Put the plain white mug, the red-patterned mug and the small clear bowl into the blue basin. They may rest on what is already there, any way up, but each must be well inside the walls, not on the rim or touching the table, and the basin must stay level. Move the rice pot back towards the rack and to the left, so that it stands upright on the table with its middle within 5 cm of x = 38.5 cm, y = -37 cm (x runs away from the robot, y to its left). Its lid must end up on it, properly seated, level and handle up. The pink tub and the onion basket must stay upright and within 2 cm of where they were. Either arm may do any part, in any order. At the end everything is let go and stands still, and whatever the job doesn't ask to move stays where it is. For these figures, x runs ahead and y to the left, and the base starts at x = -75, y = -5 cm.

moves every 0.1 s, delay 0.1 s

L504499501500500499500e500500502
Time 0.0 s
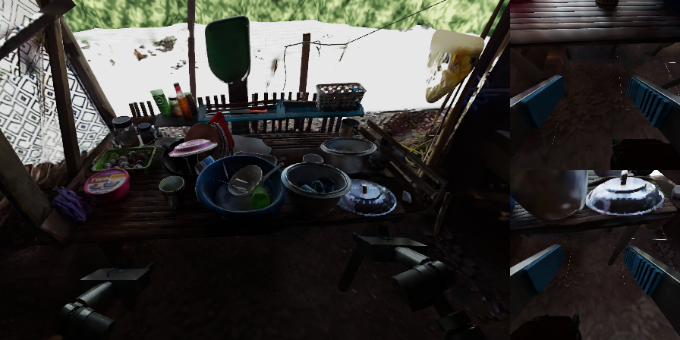C539 R592665369500566575600503497074e597629249 L407683356501568573600499499074e401632236 E500539

L516498505498501496500e501500509
L531494509496502493500e503499520
L546489513494503490500e505498529
L560483513492504488500e506496537
L570477510490506488500e507493543
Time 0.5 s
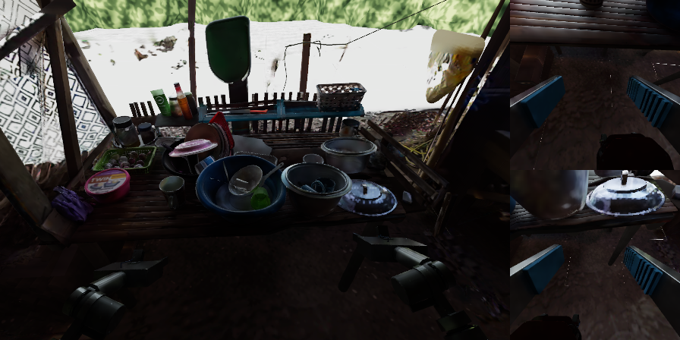C539 R592665369500566575600503497074e597629249 L422680360511572569599487497074e402631245 E500539

L576471504488509489500e509489547
L578466496487512491500e510485550
L575462486487514495500e510480551
L566460476486516499500e510476550
L554461469487517504500e511471549
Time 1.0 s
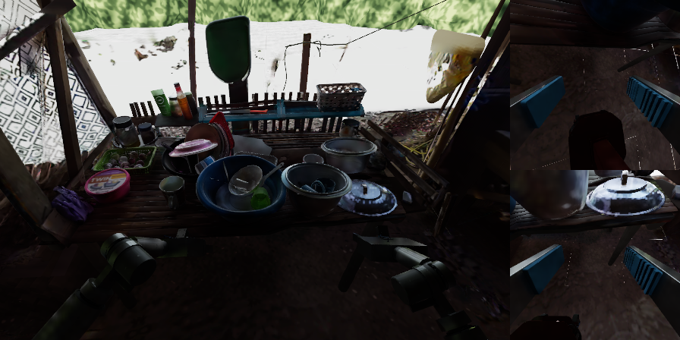C539 R592665369500566575600503497074e597629249 L457665359532581549595470487074e407625266 E500539

L539462465489516508500e511468545
L523466463490516512500e511466541
L508469465492515516500e511465537
L497472470494512517500e510466531
L490477475496510517500e508470525
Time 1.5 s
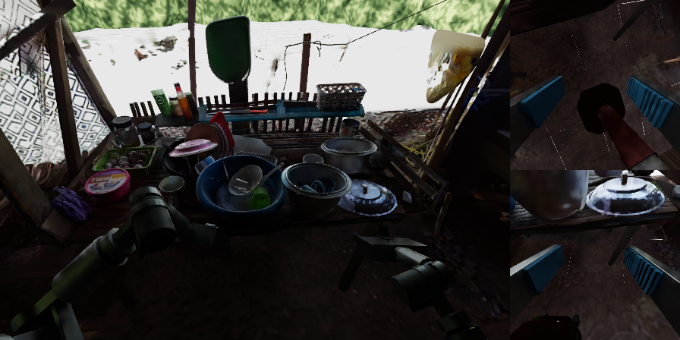C539 R592665369500566575600503497074e597629249 L475646341529593522592480466074e413609289 E500539

L486481481498508515500e506475519
L487485488499505512500e504481513
L491492494500503507500e503488508
L496497497500502503500e500496503
L499500498
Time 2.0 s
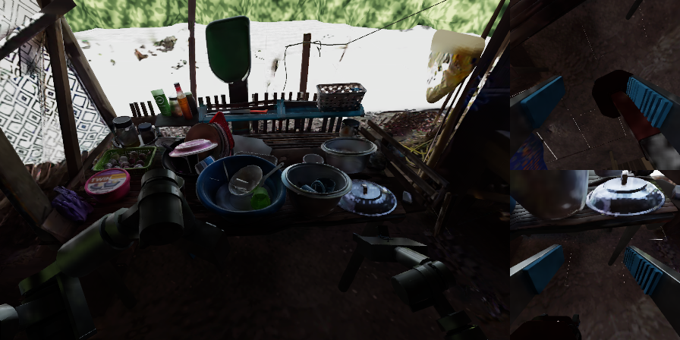C539 R592665369500566575600503497074e597628249 L471637332509598516590499456074e416598298 E500539

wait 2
L498501500
L498501500
hold
R501497501e502499501
R503491502500501502500e508497505
R506484504499503505500e516494510
R509478504498504507500e523491514
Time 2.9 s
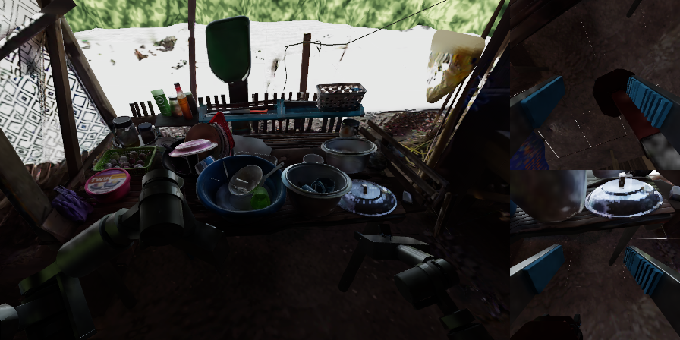C539 R593663370500566575600506495074e600627250 L470637332509598516589499455074e416598298 E500539

R511471502497504508500e530487517
R511469498495503509500e535482519
R511469492493503508500e539478519
R512470484490504507500e541474518
R513473476488504506500e541470515
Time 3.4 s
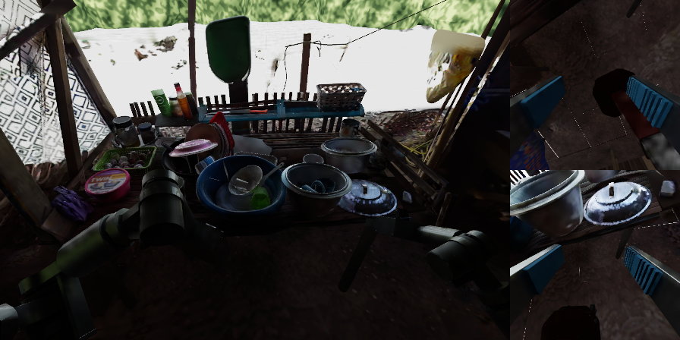C539 R597649369494571570597520488074e615621258 L470637332509598516589499455074e416598298 E500539

R516478467487505504500e541467510
R520483458485506502500e540465506
R524487451483506499500e537464502
R527490446482507497500e533465499
R529493444483507496500e530467495
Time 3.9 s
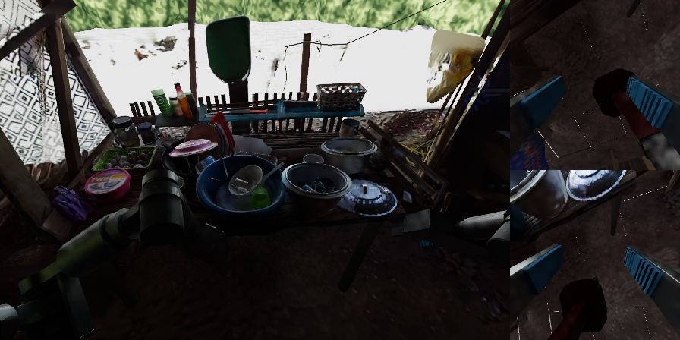C539 R605639349494586550594522473074e636603262 L470637332509598516589499455074e416598298 E500539

R530494445484507495500e526470492
R528494449486507494500e520474491
R524494456488507495500e516480492
R519496467491505496500e511485493
R511497481495503497500e506491495
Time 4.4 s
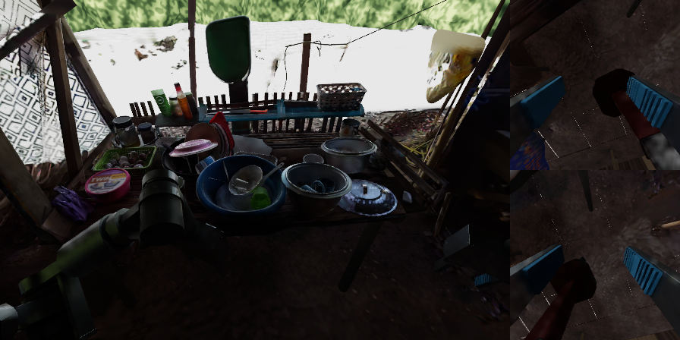C539 R619636320507597522590503456074e648589258 L470637332509598516589499455074e416598298 E500539

R504499493e502497498
hold
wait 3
B505500503
B510499506
B515499508
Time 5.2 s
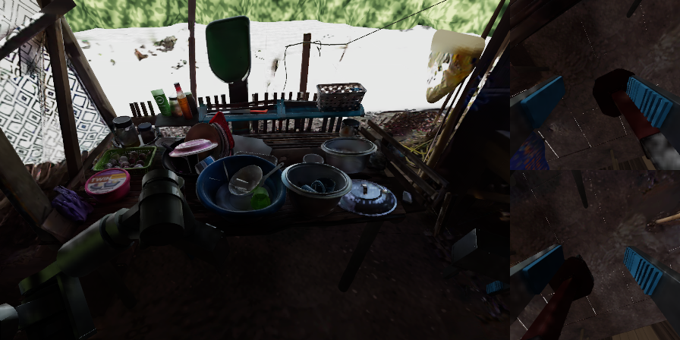C539 R621635317509598519589501455074e649587258 L470637332509598516590499455074e416598299 E500539

B518499508
B518499508
B518499509
B518498509
B518498509
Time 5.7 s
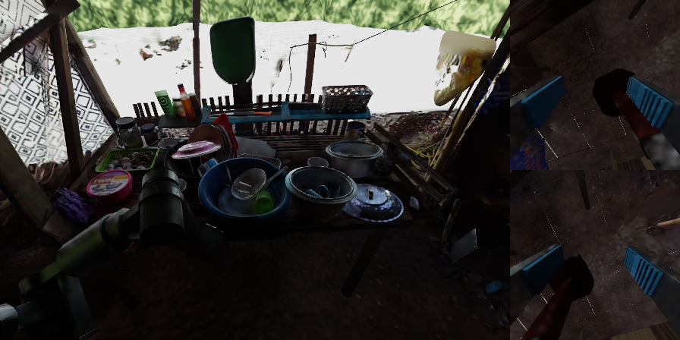C540 R623637318509598519590501456074e652589259 L472639330508598516590499457074e418599295 E500539

B519498509
B519498508
B519498508
B518498509
B518499509
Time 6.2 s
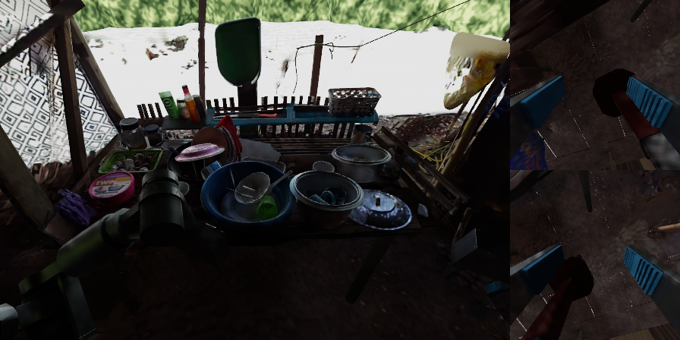C539 R619638318509598519590501456074e649590259 L469640330508598516590499457074e415601296 E500539

B518499509
B518499509
B518499508
B518499508
B518499509
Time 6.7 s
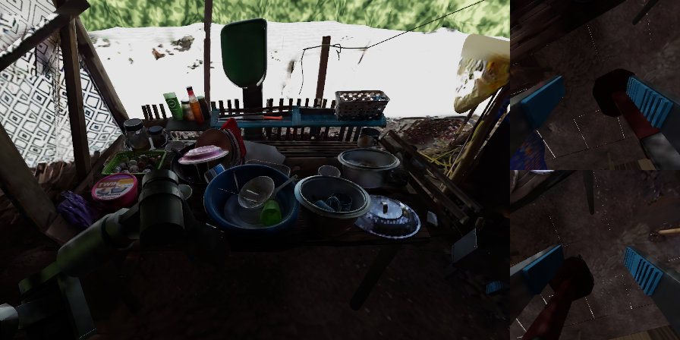C539 R621638316509598519589501455074e650590257 L470640329508598516590499456074e416600295 E500539

B518499509
B518499509
B518499509
B519499509
B519499509
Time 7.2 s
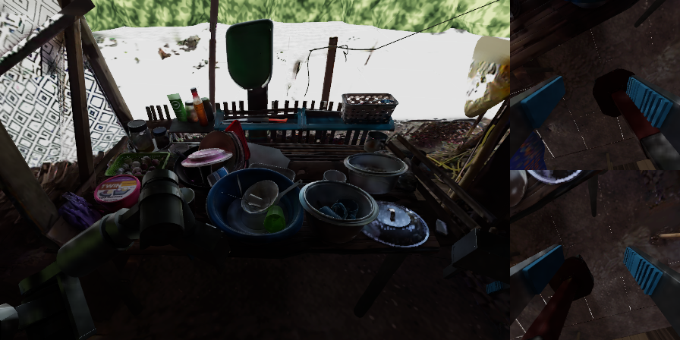C539 R622635317509598520590501457074e652587258 L472637328508598516590499457074e418598293 E500539

B519499508
B518499508
B518499508
B518500509
B518500509
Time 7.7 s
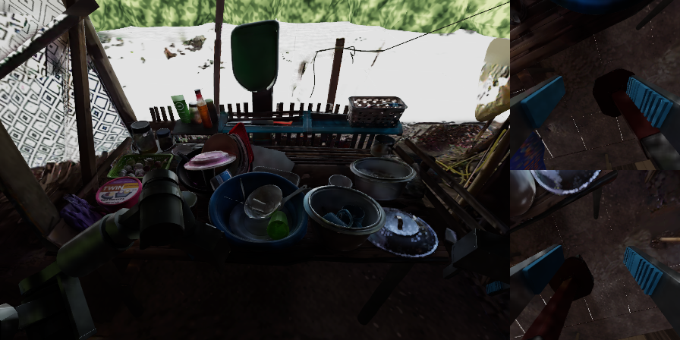C539 R622636320509598519590501456074e652588261 L472638332508598516590499457074e418599298 E500539

B518500509
B518500509
B518499509
B519499508
B519499509
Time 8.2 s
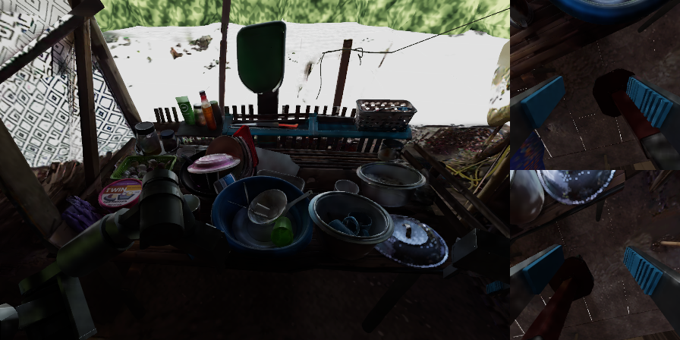C539 R627635316509598519590501456074e657587257 L476637328508598516590499457074e423598294 E500539

B519500509
B519500509
B518500509
B518500508
B518500508
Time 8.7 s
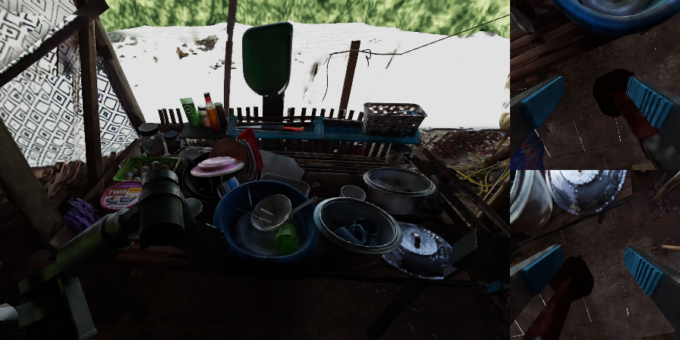C539 R621638319509598519590501456074e651590260 L471640330508598516590499457074e417601296 E500539

B518500508
B518499509
B519499509
B519499509
B519500509
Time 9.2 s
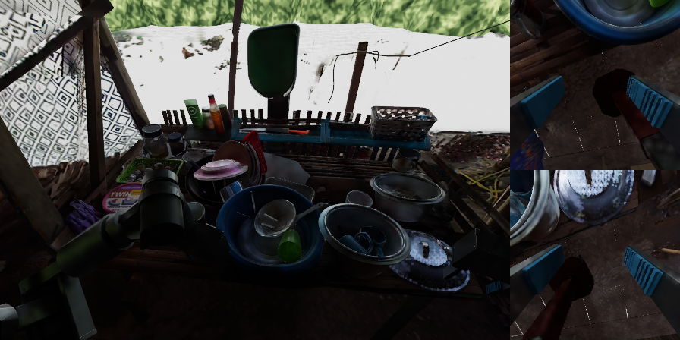C540 R622638314509598519589501455074e651590255 L472640328508598516590499456074e418600293 E500539

B518500509
B518500509
B518500509
B518499509
B519499508
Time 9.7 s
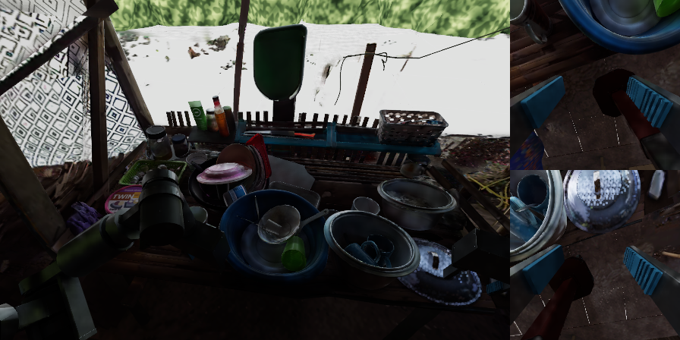C539 R622637318509598519590501456074e651589259 L471639331508598516590499457074e417600297 E500539

B519499508
B519500508
B518500508
B518500509
B518500509
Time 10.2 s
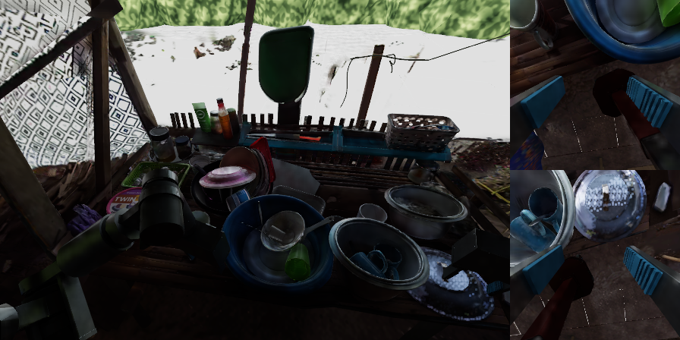C539 R623635316509598519589501455074e653587257 L473637330508598516590499456074e419597295 E500539

B518499509
B519499509
B519499509
B519500509
B518500509
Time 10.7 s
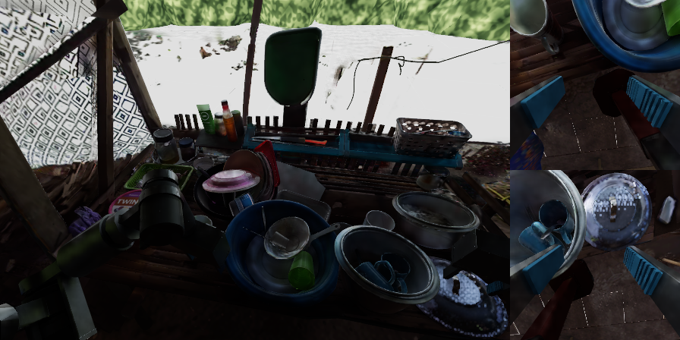C539 R625633320509598519590501456074e654585261 L474635333508598516590499457074e420595298 E500539

B518500508
B518500508
B518499509
B519499509
B519499509
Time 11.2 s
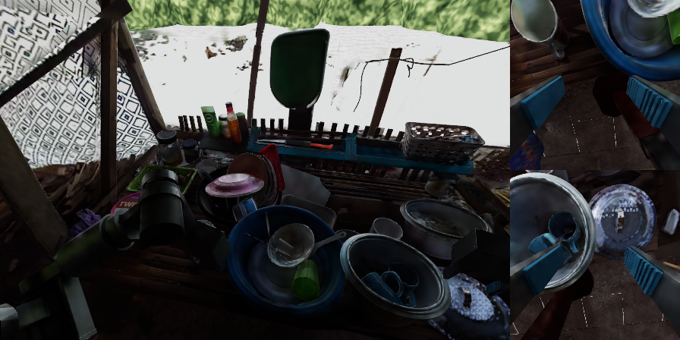C539 R620638319509598519589501455074e649590259 L470640332508598516590499456074e416601298 E500539

B519500509
B518500508
B518500508
B518500509
B518499509
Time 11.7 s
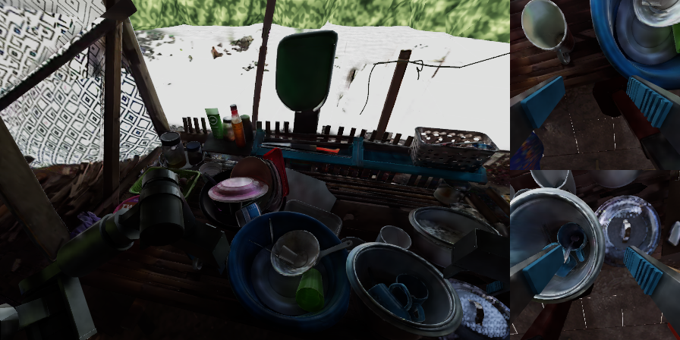C539 R619636320509598519589501455074e648588261 L469638334508598516590499456074e415599300 E500539

B519499509
B519499509
B519500508
B519500508
B518500509
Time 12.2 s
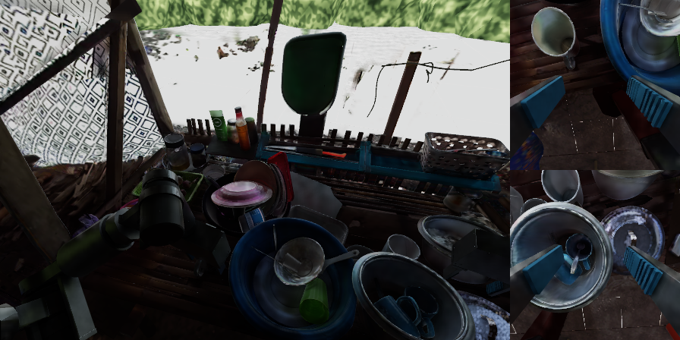C539 R623637319509598519590501456074e653589260 L472639331508598516590499457074e419600297 E500539

B518499509
B518499509
B518499509
B519500508
B519500508
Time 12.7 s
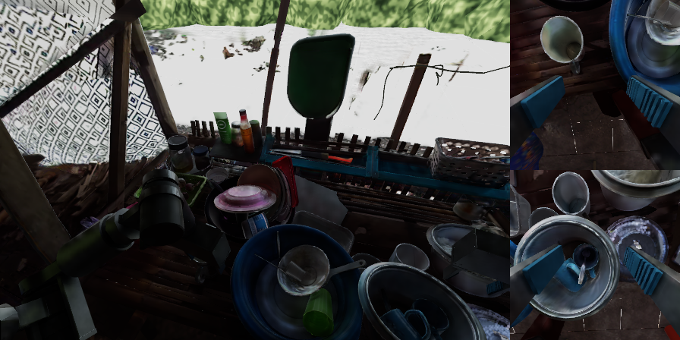C539 R622638319509598519590501456074e652589260 L471639331508598516590499457074e418600296 E500539

B519500509
B519500509
B518499509
B518499509
B518499509
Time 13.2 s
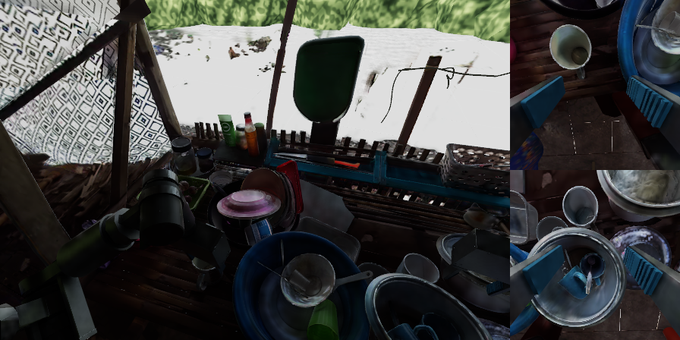C539 R624636321509598519590501456074e653588262 L473638334508598516590499457074e420598299 E500539

B519499509
B519500509
B519500508
B519500508
B518499509
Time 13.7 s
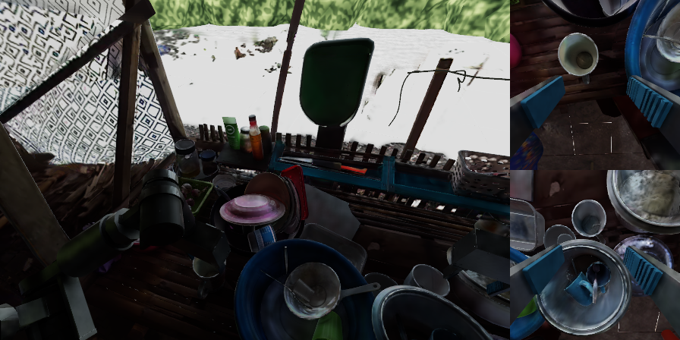C539 R622637317509598519590501456074e652588258 L471638329508598516590499457074e418599294 E500539

B518499509
B518499509
B518500508
B519500508
B519500509
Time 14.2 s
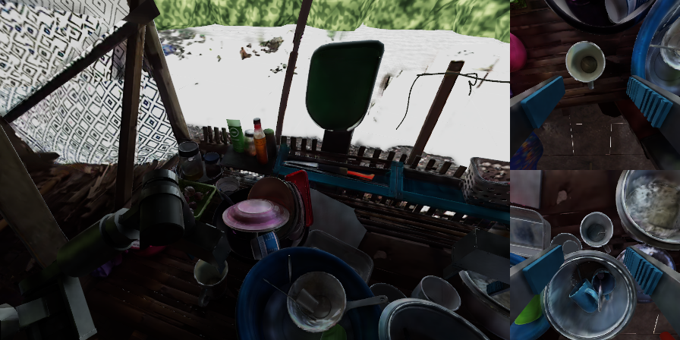C539 R622641317509598519590501455074e652593257 L472643330508598516590499456074e418604296 E500539

B519499509
B514499506
B508500504
hold
hold
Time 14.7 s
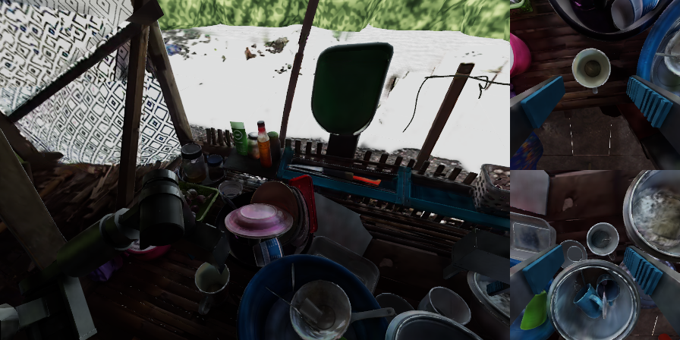C540 R626637318509598519590501456074e656589259 L476639330508598516590499457074e422600296 E500539

hold
E350594
E350594
E392552
E462511
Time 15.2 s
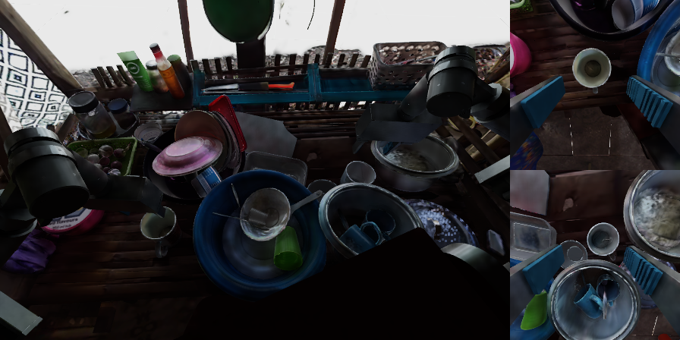C556 R580630359501598521600501493074e630582315 L437632313502598518600499494074e400593261 E477556

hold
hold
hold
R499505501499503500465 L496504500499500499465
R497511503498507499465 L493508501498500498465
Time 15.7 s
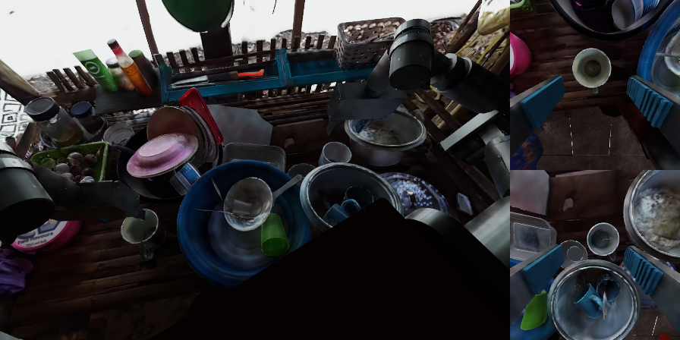C558 R564631364498598521600501506074e619583327 L427633301499598518600499507074e397593245 E470558

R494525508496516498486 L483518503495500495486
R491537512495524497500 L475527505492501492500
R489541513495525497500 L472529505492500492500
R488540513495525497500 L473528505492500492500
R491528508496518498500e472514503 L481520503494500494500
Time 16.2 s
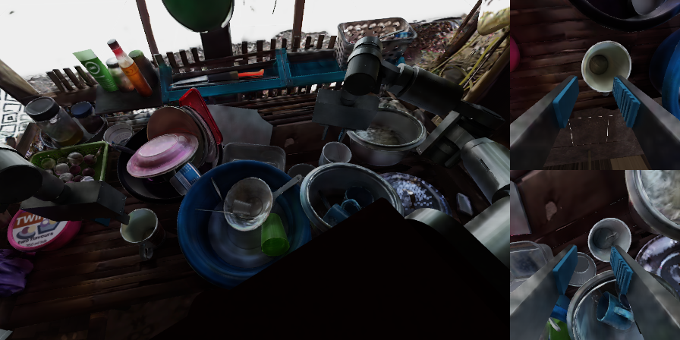C558 R561647369508599511595496468040e608588331 L416645303510599505599490505040e391593242 E470558

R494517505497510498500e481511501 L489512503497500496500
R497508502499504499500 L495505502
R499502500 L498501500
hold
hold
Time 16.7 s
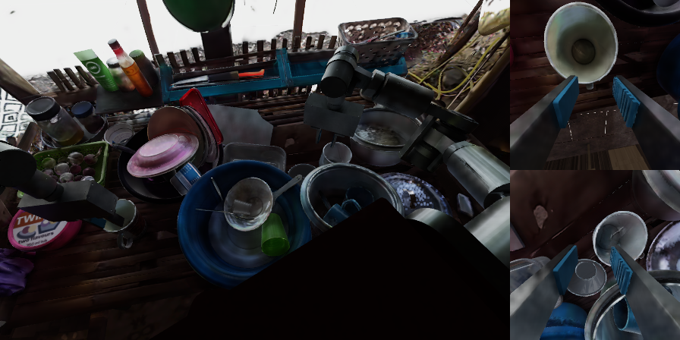C558 R559654371512599507590492456040e601592332 L411650303515599501599485505040e390591242 E470558

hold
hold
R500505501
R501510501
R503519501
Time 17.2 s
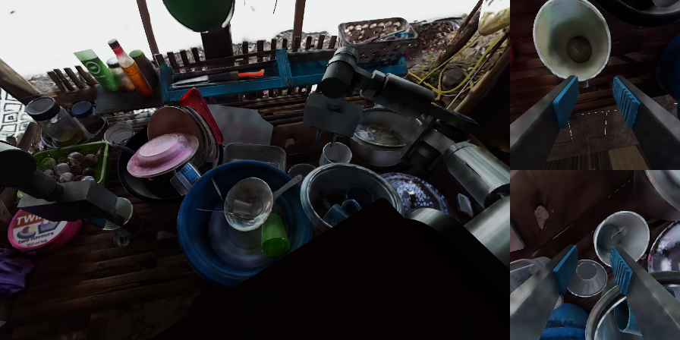C558 R558655371512599507589493456040e601592331 L411650303515599501599485505040e390591242 E470558

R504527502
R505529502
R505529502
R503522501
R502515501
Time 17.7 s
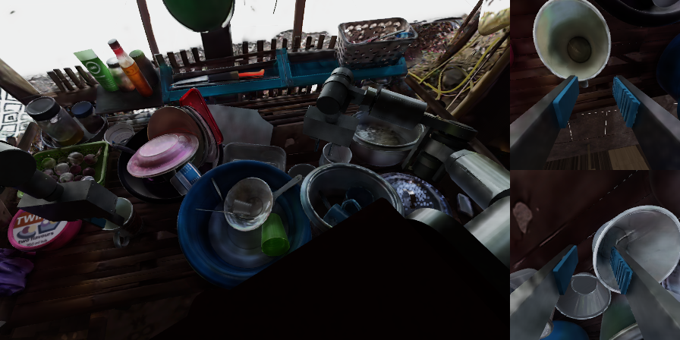C558 R561669373512599507589493456040e602596328 L411650303515599501599485505040e390591242 E470558

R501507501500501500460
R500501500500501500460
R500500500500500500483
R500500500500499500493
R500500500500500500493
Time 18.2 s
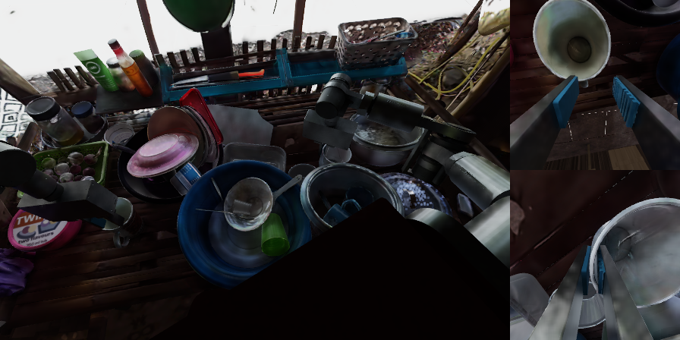C558 R561671373512599507589493455008e601596328 L411650303515599501599485505040e390591242 E470558

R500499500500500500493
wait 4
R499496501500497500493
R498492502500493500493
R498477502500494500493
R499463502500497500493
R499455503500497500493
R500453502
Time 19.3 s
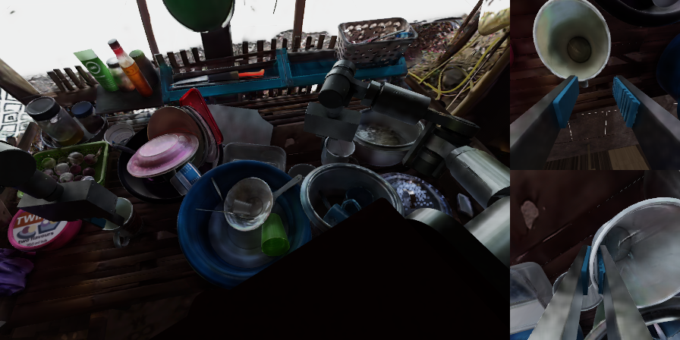C558 R561661373512599507592492463008e602593330 L411650303515599501599485505040e390591242 E470558

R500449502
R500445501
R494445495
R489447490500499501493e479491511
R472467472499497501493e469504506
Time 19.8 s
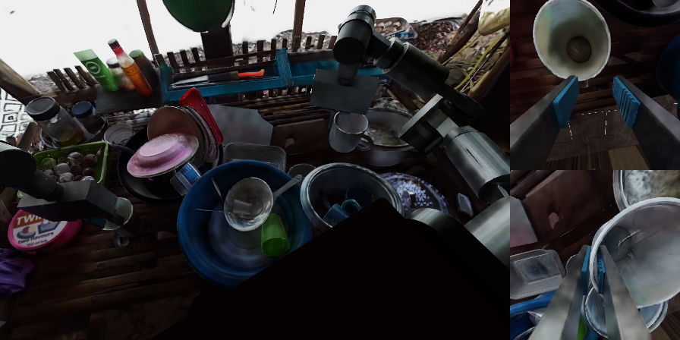C558 R560633372512599507593491464008e598585336 L411650303515599501599485505040e390591242 E470558

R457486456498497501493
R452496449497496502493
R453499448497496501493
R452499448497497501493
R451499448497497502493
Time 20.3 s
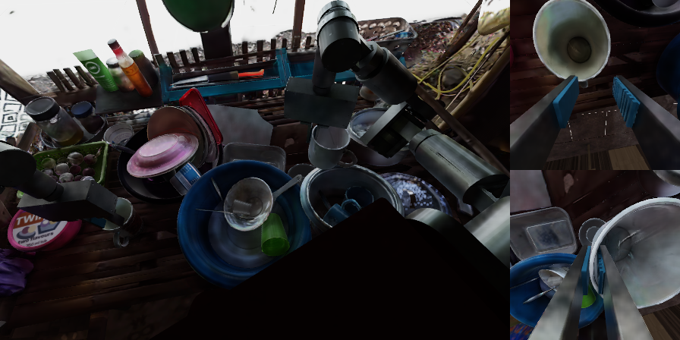C558 R540627352509599504594493467008e581589338 L411650303515599501599485505040e390591242 E470558

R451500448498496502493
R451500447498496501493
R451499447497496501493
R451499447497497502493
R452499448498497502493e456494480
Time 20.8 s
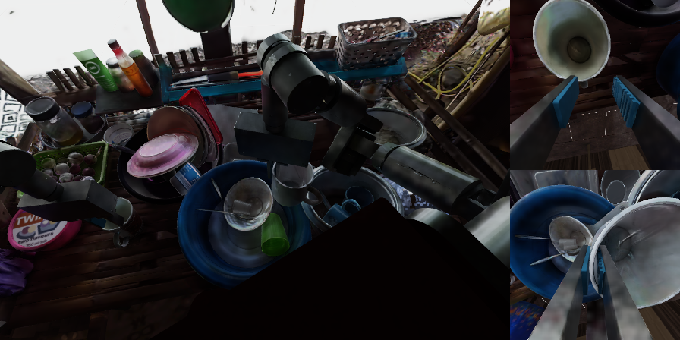C558 R511626322506600499596494473008e553592330 L411650303515599501599485505040e390591242 E470558

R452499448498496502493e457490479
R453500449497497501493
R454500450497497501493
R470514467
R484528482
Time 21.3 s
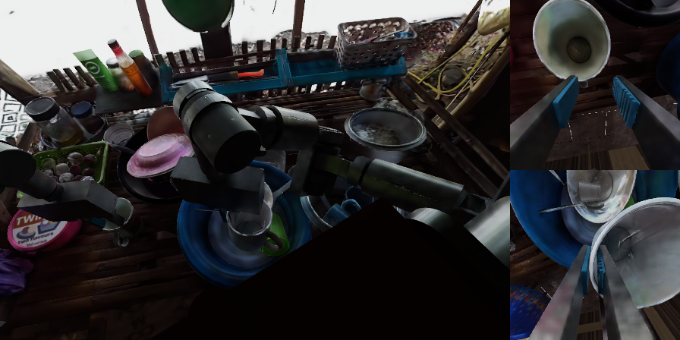C558 R488627297504600495597495478008e532588319 L411650303515599501599485505040e390591242 E470558

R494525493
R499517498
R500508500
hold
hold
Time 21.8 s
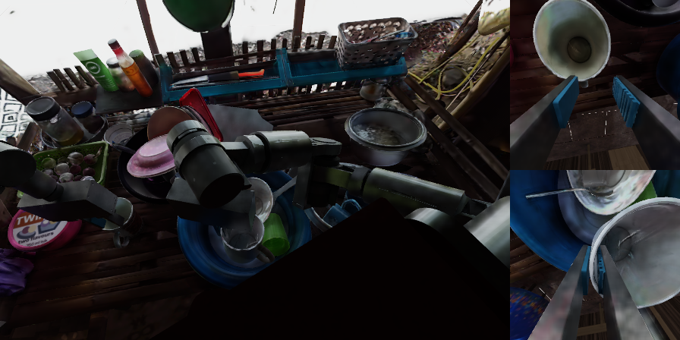C558 R485637293504600495597495478008e533592315 L411650303515599501599485505040e390591242 E470558

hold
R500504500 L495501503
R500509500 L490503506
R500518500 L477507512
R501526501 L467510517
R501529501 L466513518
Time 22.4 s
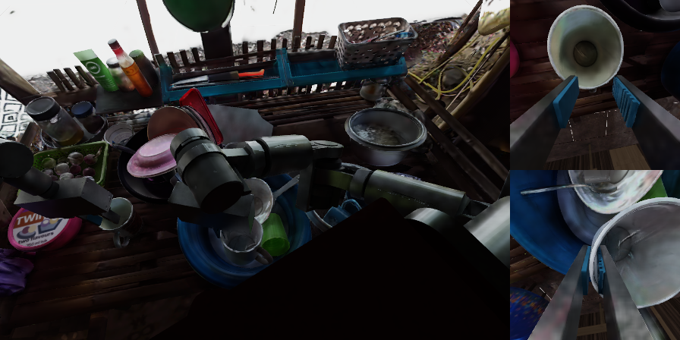C558 R484642293503600495598496478008e534594315 L404653307515599501599485505040e389588244 E470558

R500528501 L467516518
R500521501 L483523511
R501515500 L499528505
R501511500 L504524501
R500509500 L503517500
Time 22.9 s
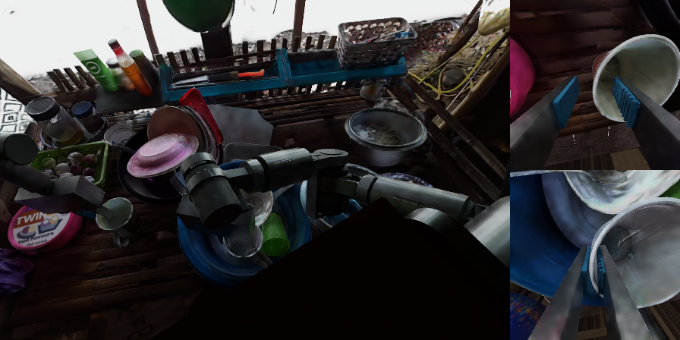C558 R484654293504600495598495478008e538599314 L395664313515599501599485506040e392580249 E470558

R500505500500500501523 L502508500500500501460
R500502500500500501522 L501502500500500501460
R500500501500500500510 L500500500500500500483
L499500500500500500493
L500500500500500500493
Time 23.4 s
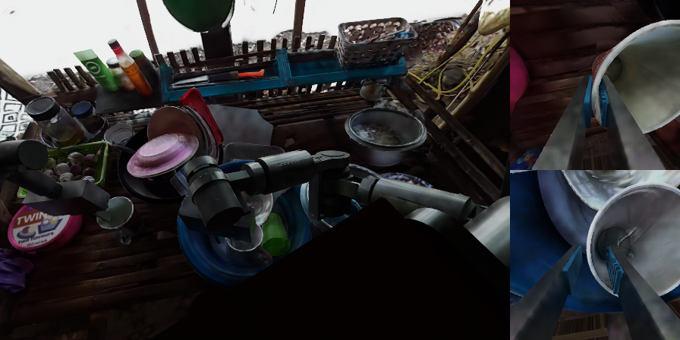C558 R484656293503600495598496478029e539600313 L395667313514599502599485505007e393581249 E470558

L500500500500500500493
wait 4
R500494500 L500494500
R500489500 L500489500
R500476501 L500476500
R500465502 L500465500
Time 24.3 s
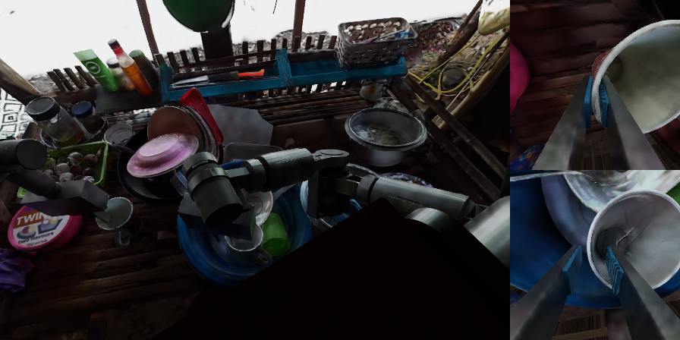C558 R484654294504600495597495478029e539599314 L395666312514599501599486505007e393582249 E470558

R511467515499497501510 L500454500
R523474526497495501510 L500447500
R536488539495494501500 L500445501
R544499547494492502500 L500445501
R549504550494492501500 L514452499
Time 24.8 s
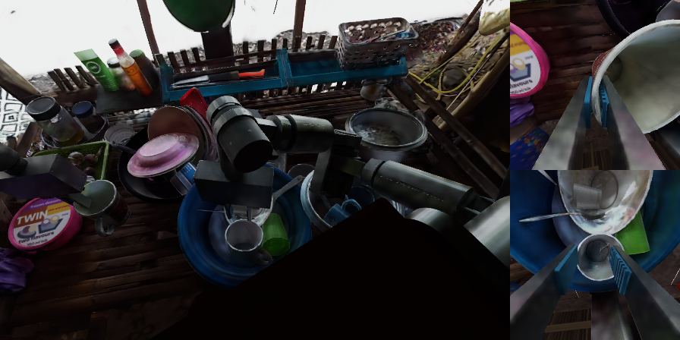C558 R496640306502599490599497487039e547595324 L396639313514599501599486505007e388575249 E470558

R549503550494492501500e551506517 L529458497500501499493
R548502549494492502500e548503512 L549477494500502498493
R548503549494493502500 L563492492501502498493
R549503550494493501500 L569500490501503498493
R549502550494493501500 L568500491501503498493
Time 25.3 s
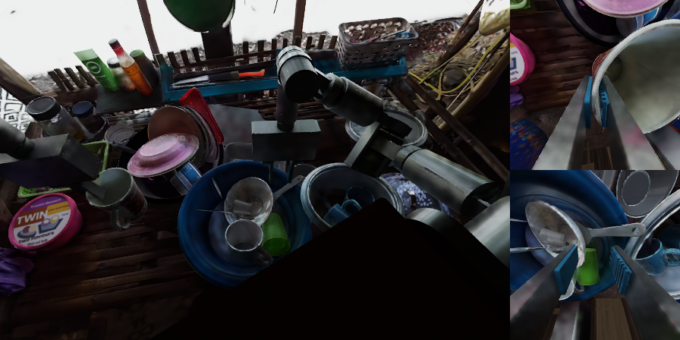C558 R519641329501598480600500504039e571597332 L414624311516599502599484505007e392574252 E470558

R548502549494492502500 L568500491500503498493e523505507
R548502549495492502500 L568500491500503498493e523500508
R548504549494492501500e513485508 L565500491501503499493
R548506548494492501500e503484509 L564500491501503498493
R536524527496495501500 L544513493
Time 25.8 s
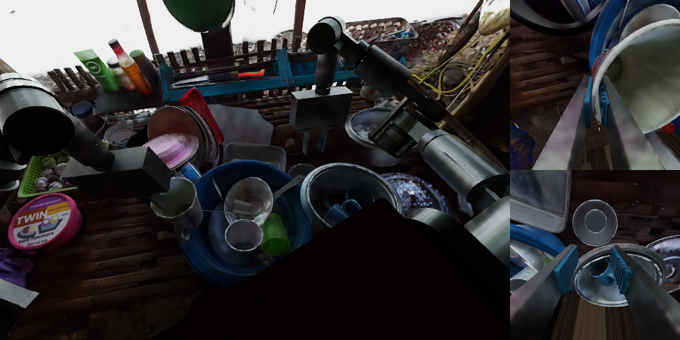C558 R547644358502595468597505522039e587589337 L453625304519598501598481500007e407579255 E470558

R524542507498498500500 L525525496e507509498
R513545493 L509522500e499506498
R505539488 L503515500
R501527490 L500507500
R501517493 L500502500
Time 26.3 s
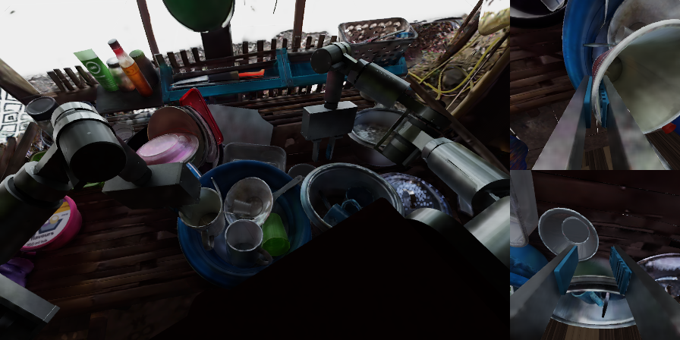C558 R556662359503594466597506525039e589593334 L462634303520598501598480499007e412582255 E470558

R500507497
hold
hold
hold
R500504499 L501506500
R501508498 L502513500
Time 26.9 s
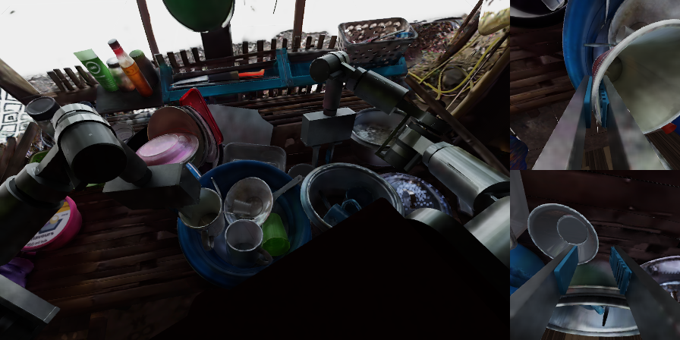C558 R556665358503594466597506525039e590595333 L462634303520598501598480499007e412583254 E470558

R502517495 L503525500
R502523492 L503533501
R502525491 L503529500
R501526491 L502522500
R501519493 L501516500
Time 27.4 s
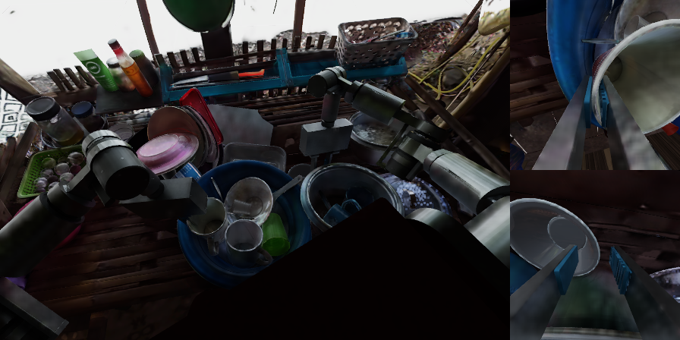C558 R556675355503594466597506525039e591598330 L463647303520598501598480499007e413588252 E470558

R501512495 L500512500e508511495
R501506498500500500461 L500506500500501500517e507509496
R500501500500500501461 L501502499500500500517
R500500500500500500484 L500500499500500500508
R500500500500501500487
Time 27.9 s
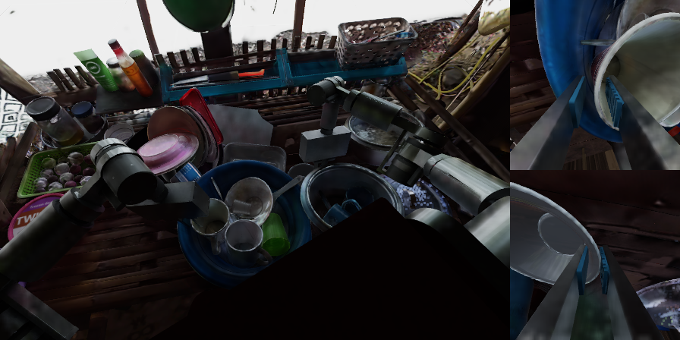C558 R556680354502594466596507526013e591600328 L464651304521598502598479498023e415591250 E470558

R500500501500501500487
R500500500500501500487
hold
hold
hold
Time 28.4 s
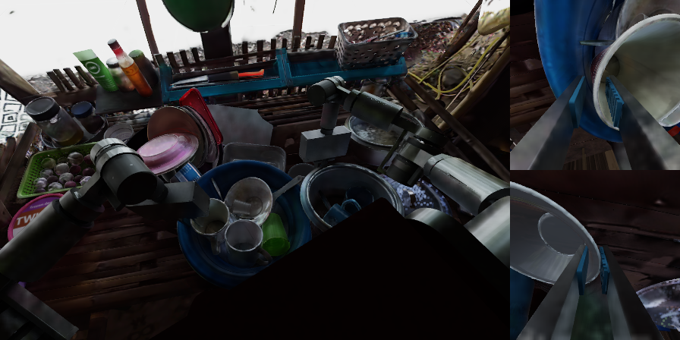C558 R556679354502594466596508526013e590600329 L464651304521598502598479498023e415591251 E470558

hold
R500498505 L499496500
R499495510 L498491500
R498491517 L496481500
R497488522 L494471500
R496485523 L486467498
R495484522500501499490 L479467496
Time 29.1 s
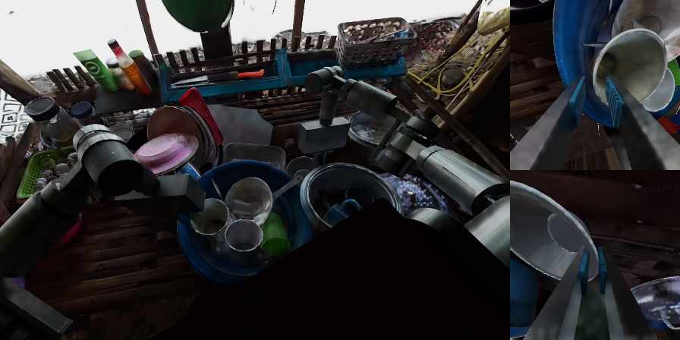C558 R556676360502594465596508526010e586597332 L463643304521598501598479498023e414589252 E470558

R494473518500501500491 L467477491
R492463514500500500492 L457486488
R494457510502500500492 L459492489
R496454508503500501492 L466495490
R499450505505500502492 L478496493
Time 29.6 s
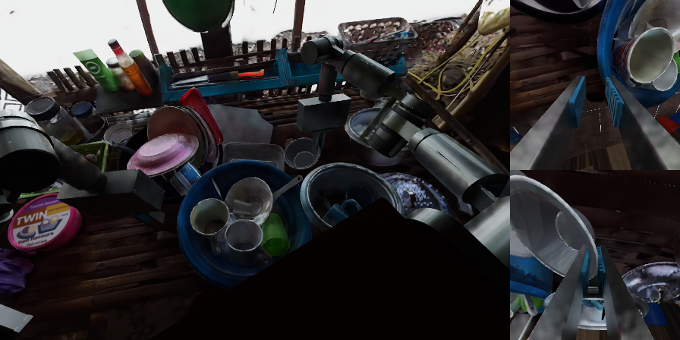C558 R553659369503594467597506525008e581587338 L444632299521598502598479498023e401587249 E470558

R500447502507500502492 L486498496
R497449497507500502492 L494499499
R493450493507500502492 Le495496500
R475467477503501500492 Le495496500
R460483463498503498492
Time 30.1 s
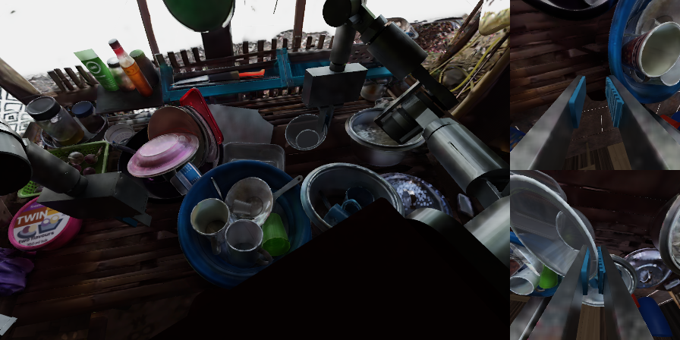C558 R550633366500597478597506524008e587583340 L439631297521598502598479498023e396587248 E470558

R453494456496502498492e463515495
R451498455496502499492e459516492
R450500454496502499492
R450500454496502498492
R452500455496502498492
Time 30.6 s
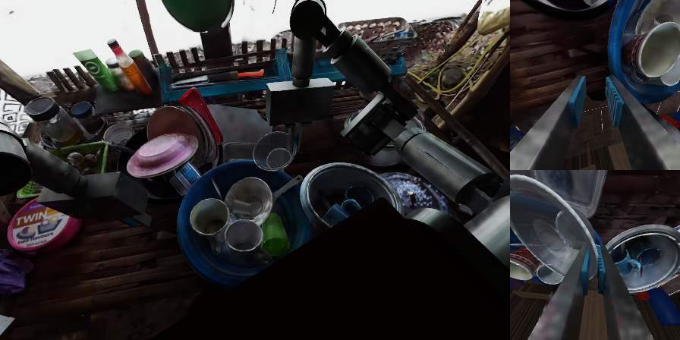C558 R527630347501596472598504518008e571588338 L439631297521598502598479498023e395587248 E470558

R454499457497502499493
R468510469498501499492
R480521481
R492520492
R498515498
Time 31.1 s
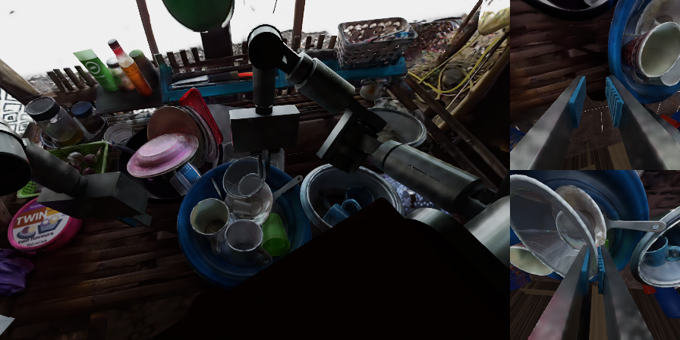C558 R507635328502595467599503515008e556592332 L439631297521598502598479498023e395587248 E470558

R500507500e498507494
Re497505496
hold
hold
hold
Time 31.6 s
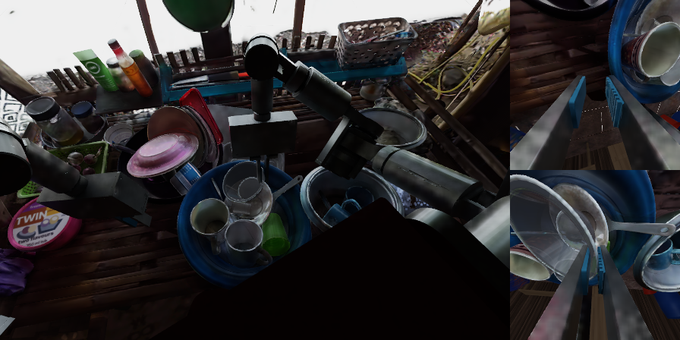C558 R507638328502595468599503515008e556595330 L439631297521598502598479498023e395587248 E470558

R500505500
R500509500500500501493
R501516499501500503493
R501521498502499503493
R501519498
R500514499501500501493
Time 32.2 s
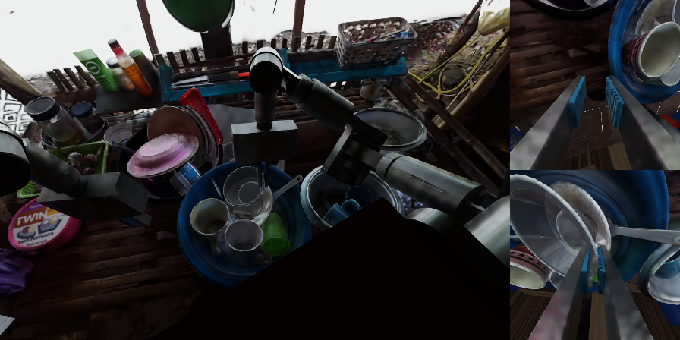C558 R507645327500595469599506516008e559599328 L439631297521598502598479498023e395587248 E470558

R500511500e500508493
R500509500e499507493
R500504499500500500519
R500501500500500500519
R500500500500500500508
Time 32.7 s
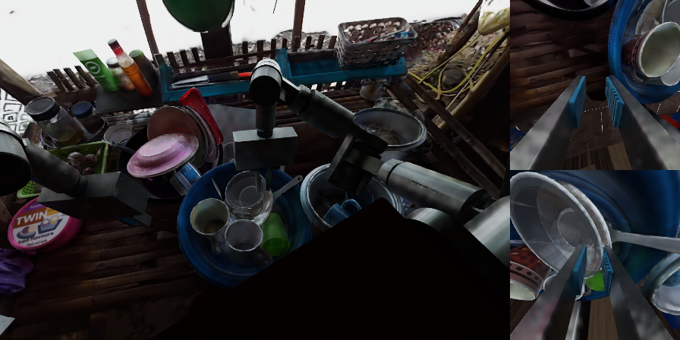C558 R507649327499595470599506516022e560601326 L439631297521598502598479498023e395587248 E470558

hold
hold
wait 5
R500495502
R500489503
R501476507
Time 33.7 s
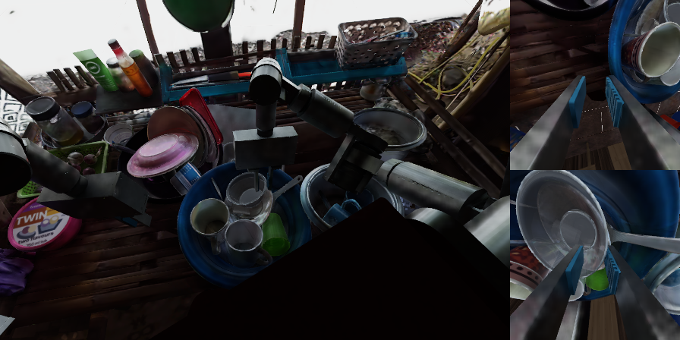C558 R507649328499595470599506516026e560601326 L439631297521598502598479498023e395587248 E470558

R502466510
R520473519504498499534
R537484526507497499534
R551495531509496498513
R558501534511495498500
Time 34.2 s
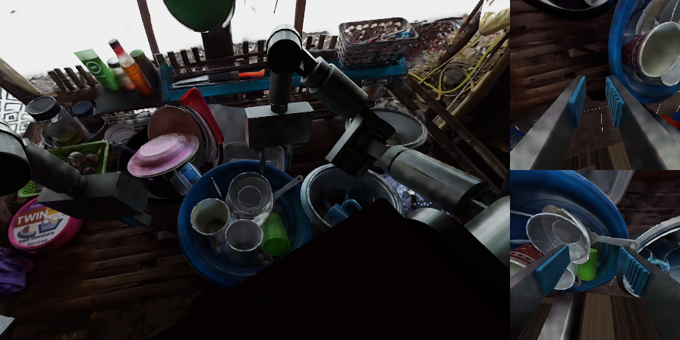C558 R518636337501597477598503520059e565596331 L439631297521598502598479498023e395587248 E470558

R561504535511496498500
R562504535511496498500
R561503535511496498500
R561503535511496497500
R561503534511496497500
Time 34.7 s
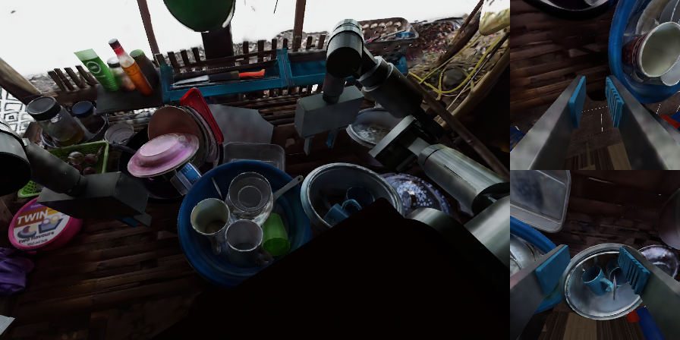C558 R550638355506600497596495529060e591596331 L439631297521598502598479498023e395587248 E470558

R562503534511496498500
R560503534511496498500
R559503533510497498500
R543512525507498498500
R529521517504499499500e526493485
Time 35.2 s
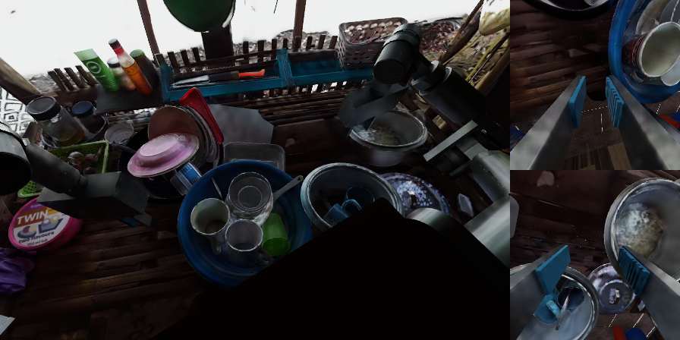C558 R577639371509598516593486535060e615592324 L439631297521598502598479498023e395587248 E470558

R513520509e515495491
R506515504
R501508501
R501502500
hold
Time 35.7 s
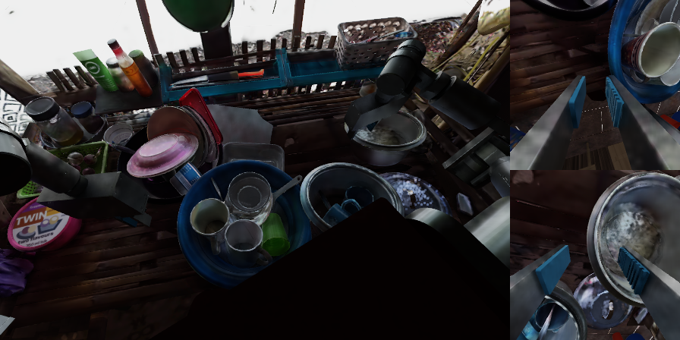C558 R585647376509598519592485535060e622591319 L439631297521598502598479498023e395587248 E470558

hold
R500505501
R501509502
R502518503
R502525505
R502528506
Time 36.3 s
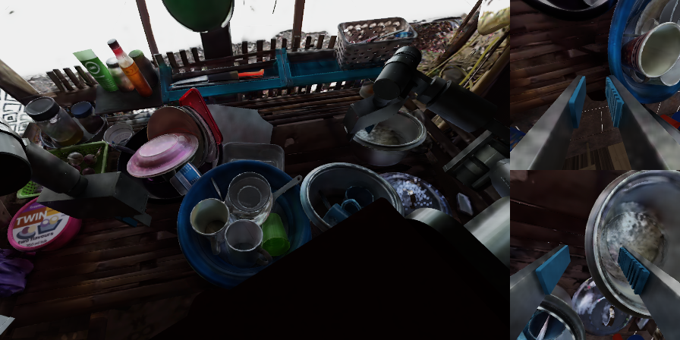C558 R585652377509598520593485535060e622592318 L439631297521598502598479498023e395587248 E470558

R503528506501500500500e502500498
R502520504e503497499
R503513502
R501506501500500500460
R500502500500500499460
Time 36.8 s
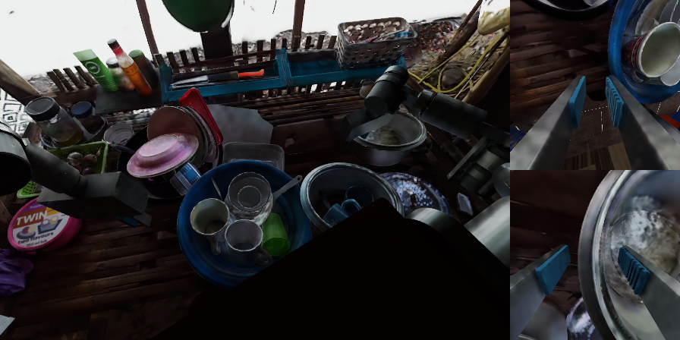C558 R586663380509597521592484535049e623593317 L439631297521598502598479498023e395587248 E470558

R499500500500500500462
R500500501500500500474
R500500500500500500474
R500500500500501500475
hold
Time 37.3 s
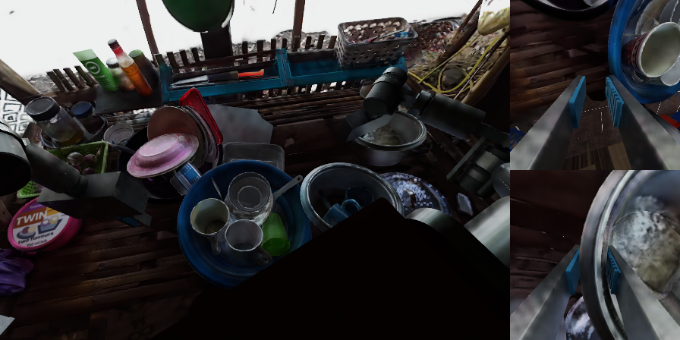C558 R586664380509597520592484536026e622593317 L439631297521598502598479498023e395587248 E470558

hold
hold
hold
hold
R498495502
R495491504
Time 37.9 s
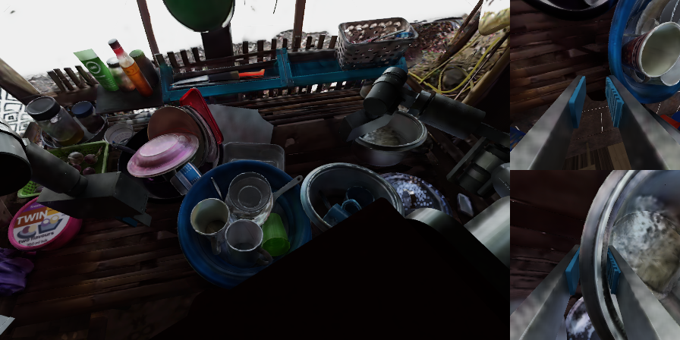C558 R586664380509598520592484536026e622593318 L439631297521598502598479498023e395587248 E470558

R491488507
R488486510
R483490515503499501490
R479495519506499503490e493497508
R477499520507498503490e494498506
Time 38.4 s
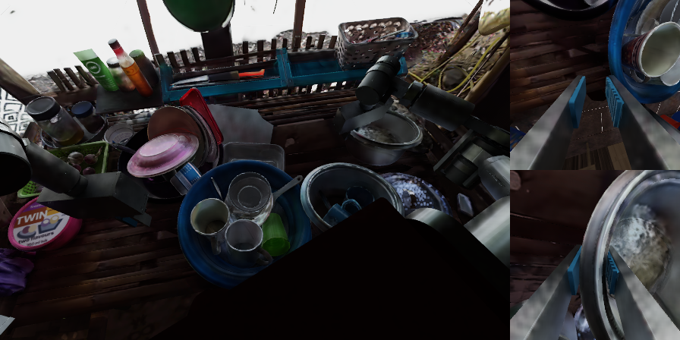C558 R580659384509597522593484533024e617593322 L439631297521598502598479498023e395587248 E470558

R477501521507498503490
R476502521507498503490
R475502521508498504490
R476502521508498503490
R476503520507498503490
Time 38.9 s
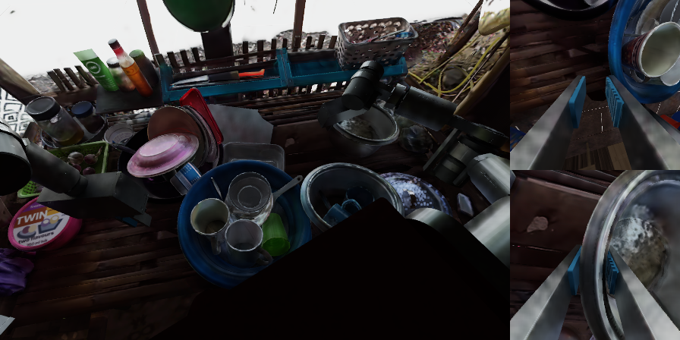C558 R568660395503594535594486531024e612594324 L439631297521598502598479498023e395587248 E470558

R481505515506498502490
R486506511505498501490
R493508506
R496510502
R498510500
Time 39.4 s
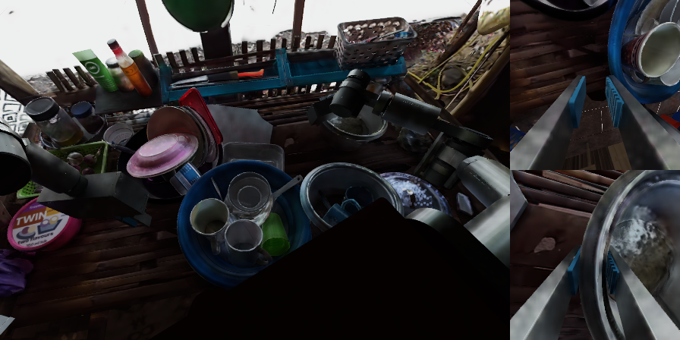C558 R562662402500590543594486530024e608597325 L439631297521598502598479498023e395587248 E470558

R499509500
R499505500500499500531
R499502500499499500531
R500500500499499500519
hold
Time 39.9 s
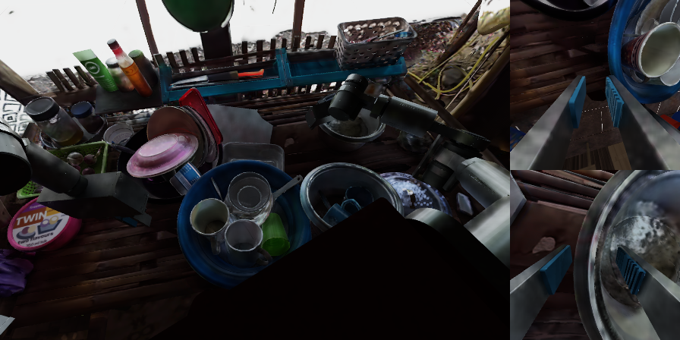C558 R561666402499590543594487530055e607598324 L439631297521598502598479498023e395587248 E470558

hold
hold
hold
hold
hold
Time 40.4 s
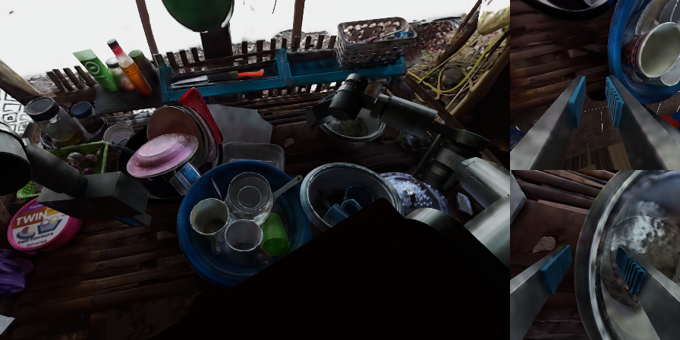C558 R561666402498591542594487531055e608598324 L439631297521598502598479498023e395587248 E470558

hold
R500496498
R500491495
R500479490
R501469486
R502460482
R502454479
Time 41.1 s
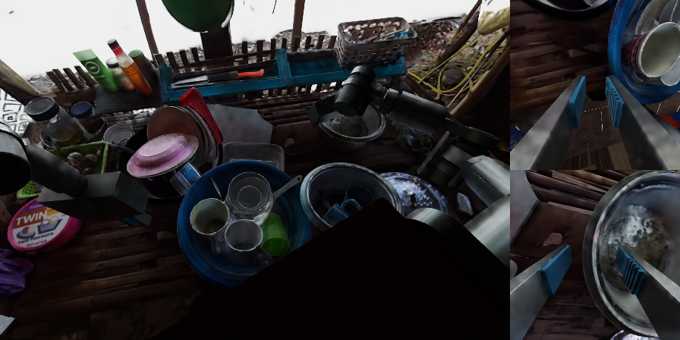C558 R561658398499591542594487532055e610596324 L439631297521598502598479498023e395587248 E470558

R501458481
R501464484
R501475489
R501485494
R500494497
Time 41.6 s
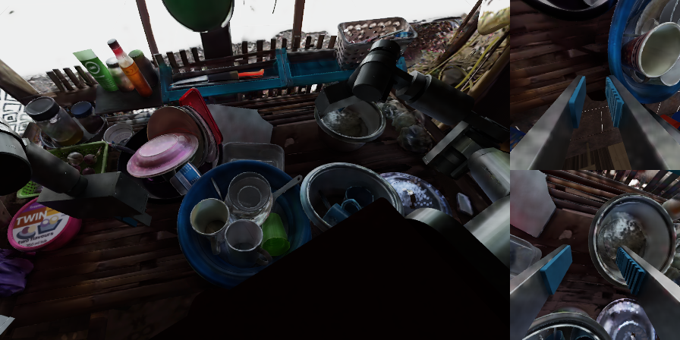C558 R561638388499591542594487532055e613591326 L439631297521598502598479498023e395587248 E470558

hold
hold
hold
R502501498e501501498
R505505491498501501500e504505493
R512512482495502502500e509510486
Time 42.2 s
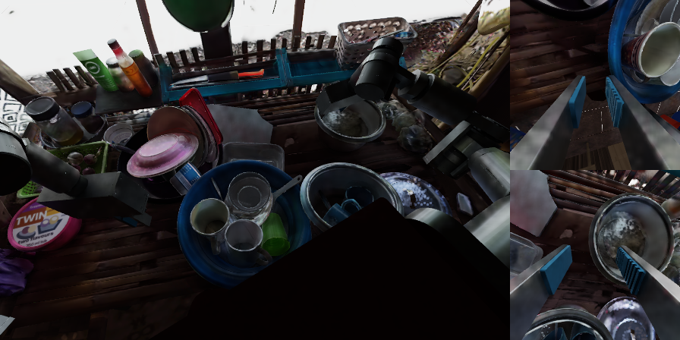C558 R562637387498591542594487532055e614592325 L438631297521598502598479498023e395587248 E470558

R519516473493503503500e514514479
R527518466492504503500e518516472
R534518462491506503500e521516466
R541517459491507502500e523513462
R548514456491508501500e526510458
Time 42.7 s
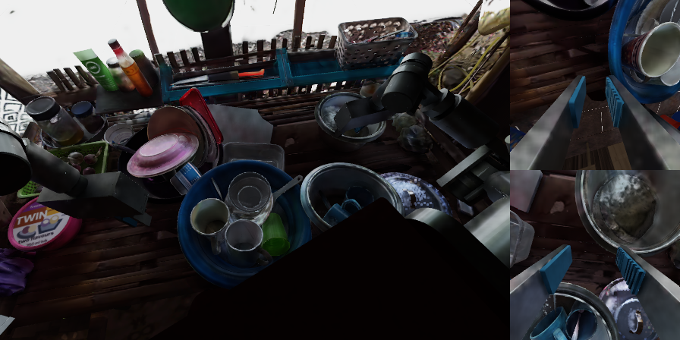C558 R575645371496595530597496525055e622598311 L438631297521598502598479498023e395587248 E470558

R554510456492510500500e526505455
R557505457493511499500e526500455
R557501458493510497500e524495458
R555497462494509496500e522491462
R549493467496509496500e519489466
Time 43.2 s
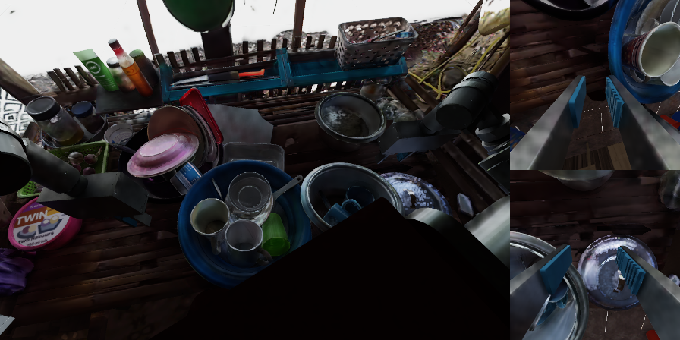C558 R600648351501598518600498509055e634600291 L439631297521598502598479498023e395587248 E470558

R542492472497507496500e515488472
R532493479497505496500e511490480
R518495487498503497500e506494489
R506498495e502498495
hold
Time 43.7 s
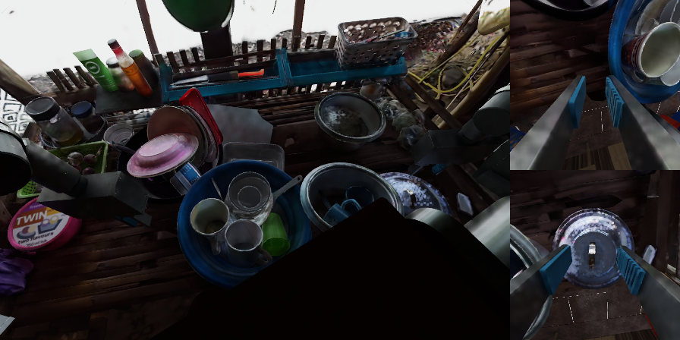C558 R619645338509599512600491498055e641595278 L439631297521598502598479498023e395587248 E470558

hold
hold
hold
R500506497500500501485
R500511494500499501485
R499524487500499501494
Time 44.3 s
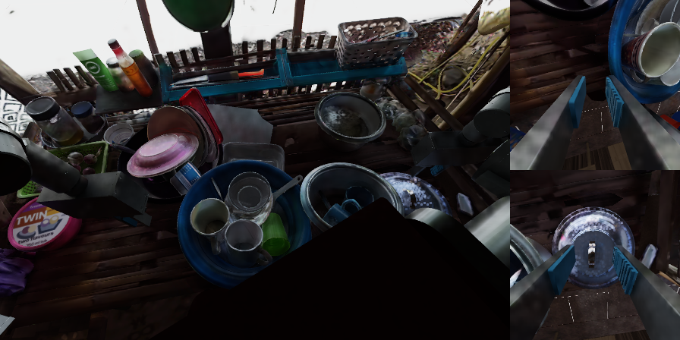C558 R619646337508599512600492499044e640596276 L439631297521598502598479498023e395587248 E470558

R499534482500499501500
R499539483
R500540487499499500500
R500530493e501496486
R501519499e506491495
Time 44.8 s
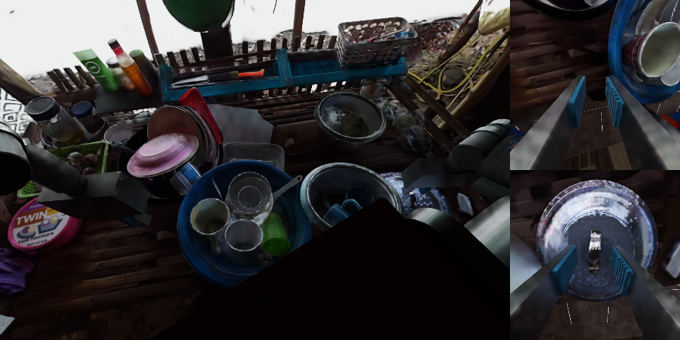C558 R619663331507599512600493501040e636600263 L439631297521598502598479498023e395587248 E470558

R502508501500499500460
R501502500500500500460
R500500500500500500482
R500500500500500500485
R500500500500500500485
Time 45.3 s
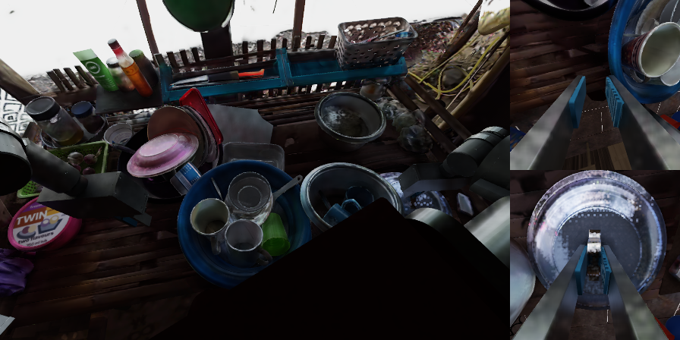C558 R619667331507599513600493501015e638598262 L439631297521598502598479498023e395587248 E470558

R500500500500500500485
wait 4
R501494499
R502489498
R506482494
R509476493e515478494
R516478486504503502490e511474471
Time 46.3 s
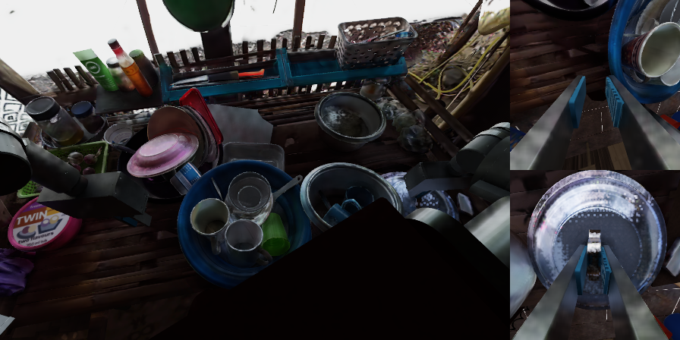C558 R621661329507599512600493501015e639595260 L439631297521598502598479498023e395587248 E470558

R523483479508506504490
R527485475508508505490
R528484474508509505490e489469441
R518473483505512503490e501465467
R509460492501515501490
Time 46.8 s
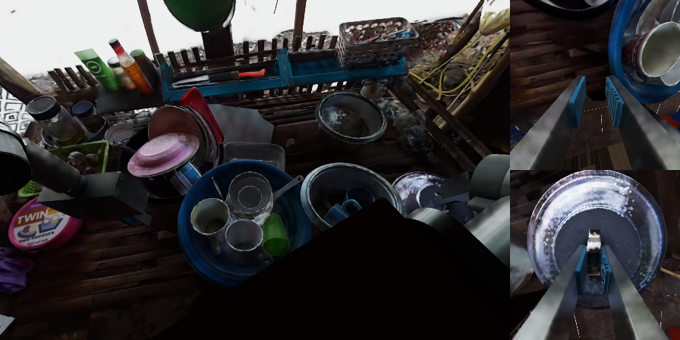C558 R632653319502597524600500490015e639584238 L439631297521598502598479498023e395587248 E470558

R496464510500512500490
R489471522500509500490
R481484538501504500490
R475494548 L500502499
R472498552 L500505499
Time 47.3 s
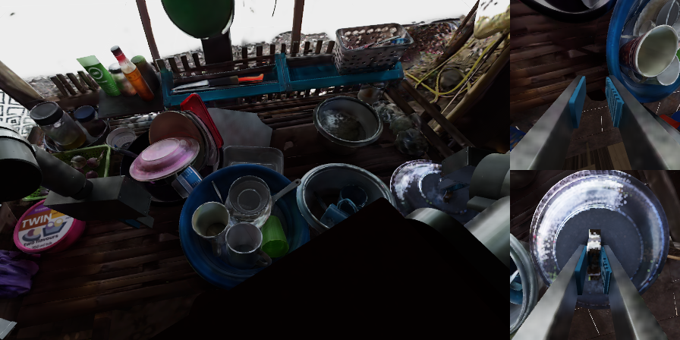C557 R626642327506597523596500471016e643577251 L436633295521598502598479499023e393587245 E470558

R472498552 L500505500
R472498552 L500503500
R472497553501501500490
R472496553
R472498551
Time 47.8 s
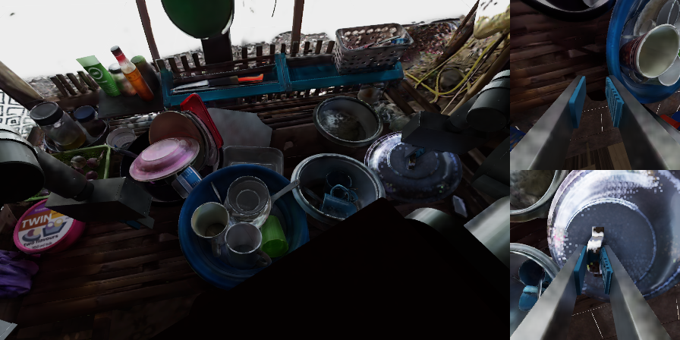C557 R611643353507597522596499472017e645575286 L436634295521598502598479499023e392587244 E470558

R472495554
R470497554
R469497553
R469497552501502501490
R469497552
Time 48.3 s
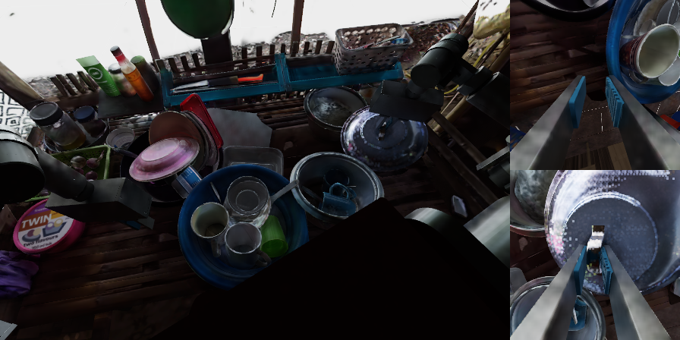C557 R597642380507597523596500471016e628584312 L436634295521598502598479499023e392587244 E470558

R470498551
R474498544
R478498537
R485498525
R490498516
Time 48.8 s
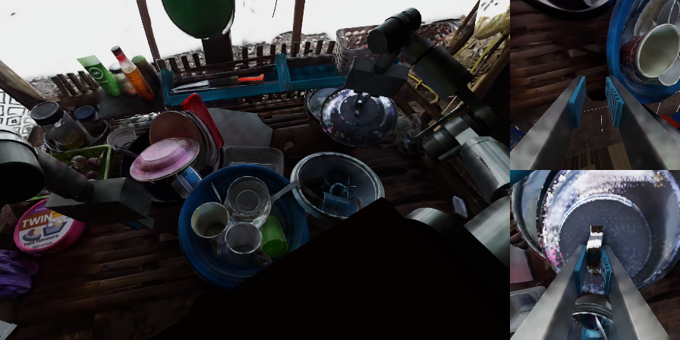C557 R584642403506597523595502469016e607586329 L435634295521598502598479499023e392587244 E470558

R495499508
R498499502
hold
hold
R502496499498500502490
R505492498497500504490
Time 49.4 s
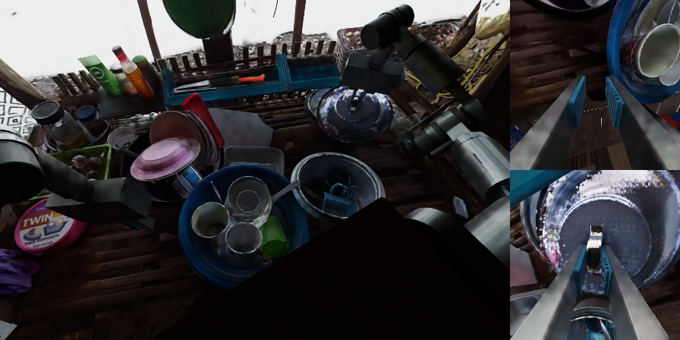C557 R583642405506597523595501469016e603585332 L436634295521598502598479499023e392587244 E470558

R506489495496501507490
R509488493495501508490
R514490487497501506490
R518493481498502504490
R524496473498502503490
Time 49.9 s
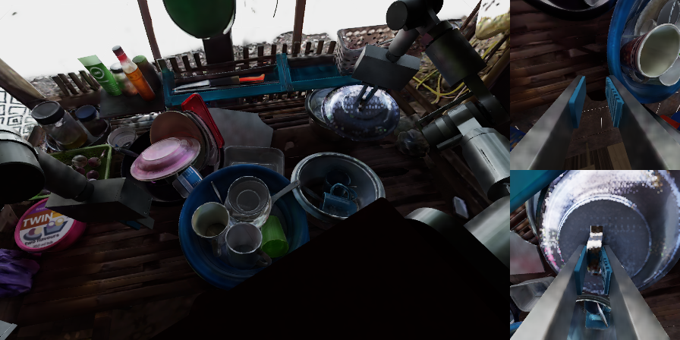C557 R587637402496598517594509469016e607582331 L436634295521598502598479499023e392587244 E470558

R527497468498502503490
R529497468498503503490
R529497467498503504490
R529496467498502504490
R529497467497502503490e528497471
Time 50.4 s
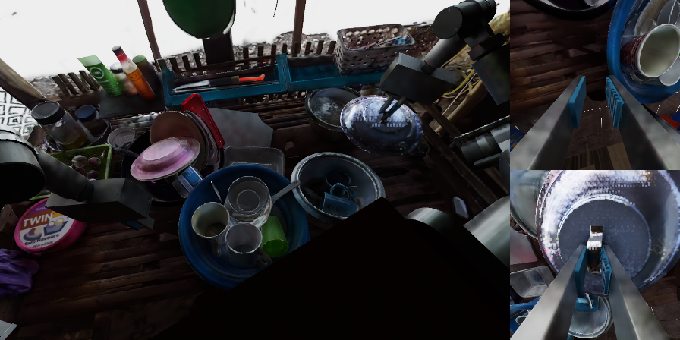C557 R602635384490599514592515464016e625583318 L436634295521598502598479499023e392587244 E470558

R526497469498503503490e524496473
R524497472498502503490
R518498481
R510498489499501501490
R504499495
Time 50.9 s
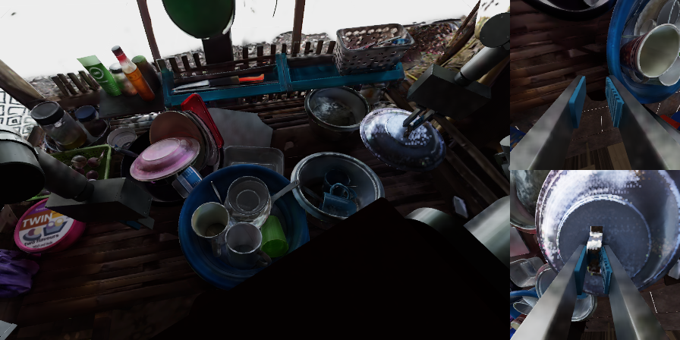C557 R613634371486598510590517460016e636581305 L436634295521598502598479499023e392587244 E470558

R501500498
hold
hold
hold
R502504498
R504510496
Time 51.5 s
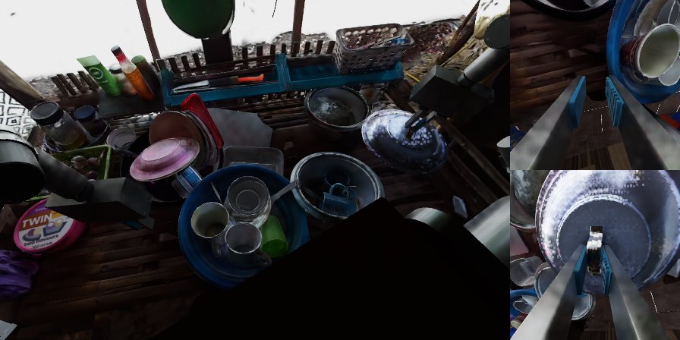C557 R614634370485598510590518459016e637581303 L436634295521598502598479499023e392587244 E470558

R509521491
R513530487
R515534482
R514533480
R510527471498499499490
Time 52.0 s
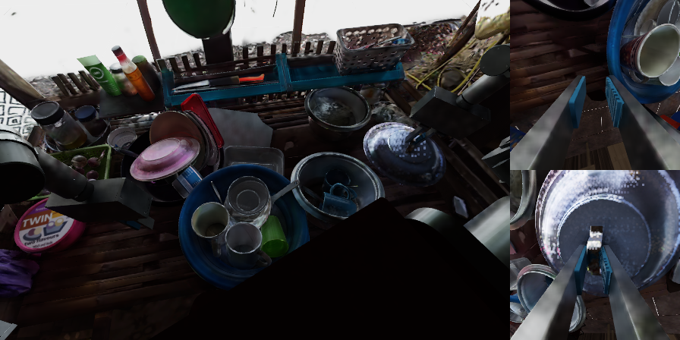C557 R619647364485598511590518459016e640583294 L436634295521598502598479499023e392587244 E470558

R506521463496497498490
R505516459495496497490
R503513458495497497490
R502512458495497497490
R502513458495497497490
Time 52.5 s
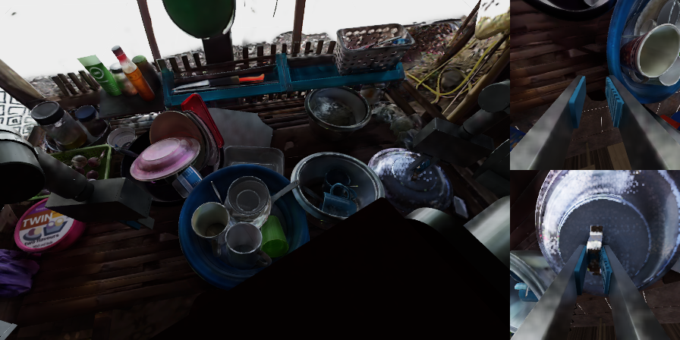C557 R622656347488599504592513463016e642585282 L436634295521598502598479499023e392587244 E470558

R502512468496498498490
R502512477497498498490
R500511487
R500511494
R500511497
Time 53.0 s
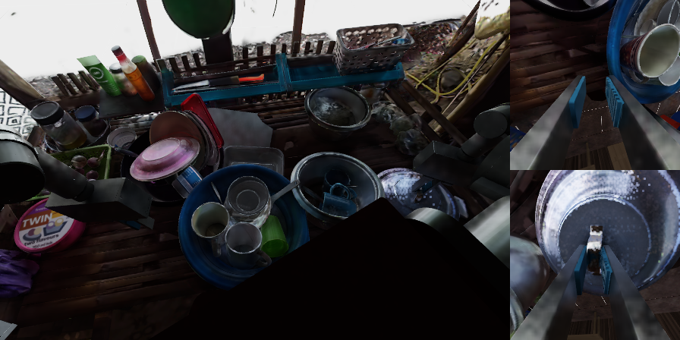C557 R622662332492600498594507466016e642586272 L436634295521598502598479499023e392587244 E470558

R500511498
R500510499
R500510499499500500490
R500506499499500500524
R500501500500500499524
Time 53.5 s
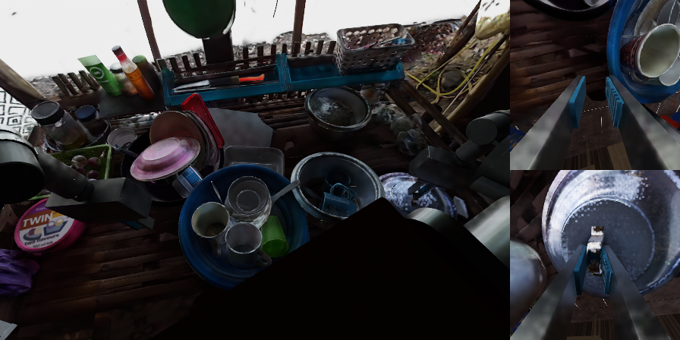C557 R622668332491600498594507466021e641589271 L435634295521598502598479499023e392587244 E470558

R500500500500500500513
hold
hold
hold
hold
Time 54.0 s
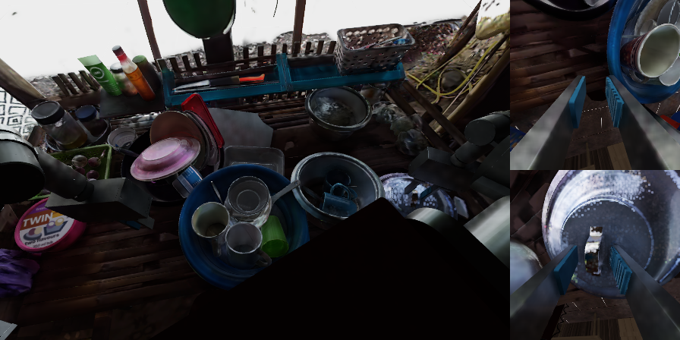C557 R622668332492600498594507466039e641589272 L436634295521598502598479499023e392587244 E470558

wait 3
R500494500
R500488500
R501475503
R501465506
R494467526505506498520
R487472544511512496520
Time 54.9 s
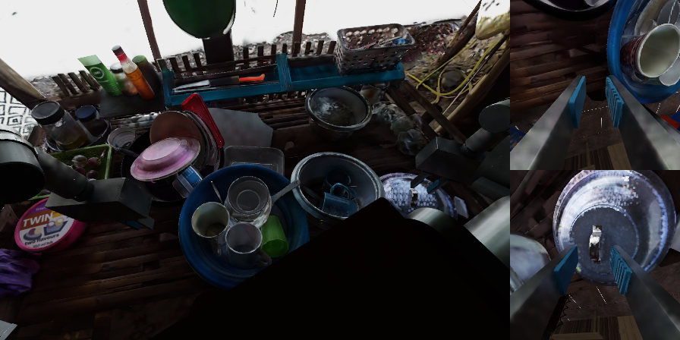C557 R622658334492600498593507464046e643585275 L436634295521598502598479499023e392587244 E470558

R482475554513514496507
R481478558514515496500
R480479560514515496500
R479480561514516496500
R479489558511511497500
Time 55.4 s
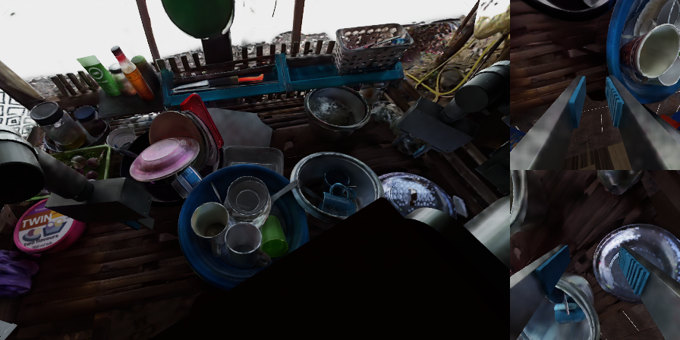C557 R612646363502597522580512441059e638588291 L436634295521598502598479499023e392587244 E470558

R479497552507506498500
R479505548503503500500
R479511547
R481513542
R482512538
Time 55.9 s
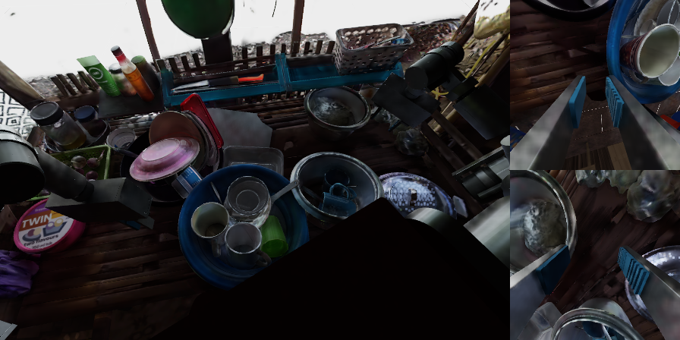C557 R602648389507595529574515435059e624593310 L435634295521598502598479499023e392587244 E470558

R487508526
R492504516
R497502507
R499500502
hold
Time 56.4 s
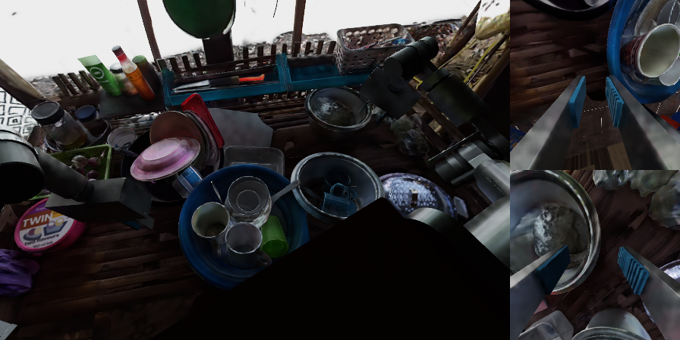C557 R598651398506595530574515435059e615594318 L435634295521598502598479499023e392587244 E470558

hold
R500505502
R501510503
R502519506
R503525509
R503528509
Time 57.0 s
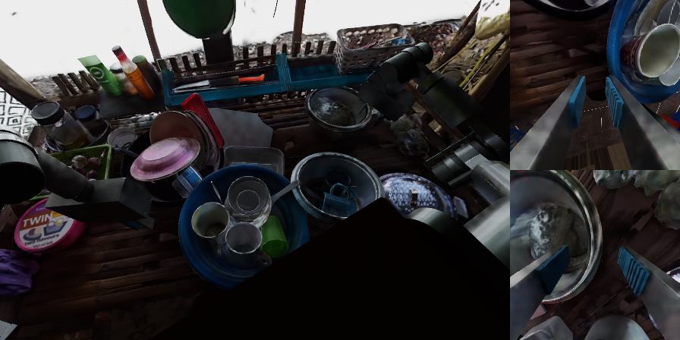C557 R598655400506595530574516435059e614595318 L435634295521598502598479499023e392587244 E470558

R503528510500500499500
R502521507
R501514505
R500506503501500500460
R499501501500500500460
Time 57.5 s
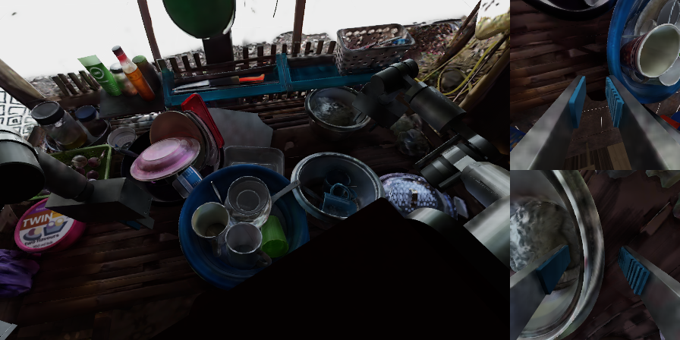C557 R600668404507595530574515435048e609597319 L436634295521598502598479499023e392587244 E470558

R500499500500500500462
R500500500500500500475
R500500500500500500475
R500500500500500500475
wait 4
R501496497
R502492495
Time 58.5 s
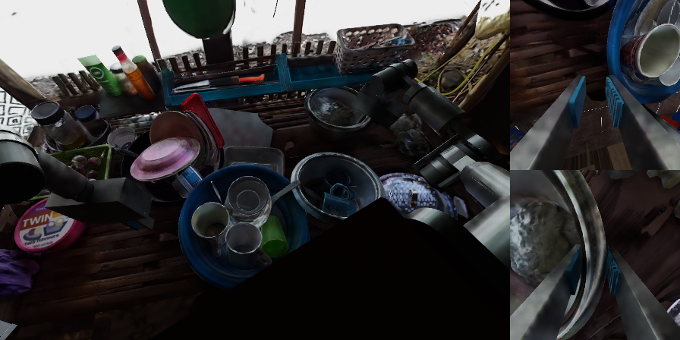C557 R600668405508595530574515434025e609597319 L435634295521598502598479499023e392587244 E470558

R504492490
R505493487
R507496483
R508499482
R509500481
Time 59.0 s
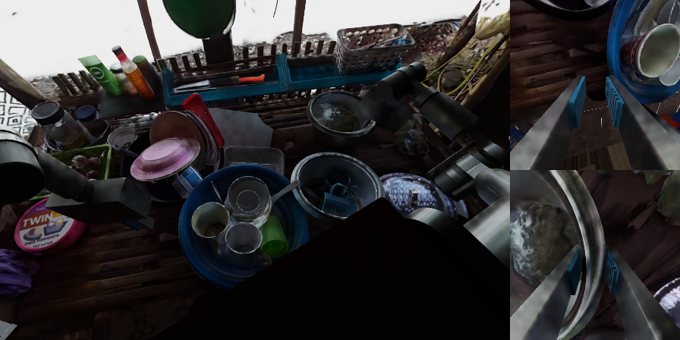C557 R602666398508595529576513436025e615598315 L436634295521598502598479499023e392587244 E470558

R509500481
R507502485
R505504488
R503506494
R502507498
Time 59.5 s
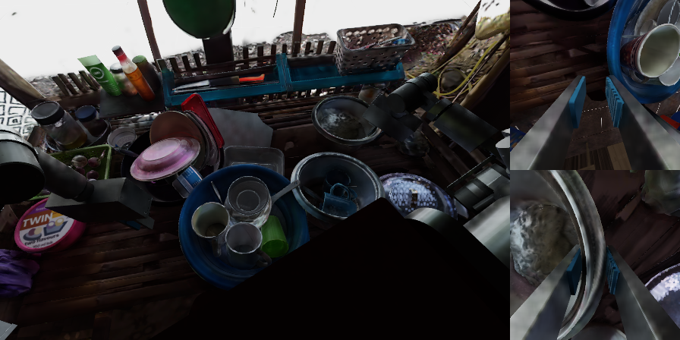C557 R605667390508595530574515435025e622598307 L436634295521598502598479499023e392587244 E470558

R500503500500500500531
R500501500500501500531
R500500500500500500520
hold
hold
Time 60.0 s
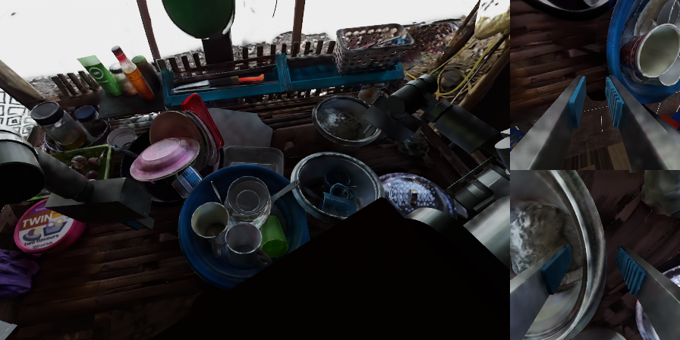C557 R606668390507595530575515435055e622598307 L436634295521598502598479499023e392587244 E470558

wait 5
R499494498
R499488497
R498475493
R497465489
R501465477499498499485
R505469467497496498485
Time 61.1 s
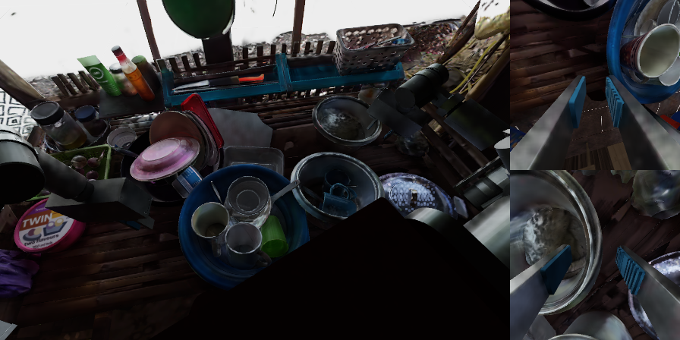C557 R605657385508595530575514436050e626595305 L435634295521598502598479499023e392587244 E470558

R511484454494492495494
R515497446492489494500
R517502441491488494500
R517501443491488494500
R517502442491488494500e519483469
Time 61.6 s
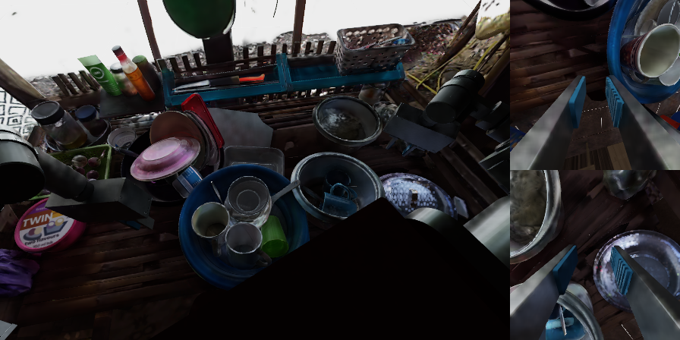C557 R611651359512597520586500449040e638586293 L436634295521598502598479499023e392587244 E470558

R517503442491488494500e516484467
R515503448492490494500
R514502455493491495500
R509501470495494497500
R506501481497497498500
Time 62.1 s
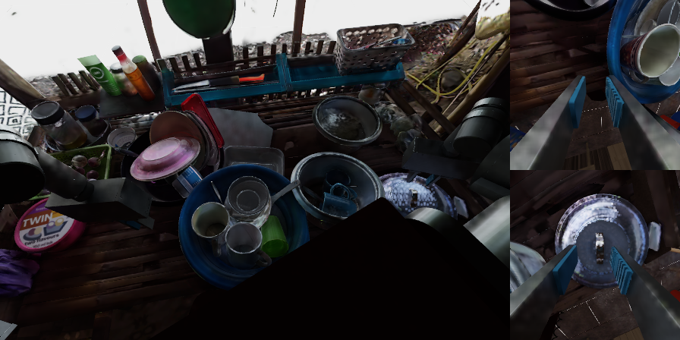C557 R617652335518598510593486466040e645578279 L436634295521598502598479499023e392587244 E470558

R502501492
R501500497
hold
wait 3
R500504501
R501508501
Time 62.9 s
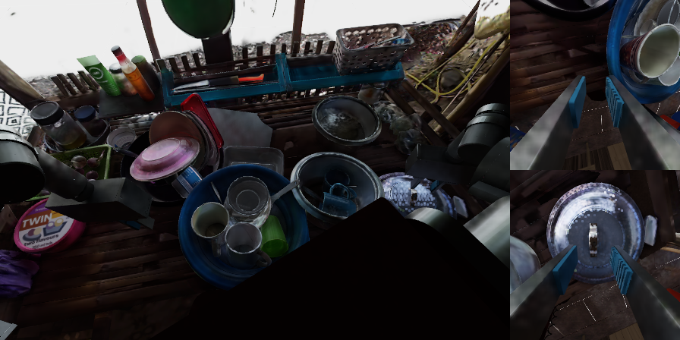C557 R619653330519598508594484469040e646577276 L436634295521598502598479499023e392587244 E470558

R503517502500501499500
R504525503
R504528504501501499500
R504528504
R503520502501501500500
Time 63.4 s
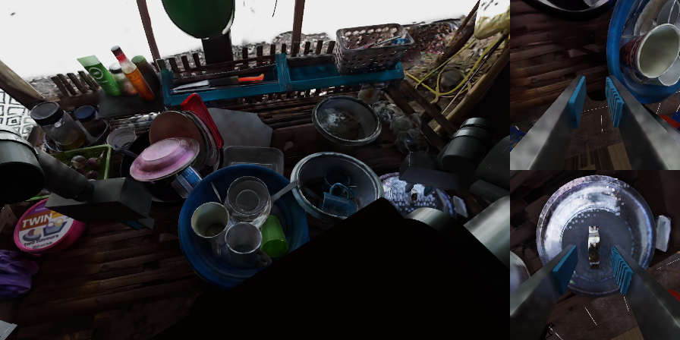C557 R621664332521597508593483468040e644581276 L436634295521598502598479499023e392587244 E470558

R502512501
R501505501500501499460
R500501500500500499460
R500500500500500500483
R500500500500500500485
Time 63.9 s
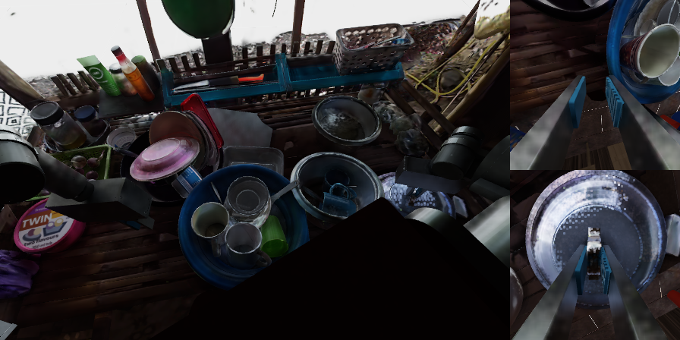C557 R621668332522597509593483467015e643584275 L436634295521598502598479499023e392587244 E470558

R500500500500500500485
R500500500500500500485
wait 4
R503495498501501502490
R505491496501501504490
R510485492502502508490
R513479489502502510490
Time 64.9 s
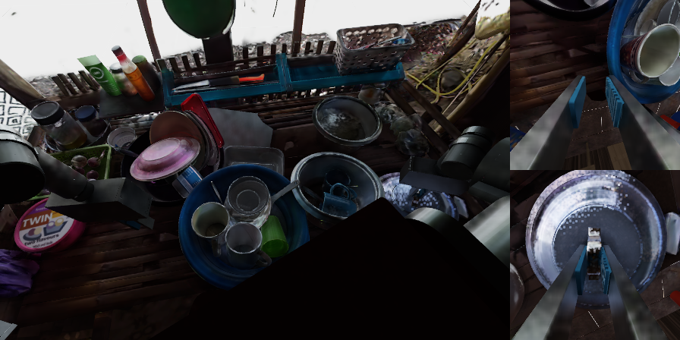C557 R623666331517598510593487466015e644581271 L435634295521598502598479499023e392587244 E470558

R516477487502503510490
R515477487503503511490
R514478487503503511490
R514478488503504510490
R513476490503504510490
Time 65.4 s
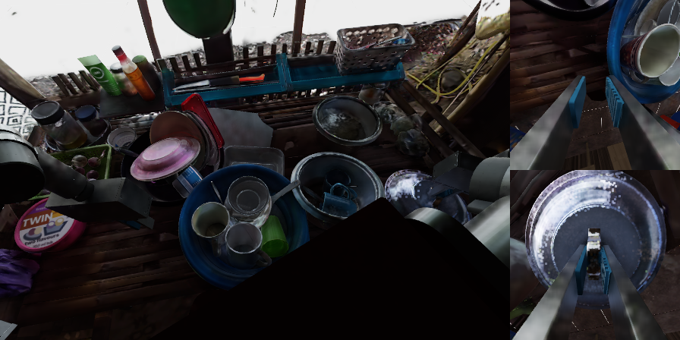C557 R630654325498599515592507462015e647569253 L436634295521598502598479499023e392587244 E470558

R511475491502503511490
R499477505501502504490
R487479517500501497490
R482480522499499495490
R483481522499499495490
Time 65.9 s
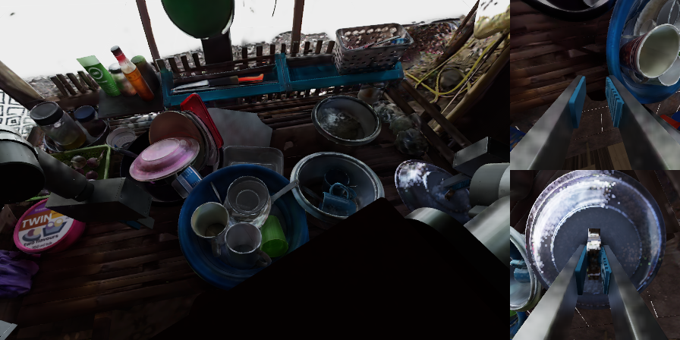C557 R631644326491598517590516458015e648563249 L436634295521598502598479499023e392587244 E470558

R483481523500498495490
R483480523500499495490
R482481523499499495490
R482482523499499495490
R481487528500499496490e498481544
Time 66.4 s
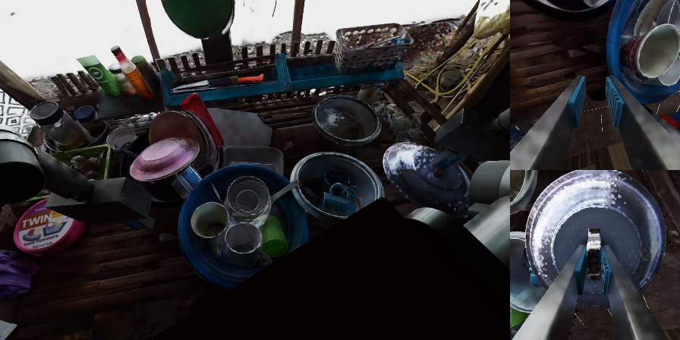C557 R621633338500599515591506459015e651554272 L436634295521598502598479499023e392587244 E470558

R480493533501498497490e494476547
R477500541502498498490
R475506545502498498490
R475507548502498498490
R475508547502497498490
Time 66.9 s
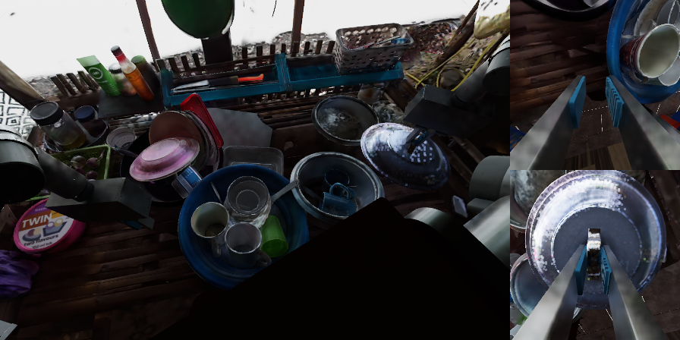C557 R608633358503599517592503461015e644536299 L436634295521598502598479499023e392587244 E470558

R474508547501497498490
R474509546501498498490
R473510546502498498490
R473510545501498498490
R473510546501498498490
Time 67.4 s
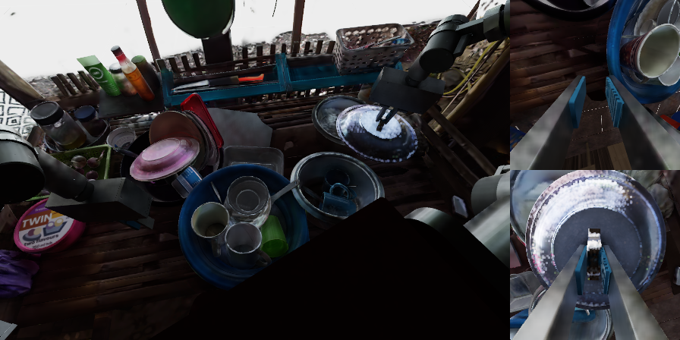C557 R595637383506598520593501463015e618521327 L436634295521598502598479499023e392587244 E470558

R472510546502499498490
R476509539
R479508533501499499490
R486506523
R490503514
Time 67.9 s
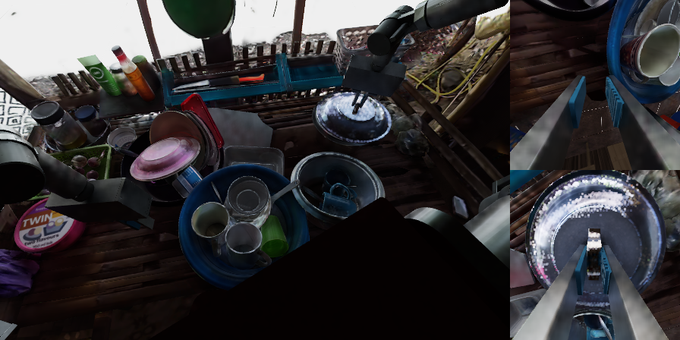C557 R583642404508597522594500465015e600528341 L435634295521598502598479499023e392587244 E470558

R496501506
hold
hold
hold
R501505501
R502510502
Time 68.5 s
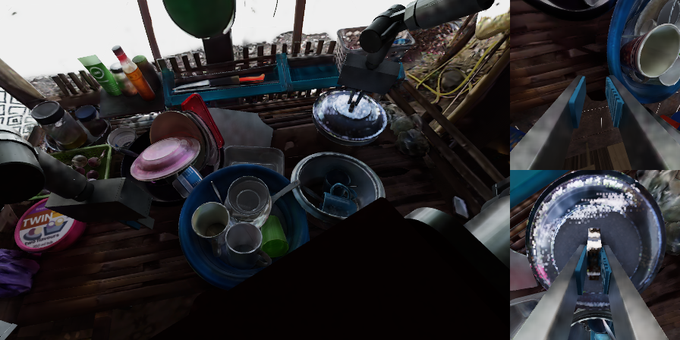C557 R582643406508597522594500465015e597530342 L436634295521598502598479499023e392587244 E470558

R502511502
R501510501
R501509501
R501508500
R500504500500499500525
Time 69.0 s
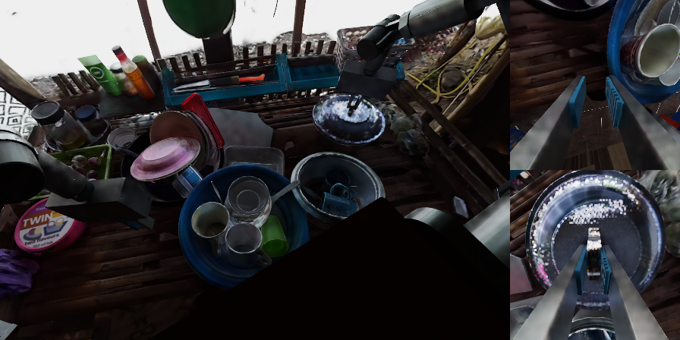C557 R583648407509597522594500465015e596534344 L436634295521598502598479499023e392587244 E470558

R500501500500499500525
R500500500500500500514
hold
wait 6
R499495499
R499490498
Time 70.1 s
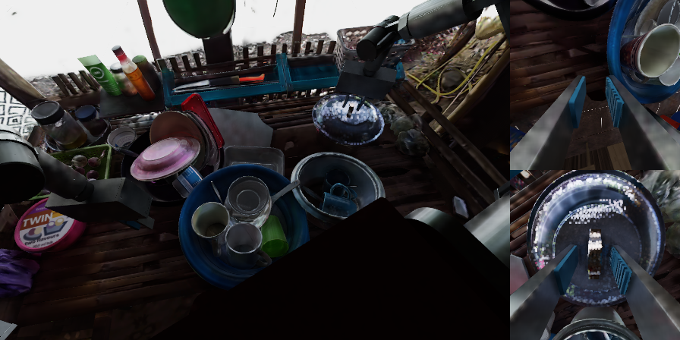C557 R583648407508597522594500466039e596533343 L436634295521598502598479499023e392587244 E470558

R498478495
R498469491
R501475476496498502524
R504485462491496505524
R508496452488495506508
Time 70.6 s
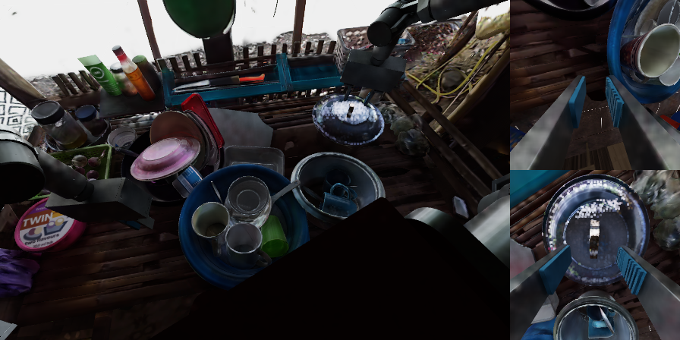C557 R582637399506598519595501468059e602526339 L436634295521598502598479499023e392587244 E470558

R510504446486495507500
R510508444485494507500
R510508445486494507500
R511508444486495507500
R511508445486495507500
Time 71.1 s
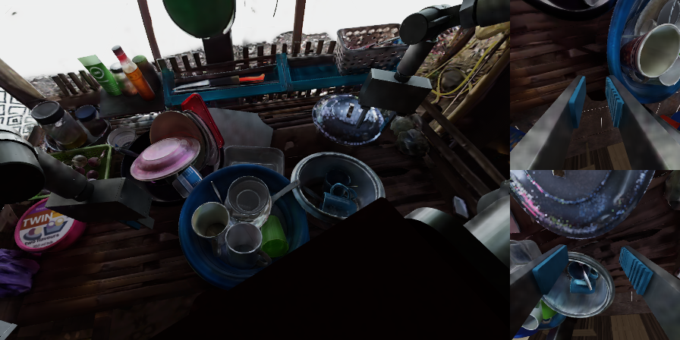C557 R587640371493599493598506479063e617526331 L435634295521598502598479499023e392587244 E470558

R510508445486495507500
R510507445486495507500
R508506454488496505500
R507505462490496504500
R505503474493497503500
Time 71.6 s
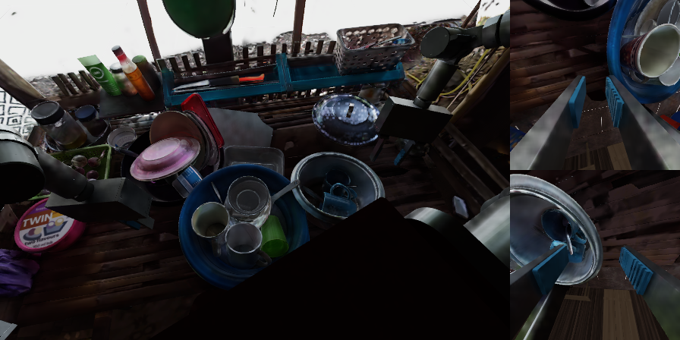C557 R592644344484594469598513486063e625529326 L436634295521598502598479499023e392587244 E470558

R503502484495499502500
R501501494
hold
hold
hold
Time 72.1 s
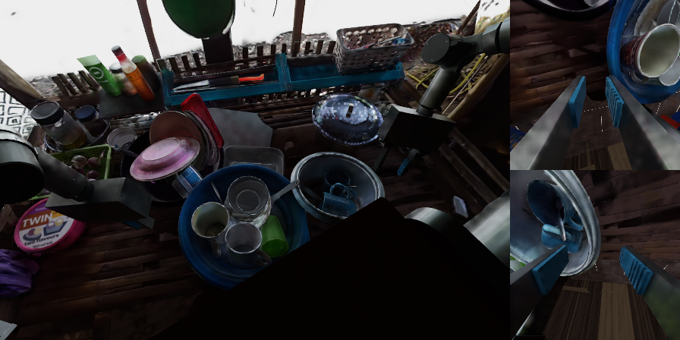C557 R593645338482591463598515488063e626530326 L435634295521598502598479499023e392587244 E470558

R498505497500500500492
R497511495500500500492
R496520492
R495526489
R494528487
R494528487
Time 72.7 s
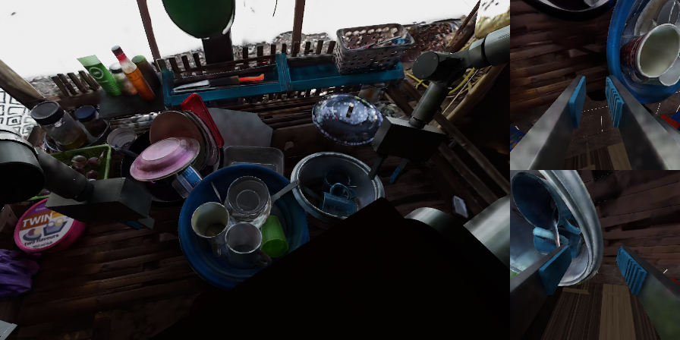C557 R591654335481591463598515487056e623533329 L435634295521598502598479499023e392587244 E470558

R496522490
R497515493e500510503
R498507497501500500460e503506499
R500502499501500500460
R500500500500500500466
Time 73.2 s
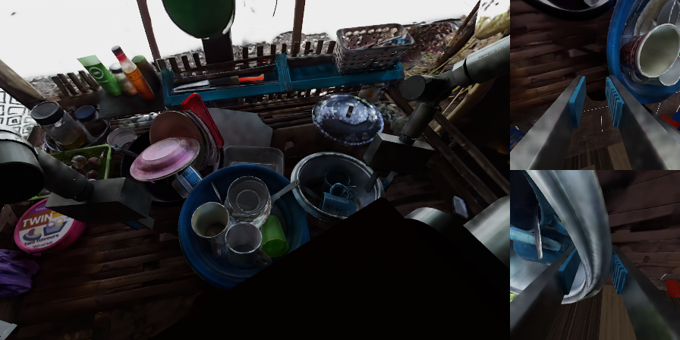C557 R588662331481591463598515488034e621538332 L435634295521598502598479499023e392587244 E470558

R500500500499501500474
R500500500500501500474
R500500500500501499474
hold
hold
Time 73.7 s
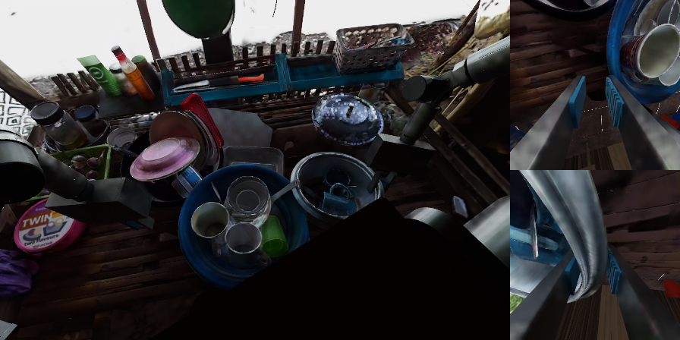C557 R589662331482591463598515489027e621538332 L436634295521598502598479499023e392587244 E470558

hold
hold
R500497497500502498490
R501494494499503497490
R502493492499504497490
R503493488499504496490
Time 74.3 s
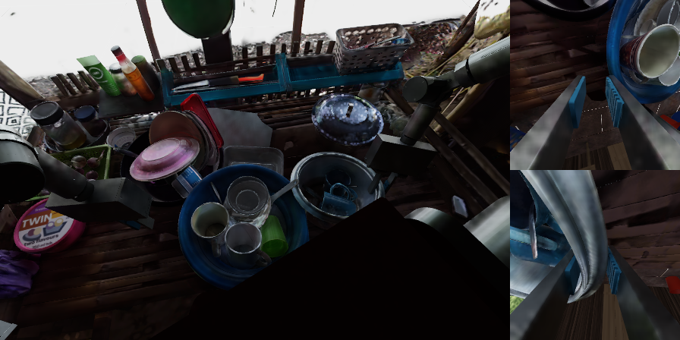C557 R589661329483591463598511484026e622537331 L435634295521598502598479499023e392587244 E470558

R502494485500506497490
R502495483500507498490
R503496482500507498490
R502496482500506498490
R500496482499507498490
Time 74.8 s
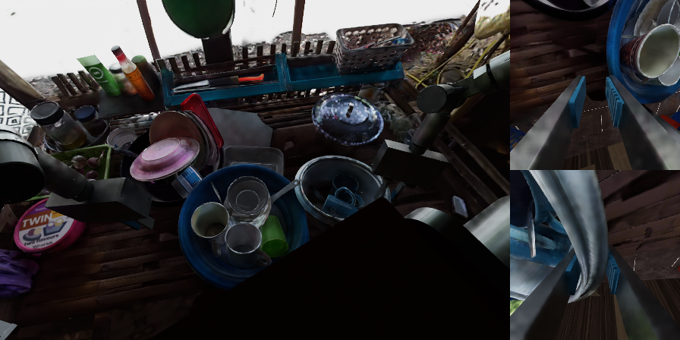C557 R591659320484592464595505470026e627533326 L435634295521598502598479499023e392587244 E470558

R500496482499507498490
R500496482500507499490
R500497482500507499490
R498497482500507499490
R498497481500507498490
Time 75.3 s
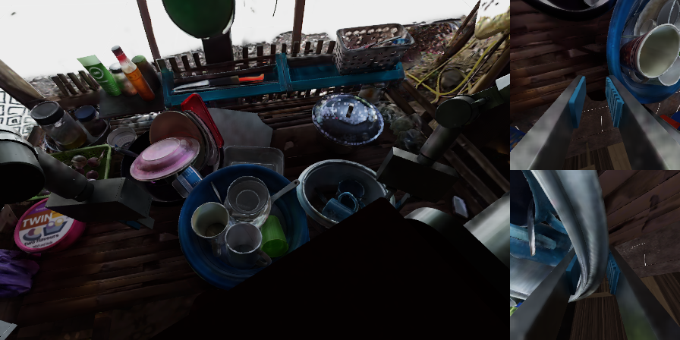C557 R590657312481592466590502457026e632532320 L435634295521598502598479499023e392587244 E470558

R499498482500506499490
R499499484500505500490
R499502488501503501490
R500504492502501503490
R501502495
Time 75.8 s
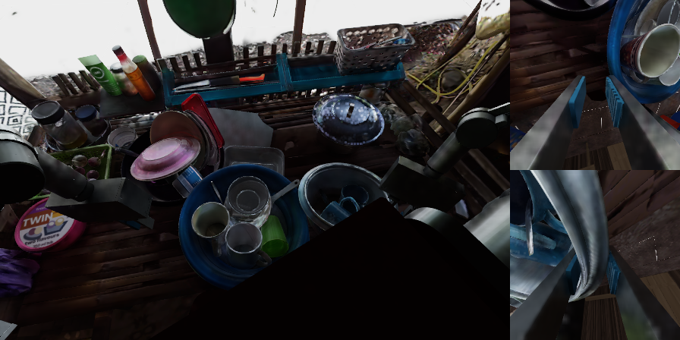C557 R588657305477593470583502444026e637532313 L435634295521598502598479499023e392587244 E470558

R501500498
hold
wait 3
R501498497
R500496495
R500497493
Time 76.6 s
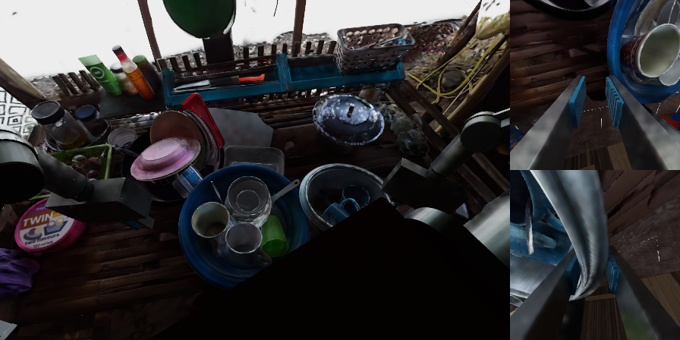C557 R589657303476593471583503444025e638532311 L435634295521598502598479499023e392587244 E470558

R500498491
R500501495
R500504499
R500503500500499500527
R500501500500499500527
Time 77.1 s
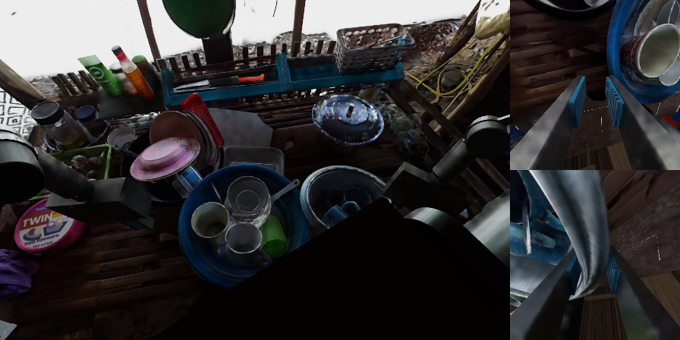C557 R589657301476592470583503444030e639532310 L436634295521598502598479499023e392587244 E470558

R500500500500500500517
hold
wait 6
R501494502
R503489504
R506476508
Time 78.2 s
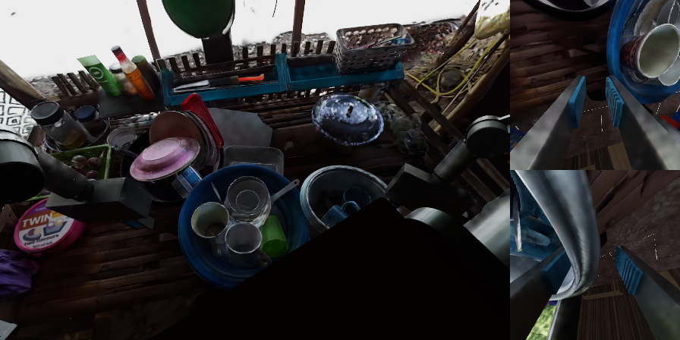C557 R590656300477592469583502444051e640532308 L435634295521598502598479499023e392587244 E470558

R508465512
R509462514
R509462513
R506472509
R504482506e506508486
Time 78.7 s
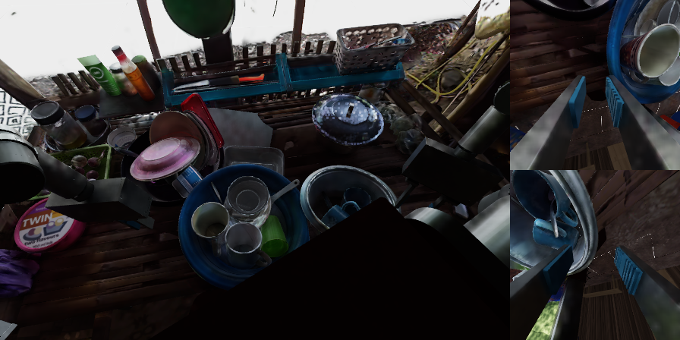C557 R594638306477592469583502444051e647531292 L435634295521598502598479499023e392587244 E470558

R502492503e504507492
R499498502
hold
hold
hold
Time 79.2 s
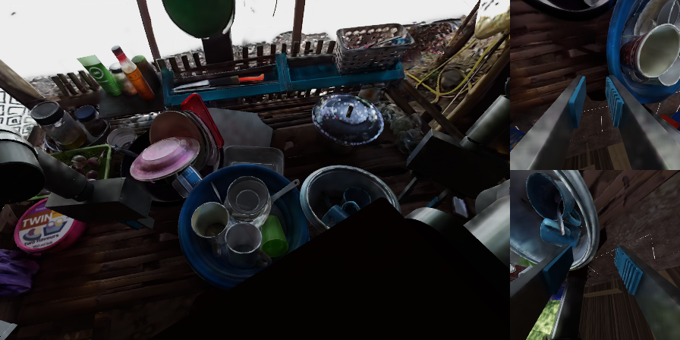C557 R594635307477592470583503445051e648533288 L435634295521598502598479499023e392587244 E470558

hold
hold
hold
hold
hold
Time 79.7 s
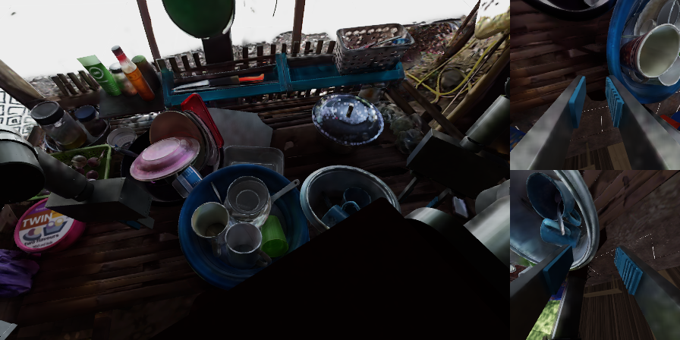C557 R594635307477592470583503445051e648533288 L435634295521598502598479499023e392587244 E470558

hold
hold
hold
hold
hold
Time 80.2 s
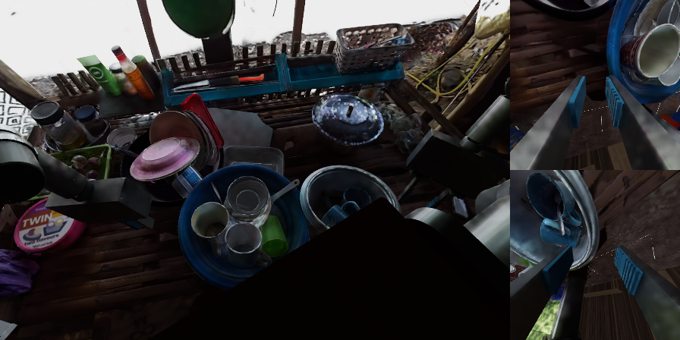C557 R594635307477592470583503445051e648533288 L435634295521598502598479499023e392587244 E470558

done
